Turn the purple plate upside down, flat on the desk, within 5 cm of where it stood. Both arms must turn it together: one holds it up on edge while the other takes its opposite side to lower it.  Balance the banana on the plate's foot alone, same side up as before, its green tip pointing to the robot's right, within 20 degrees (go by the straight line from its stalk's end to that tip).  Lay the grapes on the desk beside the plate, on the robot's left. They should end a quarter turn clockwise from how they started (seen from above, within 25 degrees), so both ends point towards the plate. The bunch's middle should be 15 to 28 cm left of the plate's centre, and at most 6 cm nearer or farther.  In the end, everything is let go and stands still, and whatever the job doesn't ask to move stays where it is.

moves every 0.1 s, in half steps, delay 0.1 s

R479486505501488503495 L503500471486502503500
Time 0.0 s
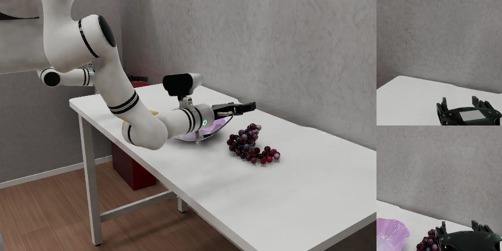C521 R534576484569506572571476434063e457523407 L455587595583516553555478420063e365526537

R458472513500474507495 L505498438472502505500
R466476504499478504500 L497494447473502504500
R468476500498480503493 L493498449473500504492
R456472509498474506494 L496502442471500507492
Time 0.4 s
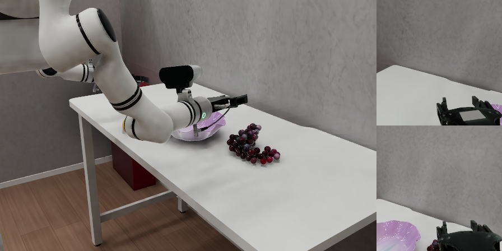C521 R527571487556508582582479446056e460519398 L456587585583528548555467424061e353524536

R465474505499478504500 L503498446475502505495
R466476504498478503493 L500498447475502505495
R454472510498472506494 L501500433469502506500
R466474508498478503500 L504498440473500504500
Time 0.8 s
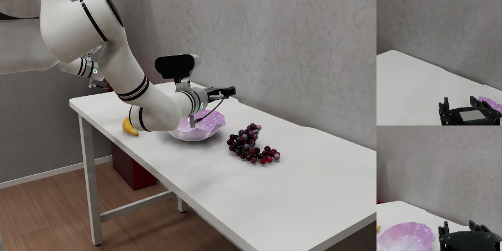C521 R518565489540511591591483462048e465513390 L457586573582540540556456429052e346525527

R468472508499478502494 L504498440472500503500
R456468511499472504494 L505500428467500506500e536516358
R466472511499478502500 L509500433472500503500e529506406
R464470510499478504493 L511504433475502505492
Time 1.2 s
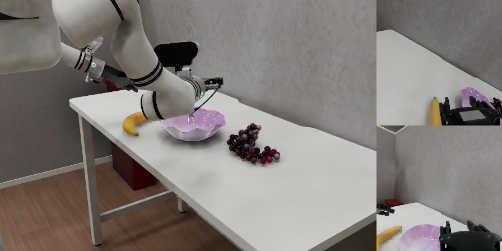C521 R511559491525512596596485477043e471506387 L458586561581549531557446438052e347527509

R451468512500470507494 L509504433469502506492
R467472509499478502500 L509502451481504507495
R489488505499492497500 L515510460482504505495
L523518455477504506500
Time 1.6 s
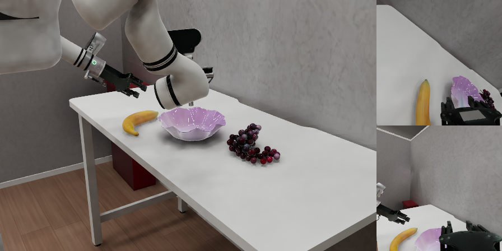C521 R504555492512513598599488490037e475501387 L460588550579557521559437449043e349527507

L524520454479504505500
L521518466485504504500
L516516472486502503500
L516512480489502502500e504502534
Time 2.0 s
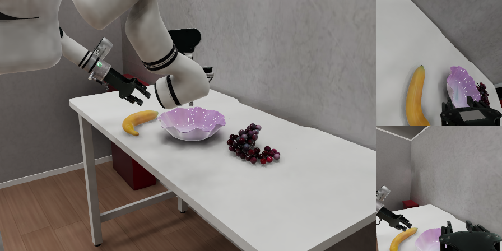C521 R504555493512513598599488490037e475501387 L464592543578562512560433457041e352528510

L511510483491502503500e501502537
L507508493496504502500
L507508490496502502500
L508508488494500501500
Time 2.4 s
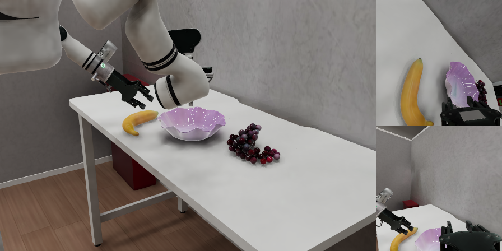C521 R504555493512513598599488490037e475501387 L466593540577564507561431460041e353529516

L509506487494500501500e501498534
L508506488493500503500e498498542
L503504502
L501502506
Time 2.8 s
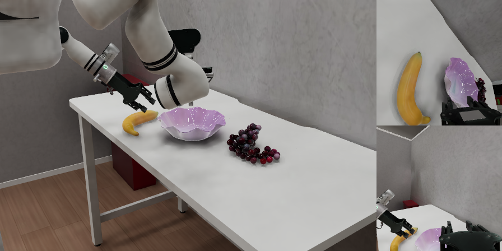C521 R504555493512513598599488490037e475501387 L467594538576565505562431463041e353529519

hold
hold
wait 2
L508514496488490497500
L514530493476478496500
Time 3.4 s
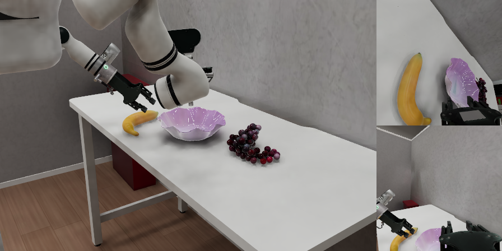C521 R504555493512513599599488490037e475501387 L468596538576565505562429467041e355529520

L518536491472474498500
L525532488471476497500e528504502
L527528489478482497500e527502518
L523526498489490498500
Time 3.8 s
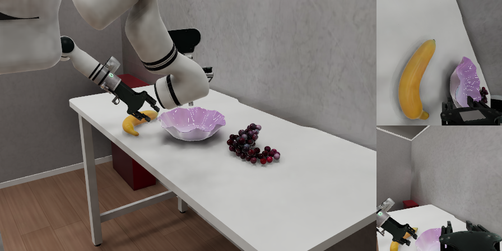C521 R504555493512513599599488490037e475501387 L471603536576565505565424493041e359530519

L519518501494492498500
L516514498496496499500
L517510497e517498518
L514508500
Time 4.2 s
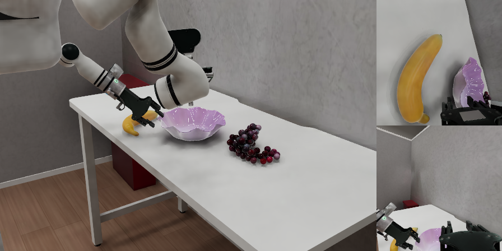C521 R504555493512513599599488490037e475501387 L475607536576564506565424499041e363530521

L513508506
L512508503
L513508502
L510504500
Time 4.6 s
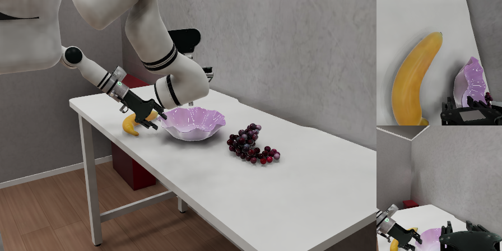C521 R504555493512513599599488490037e475501387 L477609537576565506565424497041e366530523

L506500499500500500460
L501498498498500499460
L501500498500500500473
L501500503500500500493
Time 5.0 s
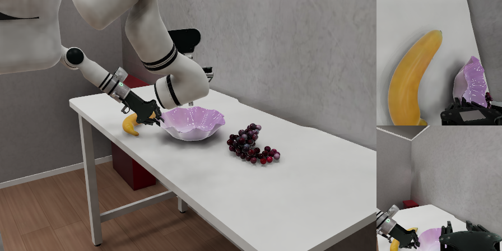C521 R504555493512513599599488490037e475501387 L478608537577564506564423498005e367530524

L497504498
L497504498
L496504499
L496504499
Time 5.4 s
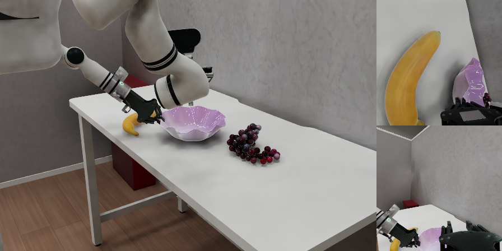C521 R504555493512513599599488490037e475501387 L478608537577564506564423498005e366530523

L497504498
L497504498
L497504498
L496504499
L496506499
L496504499
L497504498
L497504498
L496504499
L496504499
L497504498
L497504498
L496504499
L496504499
L497504498
L497504498
L497504498
L496504499
L496504499
L498504499
L498504499
L496504499
L496504499
L498504499
L493474500506502499496
L487446501512506496496
L494440506518508491496
L499448509523512487497
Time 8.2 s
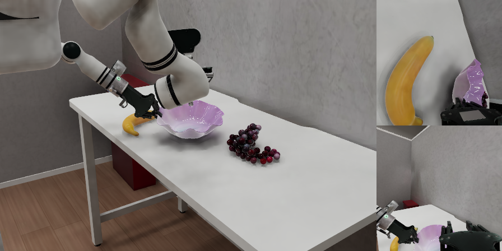C521 R504555493512513599599488490037e475501387 L476601537578562507562422489004e362530522

L499458512526516486497e472494524
L503462517530516484497
L502462518533516484497
L502462516532516485497
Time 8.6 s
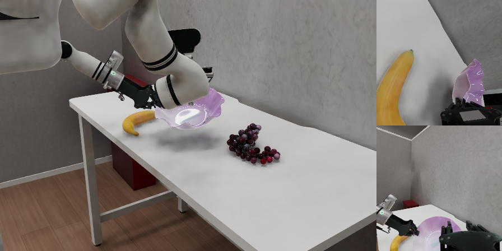C521 R504555493512513599599488490037e475501387 L476593538585552509552422465004e357529525

L502464516532516485497
L505462513532518485497
L504462512532518485497
L505460513533518484497
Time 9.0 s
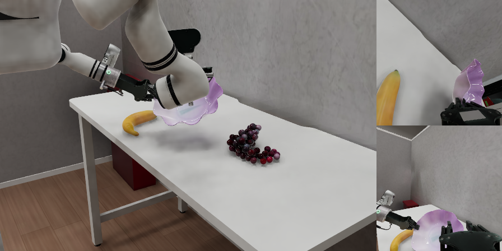C521 R504555493512513599599488490037e475501387 L476587540590542508539428442004e354527530

L504462512531518482497
L504462512530518484497
L504460512532518485497
L505460511532518485497
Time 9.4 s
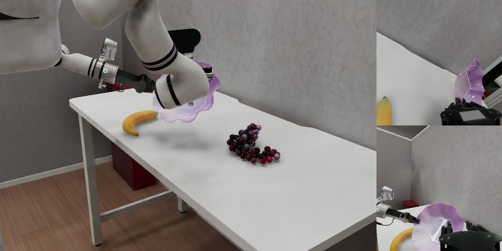C521 R504555493512513599599488490037e475501387 L477580542595531505523440423004e353525536

L504460508532518485497
L504460508531518482497e512482547
L504460508531518482497e515480549
L503460517530516484497
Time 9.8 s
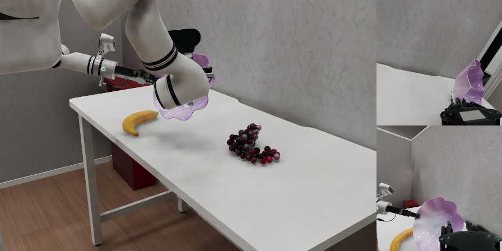C521 R504555493512513599599488490037e475501387 L477574544598521498507458410004e355522543

L504458512530518484497
L504460508532520485497
L504460508532518485497
L503460507530518484497
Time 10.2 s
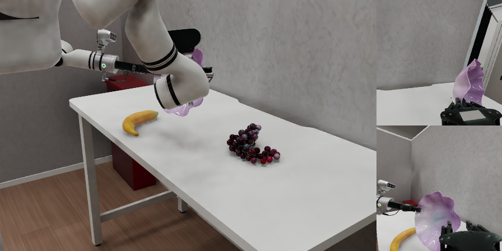C521 R504555493512513599599488490037e475501387 L477567546599513489492479403004e358519550

L503460507530520484497e529476539
L504460508532520485497e532472541
L505456513530518484497
L503458509531518482497
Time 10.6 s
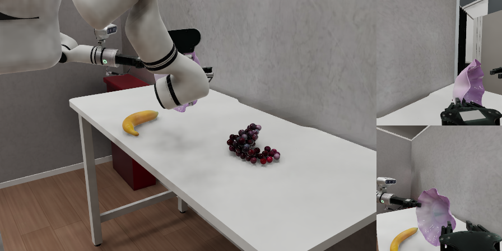C521 R504555493512513599599488490037e475501387 L477561548597507479478502402004e363515555

L502474501518512491497
L503486499505504496497
L502492497
L502494497
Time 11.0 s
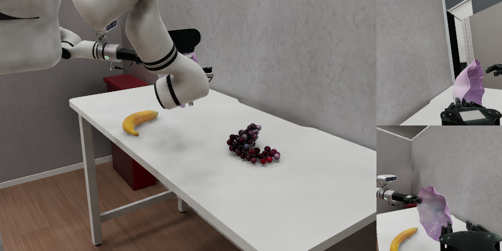C521 R504555493512513599599488490037e475501387 L477558548597506475474512404004e365513557

L502494497
L502494497
L501492496
L501492496
L502492497
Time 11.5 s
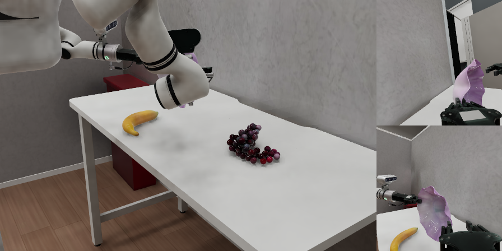C521 R504555493512513599599488490037e475501387 L477558548597505474474512404004e365514557

L501494498
L501494498
L501494498
L501492498
L501492496
L501492496
L502492497
L502492497
L501492498
L501492498
L501492496
L501492496
L502492497
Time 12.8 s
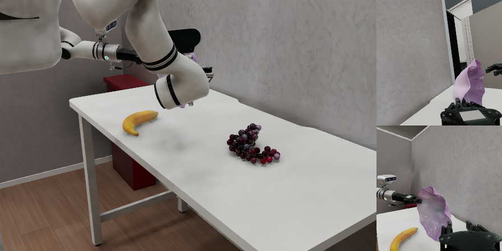C521 R504555493512513599599488490037e475501387 L477558548597505474474512404004e365514557

L501494498
L501494498
L501494498
L501492498
L501492496
L501492496
L502492497
R499516523509498501500 L501494498
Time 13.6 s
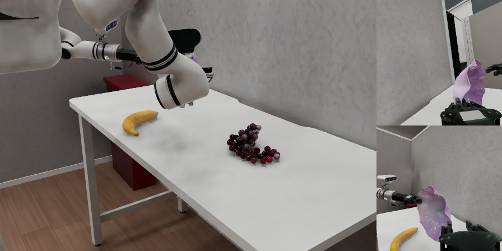C521 R504555493512513599599488490037e475503390 L477558548597505474474512404004e365514557

R499530545517496500500 L501494498
R492532550516496498500 L501492498
R492522548510496500500 L501492496
R495518543507498500500 L501492496
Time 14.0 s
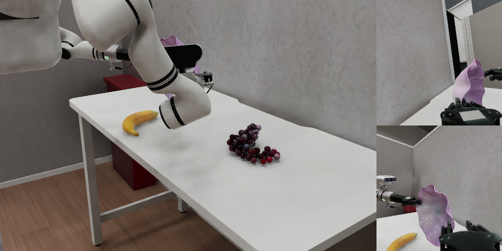C521 R504560500510503599599489491037e471512405 L477558548597506475474512404004e365514557

R497514537508498498500 L502492497
R496510531506498499500 L502492497
R495504528e485510540 L501494498
R501500520 L501494498
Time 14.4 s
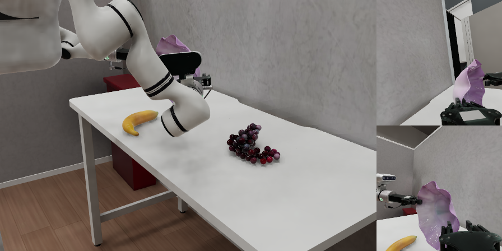C521 R503562507509501600599488491037e467518419 L477558548597506474474512404004e365514557

R506500516 L501494498
R504500515 L501492496
R504500515 L501492496
R506502516 L502492497
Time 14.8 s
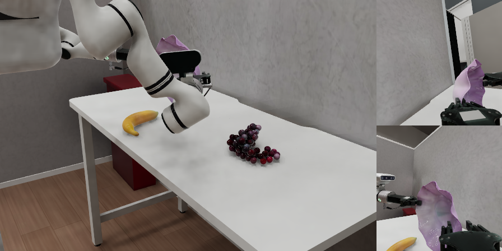C521 R504562509509501600599488491037e467518421 L477558548597505474474512404004e365514557

R505502511 L501494498
R504500505504500501463 L501494498
R503500502504500501463 L501494498
R503500502504500501476 L502494497
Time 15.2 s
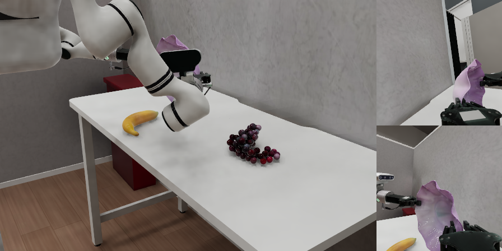C521 R504562511510501600599488491005e467518422 L477558548597506475474512404004e365514557

R502502501503498499495 L502492497
L501492496
L501492496
L501492496
L501492496
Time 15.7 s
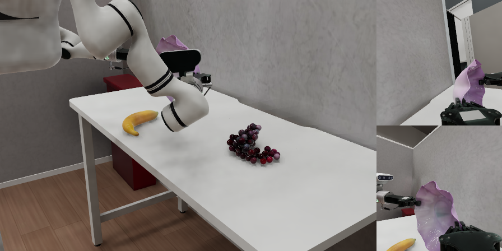C521 R504562511510501599599488490005e467518422 L477558548597505475474512404004e365513557

L501494496
L501494496
L501492496
L501494496
L501494496
L501494496
L501494496
L501494496
L501494496
L502494497
L502496497
L502496497
L501496496
L501496496
L501496496
L499496497
L499496497
L501498496
L501498496
L499498497
L499496497
L501496496
L501498496
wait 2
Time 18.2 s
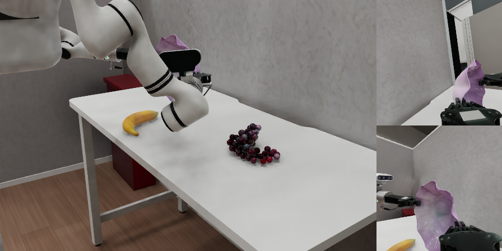C521 R504562511510501599599488490005e467518422 L477558548597505475474512404004e365513557

R500500500500500500496 L502498497498502499535
L502498497498502499535
L501500498500500500526
L499502502502498501507
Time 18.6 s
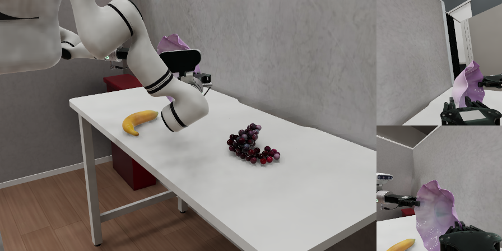C521 R504562511510501599599488490004e467518422 L478557547596504473473511404037e366514557

L498504503
L499504509
L500504507
L471502514
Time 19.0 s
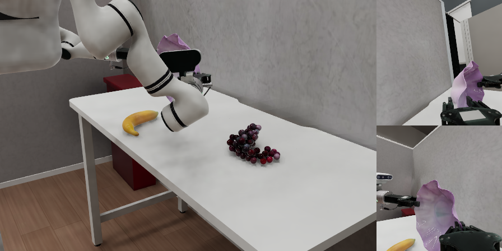C521 R504562511510501599599488490004e467518422 L478557547596504474473512404037e364513557

L442502521
L438506523499498504500
R486482503502498501496 L448516520494494513500e456474519
R481472507505498503496 L453524519489488519500e451468520
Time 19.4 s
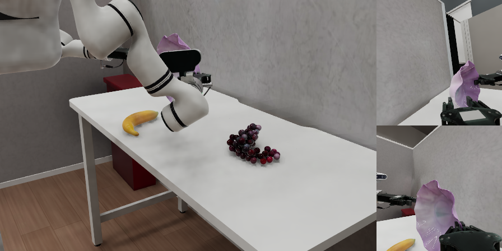C521 R503561511509499600599489491004e468517419 L467557549597506475474508404037e357511559

R481474504 L469518520494490513500
R484484502496500492496 L477524516492488516506
R488492507493500481496 L478536514487484527506
R491504513490502472496 L473544515483482532506
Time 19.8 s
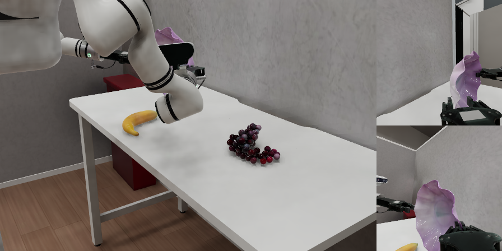C521 R499558513509500600598482492004e471514409 L462563551597517482482498402042e350507561

R490510518488502468496 L470544519483480532500
R492514519488502468496 L470544516483480532505
R494514520486502467496 L469544513482480531500
R494514520486502467496 L469544513482482531505
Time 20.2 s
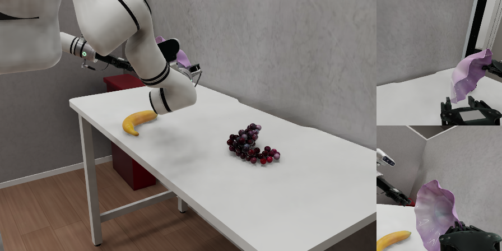C521 R498560517511507599590457493004e471513406 L457571554593536492498483402047e343503561

R492512519489502466496 L469544513483482532500
R492514519489502466496 L471542514483482532505
R490516522488502468496 L471544511482482531500
R490514522488502468497 L471542511484480530505
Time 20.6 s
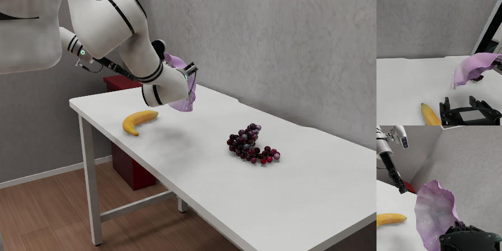C521 R496563521515512598575434497004e469515405 L452579556584555497515471405053e340502560

R490514522488502468496 L473540508484480530500
R490514522488502468497 L475540498484478530505
R491514520489504466496 L477540499488478528500
R489514519489504466497 L481538492488476525506
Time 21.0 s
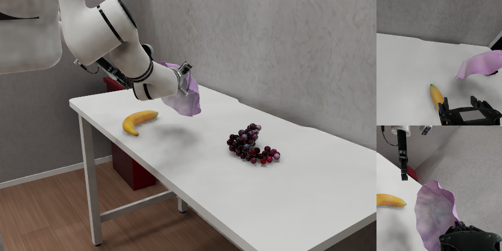C521 R495566525520517597554416503004e464518406 L448586559571570503536468412058e340506556

R488514521489502471496 L484536492490476525500
R493508514494502484496 L492520490494486515500
R494506513494502484496 L495516487495488514500
R494510513491502477496 L494518494497482515500
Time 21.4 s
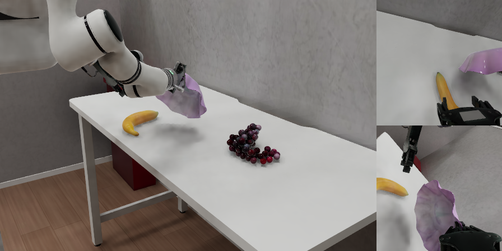C521 R494568528525519595538408508004e459522408 L445591558560580509552470420062e343514550

R493508514492502480497 L497516491498484513500
R494508513494502484496e488506514 L500514490498486511500
R496510509496500485496e493504514 L500512493499486512500
R495512511496500485496 L498512492499486512500
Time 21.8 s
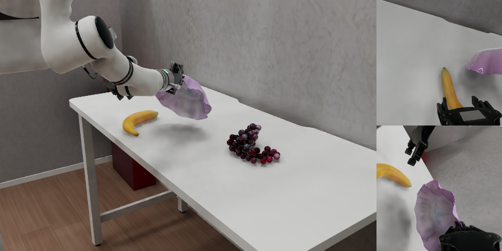C521 R493570530528520594525404513004e454524410 L445594557551585515563475427062e349519545

R497510512495502482496 L500512490499486512500
R496506507497502491496 L500508493500492507500
R499502502e504498501 L501502496
R500500500e510496500 L496502502
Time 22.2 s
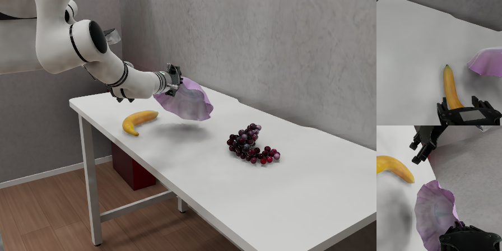C521 R492572532531520593518403515004e452525412 L446595556547587518568477430062e353522543

L496502502
R499498502 L496502502
L494502501
L494502501
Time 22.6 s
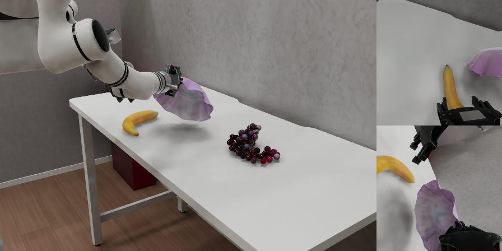C521 R492572532531520593518403515004e453525413 L446595556547587518568477430062e354523542

L496502502
L496502502
L494502501
L494504501
L494504501
L494502501
L494502501
L494502501
L494504501
L494504501
L496502502
L496502502
L497502501
L497502501
L496502502
L496502502
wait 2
R501516506496500488497 L498510496502486508500
R502534511492498476497 L501516491506472516500
R496534499492500487514 L510516478507468519500
R491522484492500497505 L513516473507470519500e602494521
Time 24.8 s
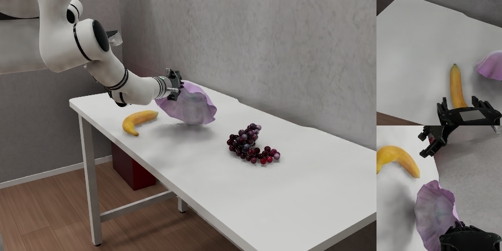C521 R492576533532520593507402519006e452526414 L444599555534590527582486444062e364524539

R486530467489500502507 L513514480509472518500e610482523
R486540457485500504500 L516510491511472519500
R485548451483500508508 L516512484510472521500
R485552451483500508506 L516514472507472519500
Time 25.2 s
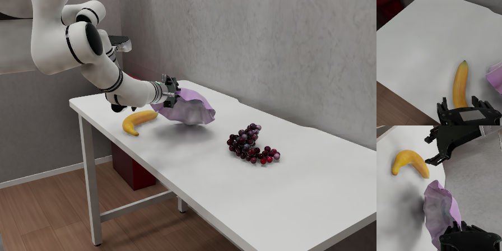C521 R489582526531529591510404527014e450526410 L446602553512591539594502465062e385522538

R485556454482502505509 L516514470507472519500e608468455
R486558457482502505506 L513514470508470520500e614452449
R487560462483500508510e504498491 L513504485507486512500
R490562469483500508508e508498498 L513496492
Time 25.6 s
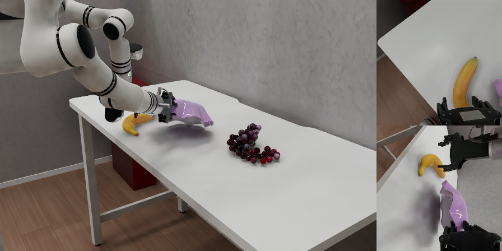C521 R487593517530541586514409538025e448526407 L448605548494590543598515483062e402517530

R493560474484500506513 L502498497
R492558480484500506509 Le510486517
R493552488485500504515 Le513484521
R494546494487500505511 L506498506
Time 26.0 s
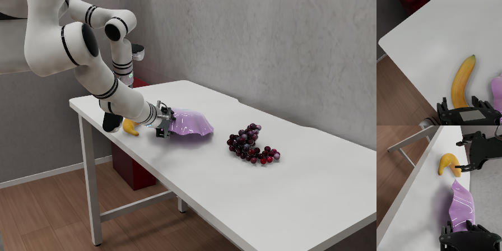C521 R486605513528551581517414548041e450526408 L447605548493590543597515483062e405515530

R494534494489500505515 L505498503
R494524491493500503510
R490510476496500502506 Le512484515
R485500466 Le515480517
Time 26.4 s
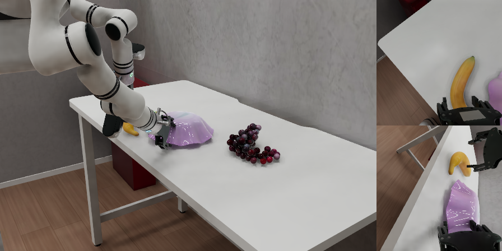C521 R485609511527555579518417552056e449526408 L447606547493590543597515483062e406514531

R490500472 L507496504
R494492477497500501507 L507496504
R495484482498500499507
R497484483
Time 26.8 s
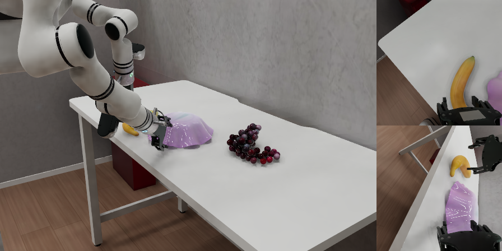C521 R483606507527555579518417552061e448526403 L448605548494590544597515483062e407512533

R496490485
R496490485 Le509486511
R497492486 Le511484512
R497492486 L502498504
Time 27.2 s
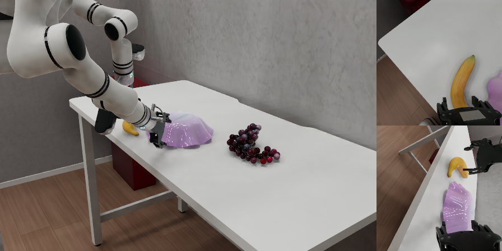C521 R482604505527555579518417552062e445525399 L448605548494590543597515483062e408511534

R496492488
R498494489
R500500493
R501502496
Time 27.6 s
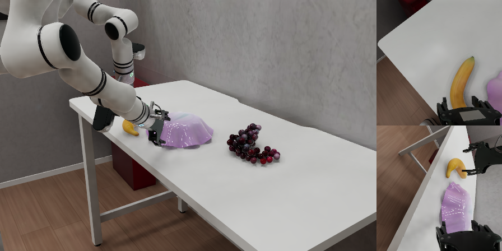C521 R482602504527555579518417552062e445525397 L448605548494590544597515483062e409510535

R501504496
R501504496
R501504496
R499504497
R499504497
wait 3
L502516504
L504530505
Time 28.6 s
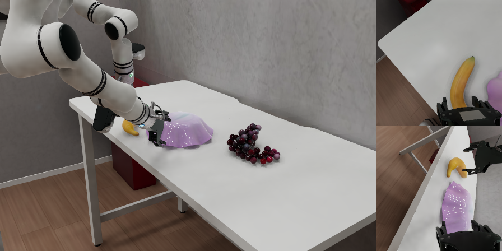C521 R482602503527556578518417553062e445525397 L448606549494590543598514483062e409510534

L502530504500500500500
L502522501
L501516503
L501514506e509492497
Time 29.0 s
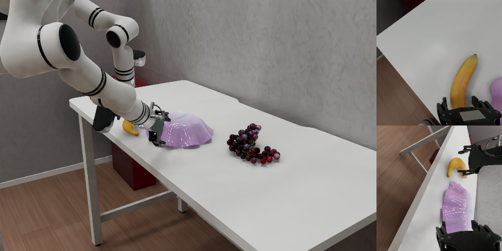C521 R482602503527556578518417553062e444525397 L448611550494590543598514484062e409511531

L501514506e509492497
L504512505
L503512507
L501512503
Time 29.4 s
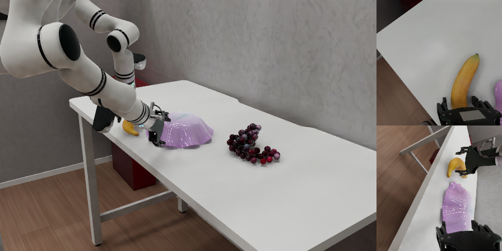C521 R482602503527556578518417553062e444525397 L448614551494590543598514483062e410510530

L500508500
L499502497497500501465
L501500498497500501465
L501500503500500500476
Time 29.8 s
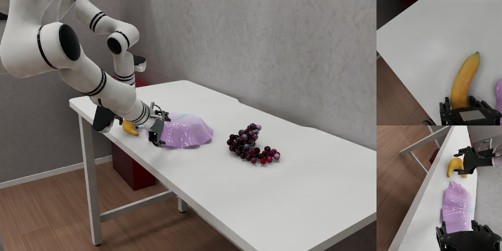C521 R482602503527556578518417553062e444525397 L448615551494590542598514483042e410510529

L499500502502500501486
L500500500500500500487
L500500500500500500487
hold
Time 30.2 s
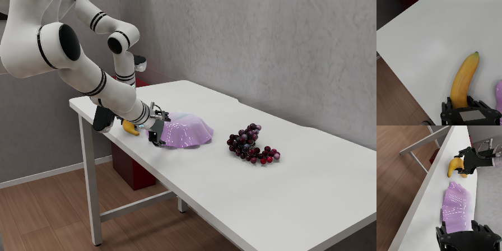C521 R482602503527556578518417553062e444525397 L448615551494590543598514483041e410510530

hold
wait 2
L498462499500514500490
L498426499502530501490
L499410512503536499490
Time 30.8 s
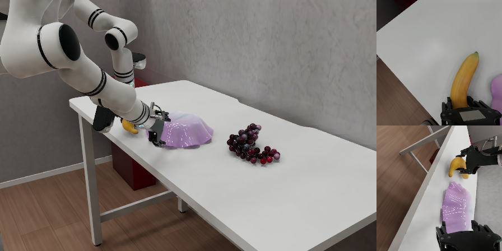C521 R482602503527556578518417553062e444525397 L448608549499591542595514472041e408509536

L500408517503534499490
L509426511501534498490
L518446510499536497490
L526470508496536495490
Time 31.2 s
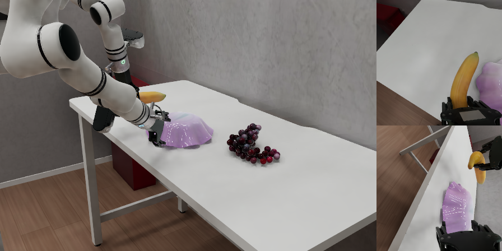C521 R482602503527556578518417553062e444525397 L450594550510590541585514449038e404503550

L534484506494536494490
L537490503494536494491
L538492501493536493491
L538494501493534493490
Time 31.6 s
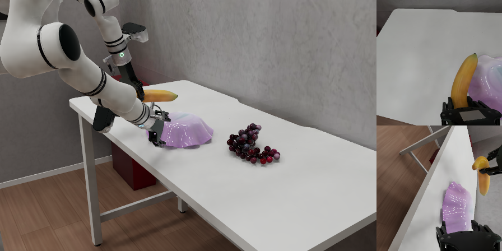C521 R482602503527556578518417553062e444525397 L458591549525591532568508427037e400498557

L535492505494534494490
L537492503494536494490
L537494503494536494490
L534494504496534495490
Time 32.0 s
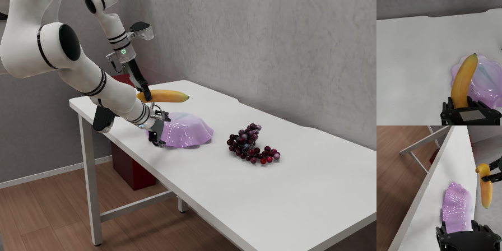C521 R482602503527556578518417553062e444525397 L465590548535591520545502411037e397494563

L532494502498534496490
L533494501499534494490
L536494500499534494490
L532496500502534497490
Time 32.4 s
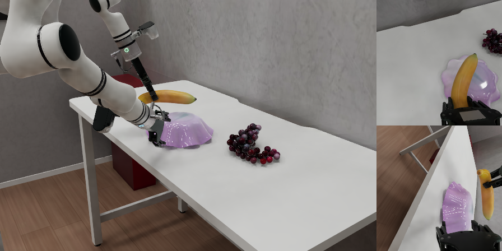C521 R482602503527556578518417553062e444525397 L471590548541591508519500402037e396490565

L533494498503534495490
L532496495503534495490
L531496497505534496490
L529496496507534497490
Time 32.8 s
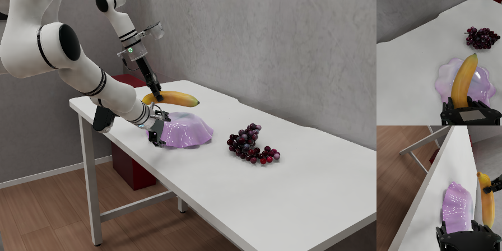C521 R482602503527556578518417553062e444525397 L477590547544590500492503400037e399487565

L529496496508534496490
L527498492508534496490
L526502491508534496490
L526502491508534496490
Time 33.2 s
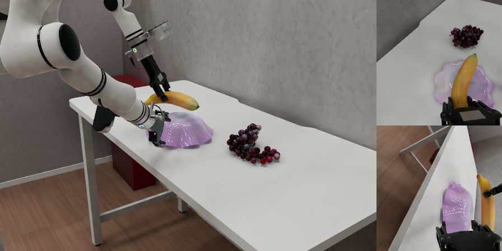C521 R482602503527556578518417553062e444525397 L482590546545589493466511407037e402486563

L524502490508532498490
L522502488508532498490
L521504487508534498490
L519510489506532499490
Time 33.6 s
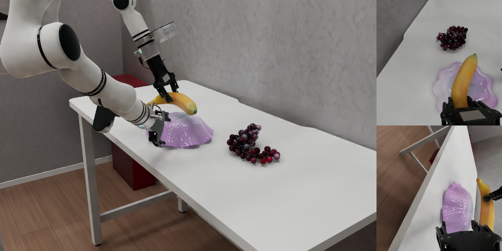C521 R482602503527556578518417553062e444525397 L487590544545588488443519420037e404490560

L518518488506530499490
L511524488503520499490
L503522488499510502490
L501518491499506502490
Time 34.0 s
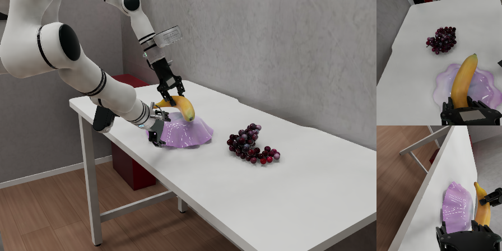C521 R482602503527556578518417553062e444525397 L490594543544588483431521431037e407495554

L502516494499506502490
L503514492499508502490
L503514492499506502490
L503514492500506500490
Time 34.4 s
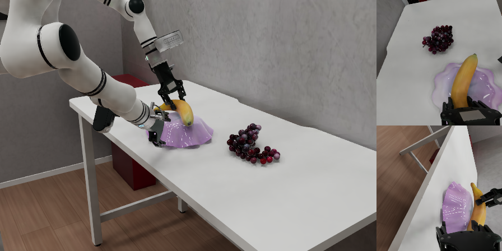C521 R482602503527556578518417553062e444525397 L491597543543589481427521435037e410497550

L500508493
L496506495
L497504498
L497502498
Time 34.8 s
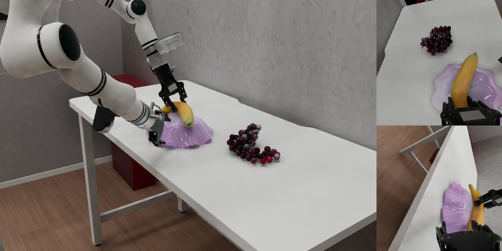C521 R482602503527556578518417553062e444525397 L491598542543588481427522436037e411498548

hold
hold
L497502501
L497502501
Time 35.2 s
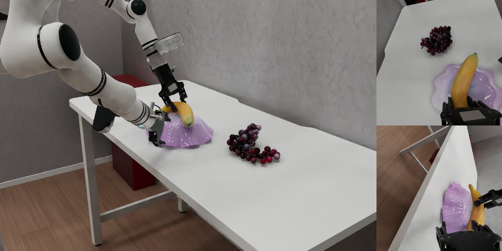C521 R482602503527556578518417553062e444525397 L491597542543588481427522436037e411498548

L497502501
hold
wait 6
R524486485491506506500 L498502499
R546474471482514512500 L498504499
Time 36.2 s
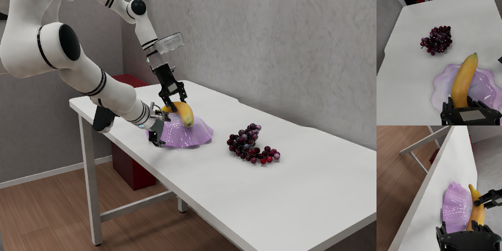C521 R483602502527559576521419555062e444525397 L491598542543588481427522436037e411498547

R546470475486514510500 L497504501
R543474476486512510500 L498502499499500502522
R549472470481514511500 L498502499499500502522
R546470478486512507500 L499502497500498500515
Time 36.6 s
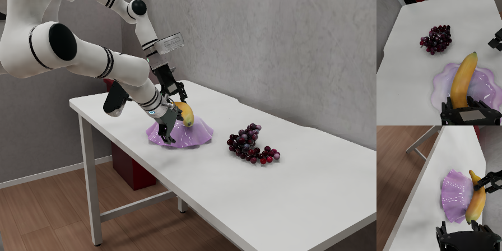C521 R494597495530571564534429562062e445524397 L490599543541589481426521436054e411498547

R546472483487514508500 L505496496
R554474476483518510500 L504496501
R541476489489510505500e545490511 L505496503
R538484494493512503500e543488512 L499468504
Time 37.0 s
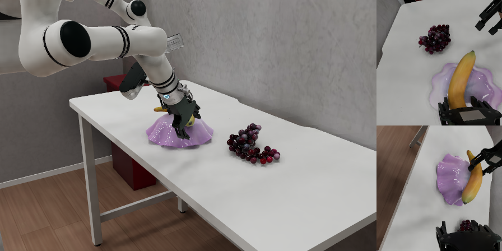C521 R503592491532578554545437563062e450524400 L490599542542589481426521436057e410497550

R552494484489520505500 L490440508
R562498491492526504500 L489424517
R557506502498528503500 L487426523
R542516509502524501500e518498531 L489424512503508499500
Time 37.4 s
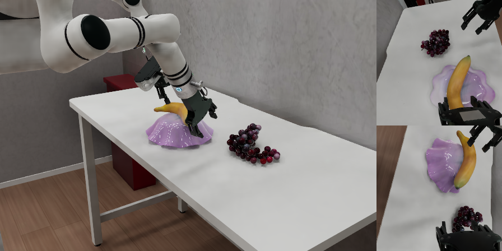C521 R514593488538581544558442557062e456523405 L487586542542589481427520435057e405490559

R535520512503522499500e518496524 L488424504502514501500
R534518511504518498500 L492424497502512501500
R533520512506520499500 L491426499501512503500
R529522515506522499500 L491424496501514503500
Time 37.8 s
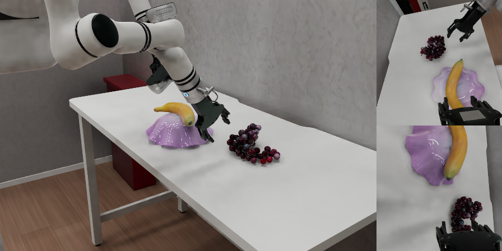C521 R522597489545580539567441545062e458523411 L483573542537590478420519443057e403481564

R525520517507520497500e514494529 L492430497502512501500
R513512516504512498500e525488512 L498454496500508500500
R519508508501506496500 L499462497500506500500
R522508507502508497500 L497464493502506501500
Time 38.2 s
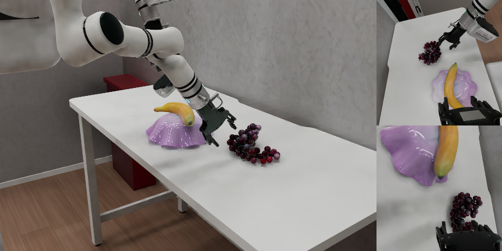C521 R525601492550579536572439534062e460522416 L482563542534591476416518448057e403475566

R517508507501506498500 L500462493500506500500
R518504505499504497500 L500468493500506500500
R514504505502506497500e541472511 L501474496
R513502506e538474509 L502478494498504499500
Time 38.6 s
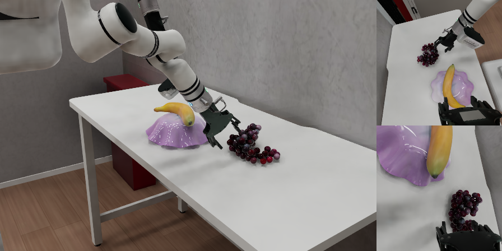C521 R527603493552578535574438527062e465519418 L481557542532592476414518452057e403472566

R517498504498500496500 L502480494
R512500503501504498500 L502482497500502500500
R507504504501504498500 L501480496
R507502504499502497500 L502482494500502500500
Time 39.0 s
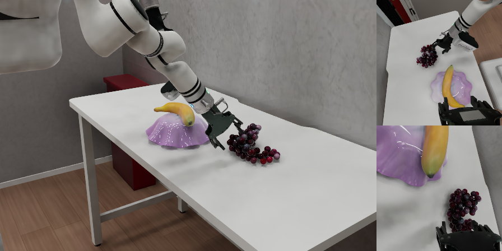C521 R529604493554577533574438525062e470516420 L480554541531592475413517453057e403470566

R509498504 L502488497
R505496503 L505492496
R503498502 L503496495
L503496495
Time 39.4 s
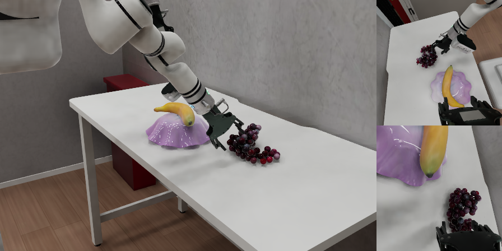C521 R530604493555577533573437526062e471515421 L480553541531592475413517454057e403469566

L503496495
R499498504 L505496496
R499498504 L504496498
L502496497
L503496495
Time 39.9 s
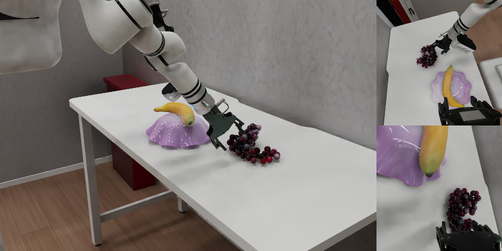C521 R530604493555577533573437526062e471515421 L480553541531592475413517454057e403469566

L503496495
L502496497
L502496497
L503496495
L502496497
L504496498
L504496498
L502496497
L503496495
L503496495
L502496497
L504496498
L504496498
L502496497
L503496495
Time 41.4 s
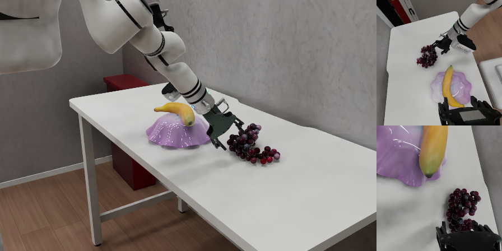C521 R530604493555577533573437526062e471515421 L480553541531592475413517454057e403469566

L503496495
L502496497
L504496498
R504504501 L504496498
R508508503 L502496497
R508512503 L502496497
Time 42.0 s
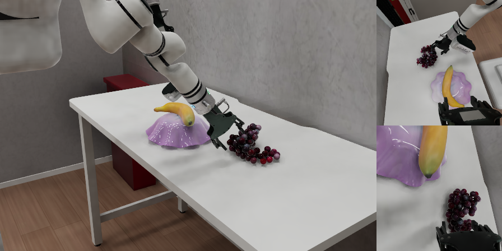C521 R531605494555577533573436526062e472514422 L480553541531592475413517454057e403469566

R507512504e515484517 L503496495
R508512503e518482520 L502496497
R515508503 L504496498
R511506498 L504498498
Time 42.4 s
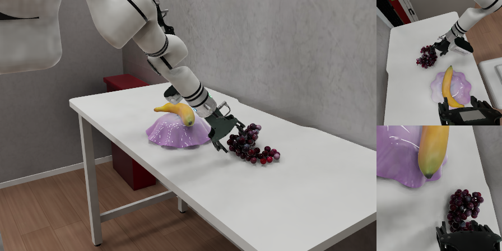C521 R533607495555577533573436526062e473512425 L480553541531592475413517454057e403469566

R504508501 L502498497
R505510503e507488519 L503496495
R508512503e508486524 L502496497
R514508505 L504496498
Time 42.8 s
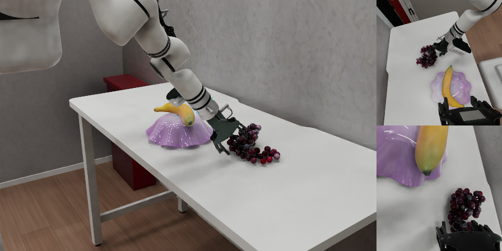C521 R533609495555577533573437525062e473511429 L480553541531592475413517454057e403469566

R513510502 L504496498
R507512504 L502496497
R507514504 L503496495
R507512504 L503496495
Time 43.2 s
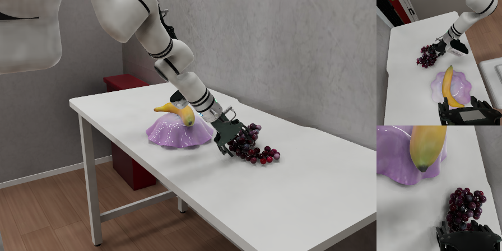C521 R536611496555577533573437526062e472511433 L480553541531592475413517454057e403469566

R505510503e498492525 L502496497
R505510503e495492528 L502496497
R508508503 L502498497
R503510499500500500485 L504498498
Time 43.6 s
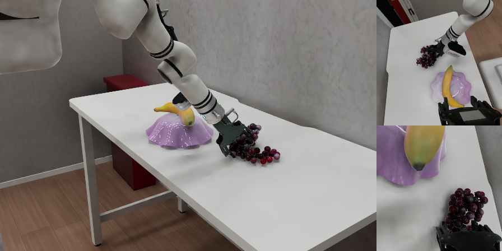C521 R537611498555576534573436526062e471510438 L480553541531592475413517454057e403469566

R500500500500500500485 L504496498
R500500500500500500490 L503496495
R504502498 L503496495
R506504492 L502496497
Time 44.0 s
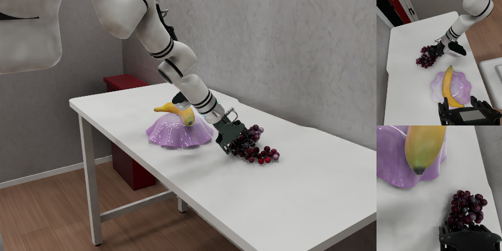C521 R538612497555576534573436526048e471510439 L480553541531592475413517454057e403469566

L502496497
L502496497
L504496498
L504496498
L502498497
L502498497
L502498497
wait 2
R498504499500500500495
R497508498500500500495 L503498499
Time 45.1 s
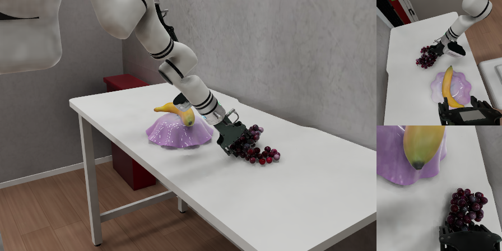C521 R537613497555576534573436526046e470510439 L480553541531592475413517454057e403469566

R497506498500500500460
R498504499500500500460
R497502501500500500460
R497502501500500500461
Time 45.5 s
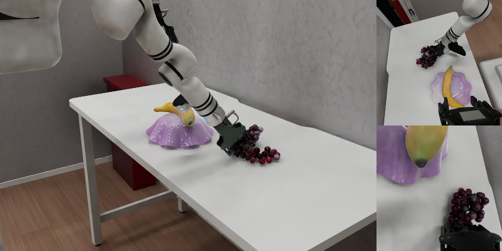C521 R537613497555576534572436526040e469511440 L480553541531592475413517454057e403469566

R498502499500500500461
R498502499499500502461
hold
hold
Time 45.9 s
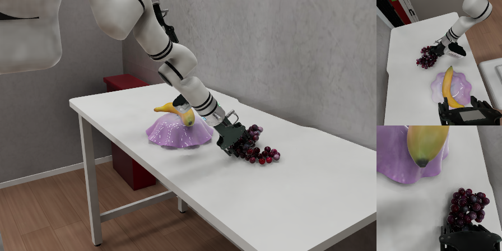C521 R537613497555576534572436527040e469511440 L481553541531592475413517454057e403469566

hold
hold
R497460498502498501490
R492420497503496502490
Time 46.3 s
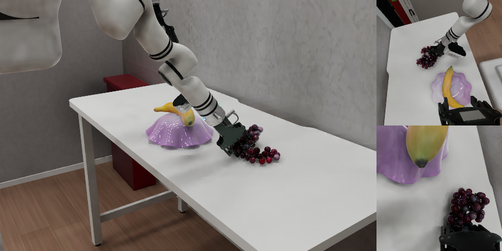C521 R536612498554577534573437526040e473508436 L481553541531592475413517454057e403469566

R495394489504492501490
R499388480506490499490
R503432485503494499490
R507476490
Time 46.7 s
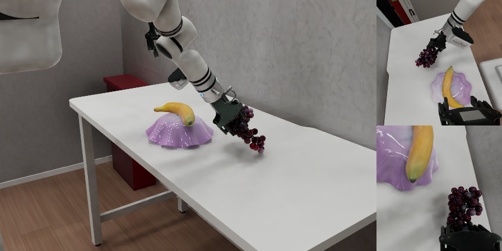C521 R534594496551577540572437529040e484500422 L481553541531592475413517454057e403469566

R504496498
R502496504
R503496502
R503496502
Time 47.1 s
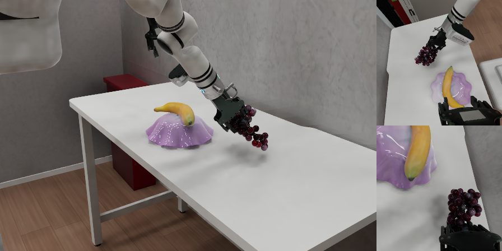C521 R534594496551577539573437529040e485498421 L481553541531592475413517454057e403469566

R503496502
R503496502
R503496502
R502498501
R503498499
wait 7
R482460495501488498490 L492462497502508504500
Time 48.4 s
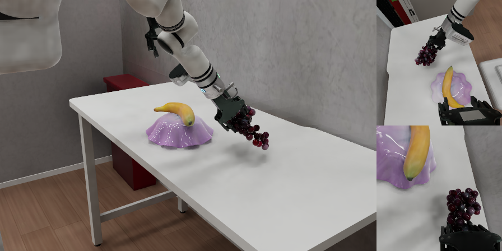C521 R534593496551577539572437529039e487496418 L481553541531592475413517454057e404468566

R465420488501476496490 L482426495507516507500
R463404480502472494490 L483406496510518509500
R464404475502472494490 L482408495512518511500
R459406479502472494490 L491414482510516509500
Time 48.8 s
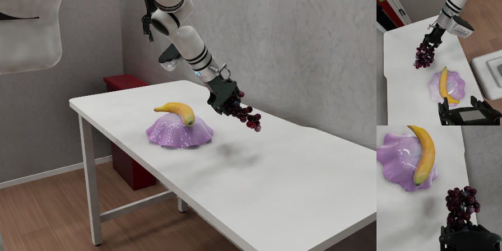C521 R526576494545574550563434541039e490485408 L477537540522595477407513466057e408460562

R455408484502472494490 L499420470510518509500
R450412492501470496490 L508428452512520511500
R446414497501470496490 L514434437512520511500
R439412507502468494490e493434464 L519440429512520511500
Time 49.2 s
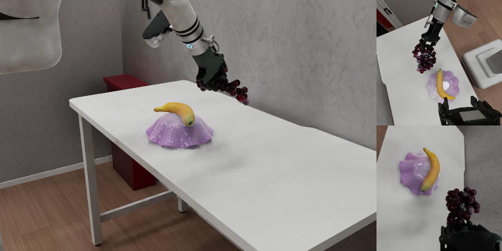C521 R516558492536572559551432553039e492470399 L478522532513598482403509479057e416451549

R434416511502468494490e490436472 L520446431510518509500
R462452506503484499490 L512468450507510507500
R471462507502486497490 L501490474504502505500e523498424
R461458508502482497490 L496502495
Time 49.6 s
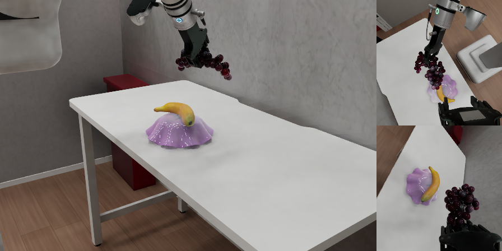C521 R506546494528571565540430559039e491459395 L481515522507599486401506488057e425447529

R452452514502480497490
R473468508501488498490
R478474507501490498490
R478476504499490497490
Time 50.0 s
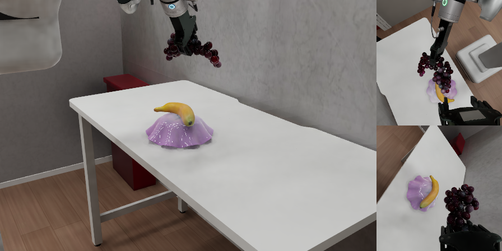C521 R499539496522570568532429562039e489452395 L481515522507599486401505487057e426447527

R476476508501490498490
R481480507500492500490
R485484504500494500490
R488484504501494498490
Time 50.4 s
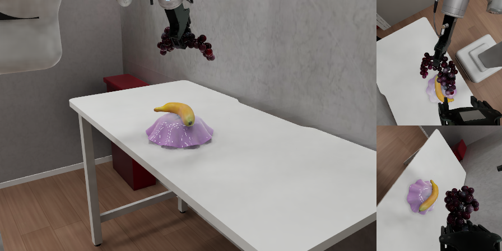C521 R495535497519569569527428564039e488448395 L480515523507599487401505487057e426447526

R488488504
R489490502500496500490
R489490502500496500490
R491490503500496500490
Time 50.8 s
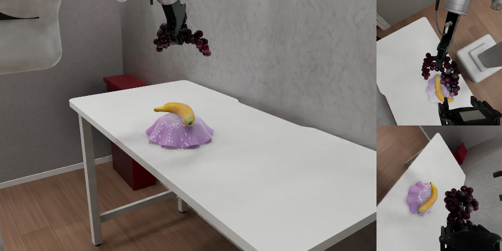C521 R493533497517569570525428565039e488446395 L480515523507599487401505487057e426447526

R493494503
R496496502
R499500502
hold
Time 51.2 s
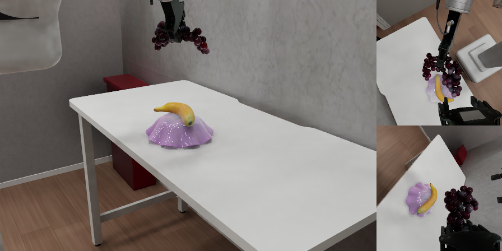C521 R493532497516569570524428565039e487444395 L480515523507599487401505487057e425447529

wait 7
L505512503496496495500
L496522499492492490500
L487536505485488483500e428520664
L480546508480484477500e413534658
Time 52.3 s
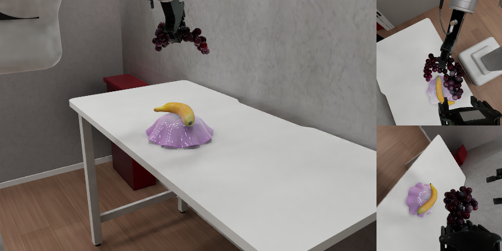C521 R493532497516569570524428565039e487444395 L480519521513598482402509482057e420449542

L481554514478480475500
L489552509485486483500
L501542503492492490500
L503532495494496494500
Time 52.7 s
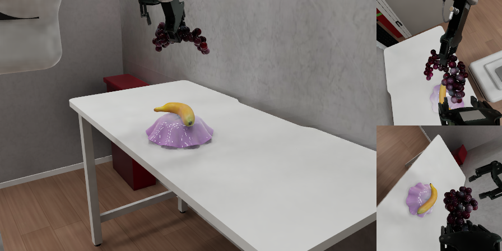C521 R493532497516569570524428565039e487444395 L478529522527593474406519470057e408456561

L504526493
L504522493
L506518492
L506516494
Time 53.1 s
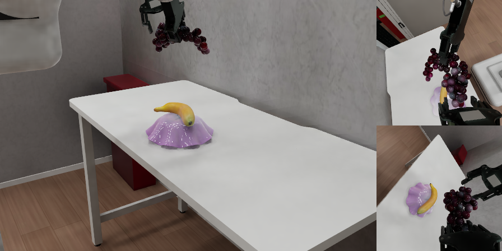C521 R493532497516569570524428565039e487444395 L479533521528592473407520470057e407459563

L505514496
L505514496
L505514496
L505508496
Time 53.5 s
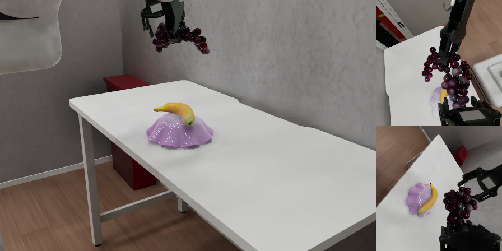C521 R493532497516569570524428565039e487444395 L480536520528592473407520469057e408460562

L502502497500498500460
L501500498500498500460
L501500498500500500460
L503498499498500499462
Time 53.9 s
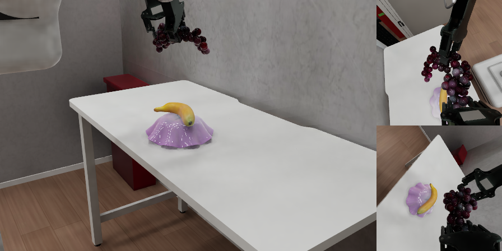C521 R493532497516569570524428565039e487444395 L480537520528592474407520469040e408461562

L501498498498500499462
L501498498498500499462
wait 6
R500488500500500500521 L501488498
R500478500500500500521 L501478498
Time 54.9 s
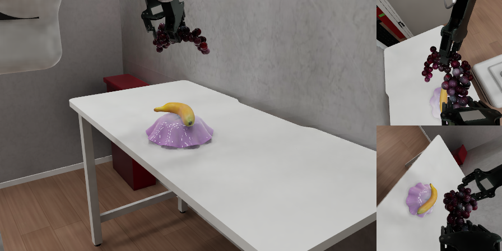C521 R493532497516570570525428565040e487443395 L480536520529592473407520469039e408460562

R499474502501498498518 L500476500
R498478499501498498505 L502480501
R496468478 L498488506
R491454456 L497496508
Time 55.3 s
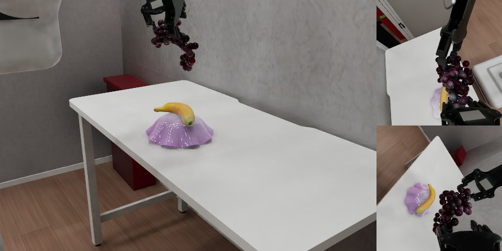C521 R492526496515569571524428565059e483438394 L480532520529592473407520469038e408459562

R497462462 L496500509
R517482463500506500500 L492500516507514500490
R530494455500508500500 L486500524513530499490
R547512455500510500500 L488500528513528499490
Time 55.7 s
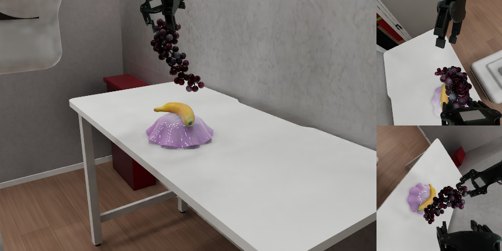C521 R493521488517569571525428565059e477431389 L479532523526593474404522481037e408458562

R560528461500512500500 L489500527510524500490
R553532468499512502500 L491498520508520498490
R547534469499510502500 L491498520508520498490
R552534470500510500500 L490500522508524498490
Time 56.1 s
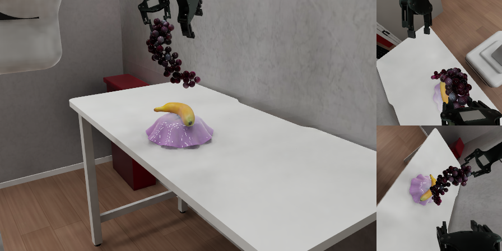C521 R504526482522569569529428563059e477433386 L477532527523594476403524500037e408458562

R549532470499510502500 L491500520507520500490
R547534469499510502500 L491500520508520498490
R555534469500510500500 L490500522510524500490
R549534470499510502500 L490500522510520500490
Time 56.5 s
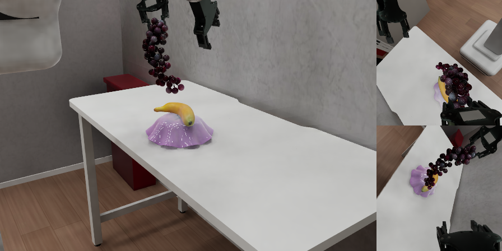C521 R515532476527569568533428561059e478437384 L474532531520595477405525519037e408457562

R524520482499506502500 L490500525511522498490
R503506495 L485500529513530499490
L484500535513532499490
L485500533514532497490
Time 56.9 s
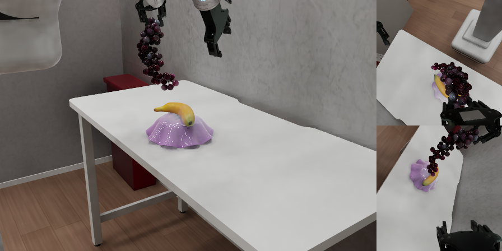C521 R518534474528569567535428560059e479440384 L472532536518597481412524541036e407457562

L485500533514532497490
L483500532513532499490
L484500535514532500490
L484500535516532498490
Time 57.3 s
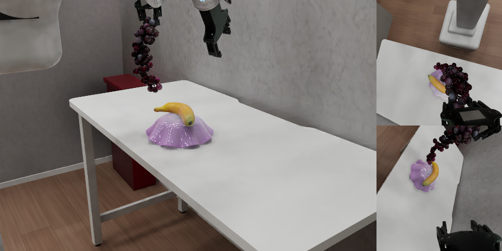C521 R518535474528569567535428560059e479440384 L469532542515598486426521564036e406456563

L485500533514532497490
L485502533514532497490
L484502535514530497490
L485502533513532499490
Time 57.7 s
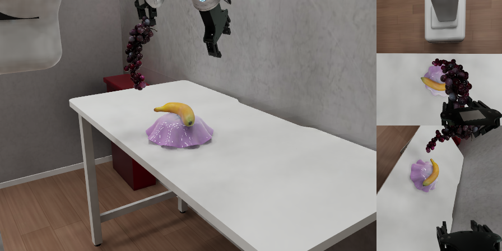C521 R518535474528569567535428560059e479440384 L467532548515598492445515582036e404455565

L489504531513532499490
L488506528516532498490
L489510527516532498490
L493512524514532497490
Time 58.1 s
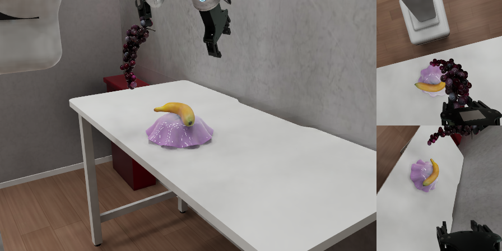C521 R518535474528569567535428560059e479440384 L465533553515599497468507595036e401455566

L496514524514532497490
L497516522514532497490
L498518521514532497490
L499520519514534497490
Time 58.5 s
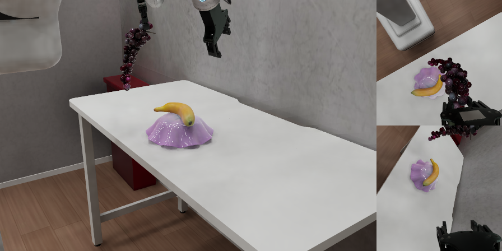C521 R518535474528569567535428560059e479440384 L465536557518598503493498600036e399456568

L500522517514534497490
L502524516514532497490
L503526514513532499490
L504528512513534499490
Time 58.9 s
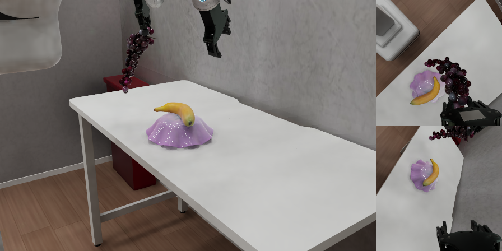C521 R518535474528569567535428560059e479440384 L465541560521598507519489598036e398458569

L505530511514534497490
L505530511512532496490
L503542509511532498490
L502554508513530499490
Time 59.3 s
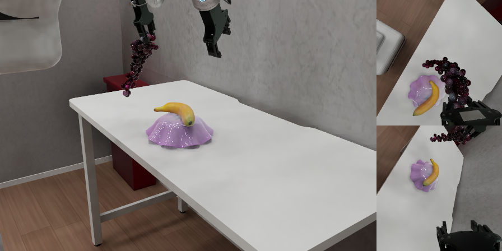C521 R518535474528569567535428560059e479440384 L467547562526596510542479588036e396462570

L501568503511526498490
L500572500508522498490
L497560501506516499490
L501558503503512499490
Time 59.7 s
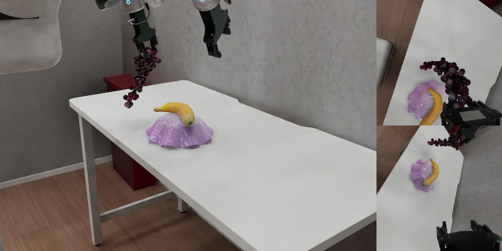C521 R518535474528569567535428560059e479440384 L467560562528595512555473579036e396469571

L504566508504510501490
L503562509504508501490
L507562512
L511566519
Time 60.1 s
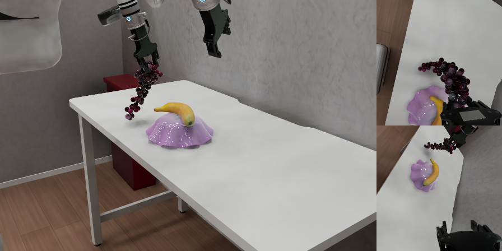C521 R518535474528569567535428560059e479440384 L468572564530595512560471574036e396476570

L508564520
L508564517
L509568518
L507564519
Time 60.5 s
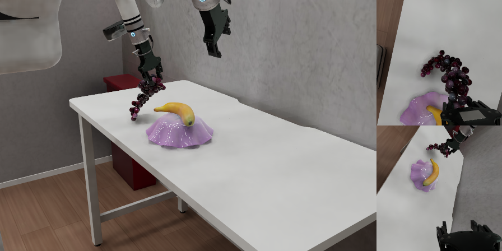C521 R518535474528569567535428560059e479440384 L471585569530595513560471574036e398484567

L507562514
L507560514
L504554512
L501538506
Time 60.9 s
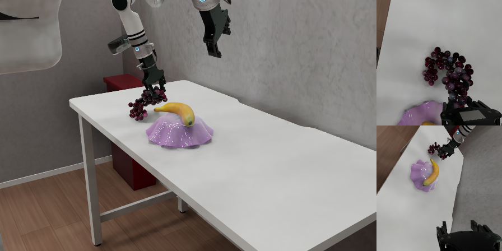C521 R518535474528569567535428560059e479440384 L473596572530595513560471574036e401491562

L501530506
L503526507
L502524508
L501520506
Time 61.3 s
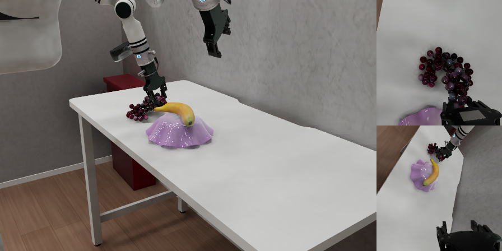C521 R518535474528569567535428560059e479440384 L473601574530595513560471574036e402495558

L499516504
L502514504
L502516504
L502516504
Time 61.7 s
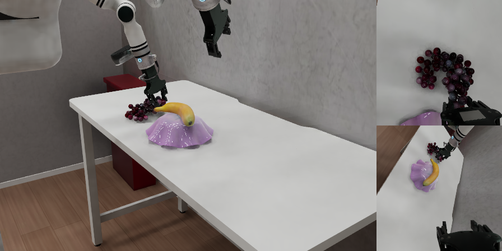C521 R518535474528569567535428560059e479440384 L474604575530595513560471575036e404497556

L502512501
L500504500
hold
hold
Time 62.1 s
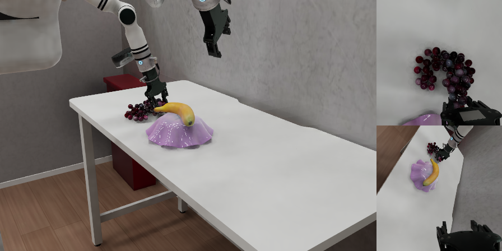C521 R518535474528569567535428560059e479440384 L474606574530595512560472575036e405499554

L498500503
L498500503
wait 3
L499500502500500500525
L500500500500500500525
L500500500500500500521
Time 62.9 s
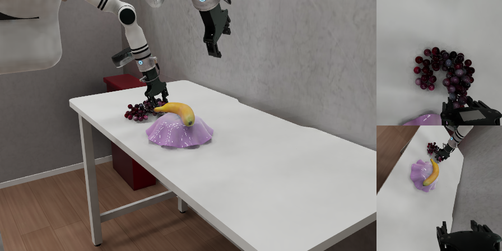C521 R518535474528569567535428560059e479440384 L474606575530595513560471575055e405498554

L498502499500500500505
hold
hold
hold
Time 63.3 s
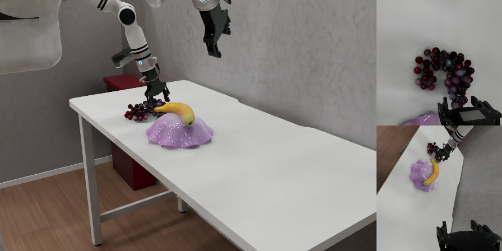C521 R518535474528569567535428560059e479440384 L474606575529595513560471575059e403497556

L491472496
L480442494
L468426508
L458428523
L450432531
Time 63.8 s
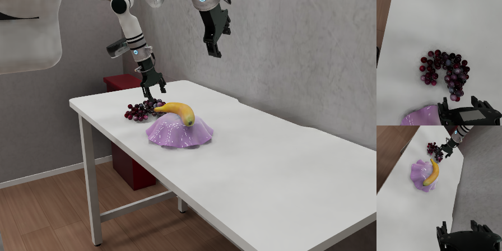C521 R518535474528569567535428560059e479440384 L469593574530595512560472575059e397488565

L445432535
L443432538
L444432537
L467460524
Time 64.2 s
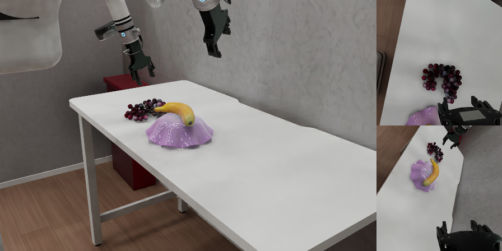C521 R518535474528569567535428560059e479440384 L458580579530595512560472574059e387479573

L487486513
hold
hold
hold
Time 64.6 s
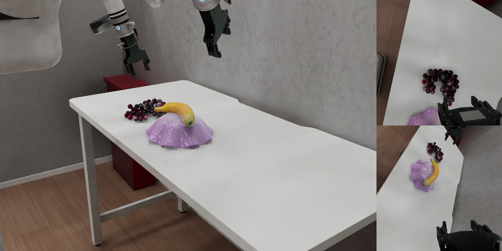C521 R518535474528569567535428560059e479440384 L456578581529595513560471575059e384476575

hold
hold
hold
hold
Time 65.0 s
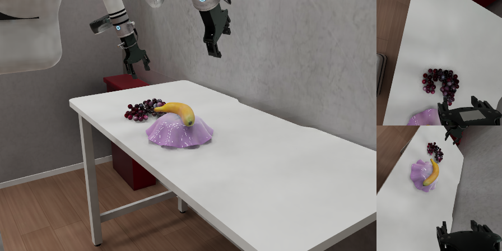C521 R518535474528569567535428560059e479440384 L456578581530595513560471575059e384476575

hold
hold
hold
hold
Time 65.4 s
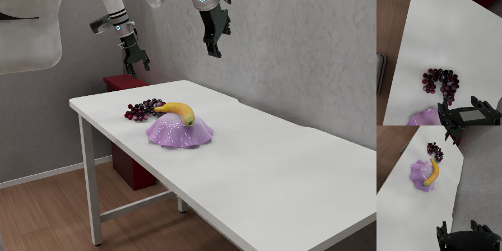C521 R518535474528569567535428560059e479440384 L456578581530595513560471575059e384476575

hold
hold
hold
hold
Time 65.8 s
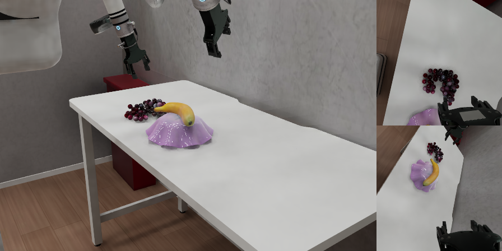C521 R518535474528569567535428560059e479440384 L456578581530595513560471575059e384476575

done
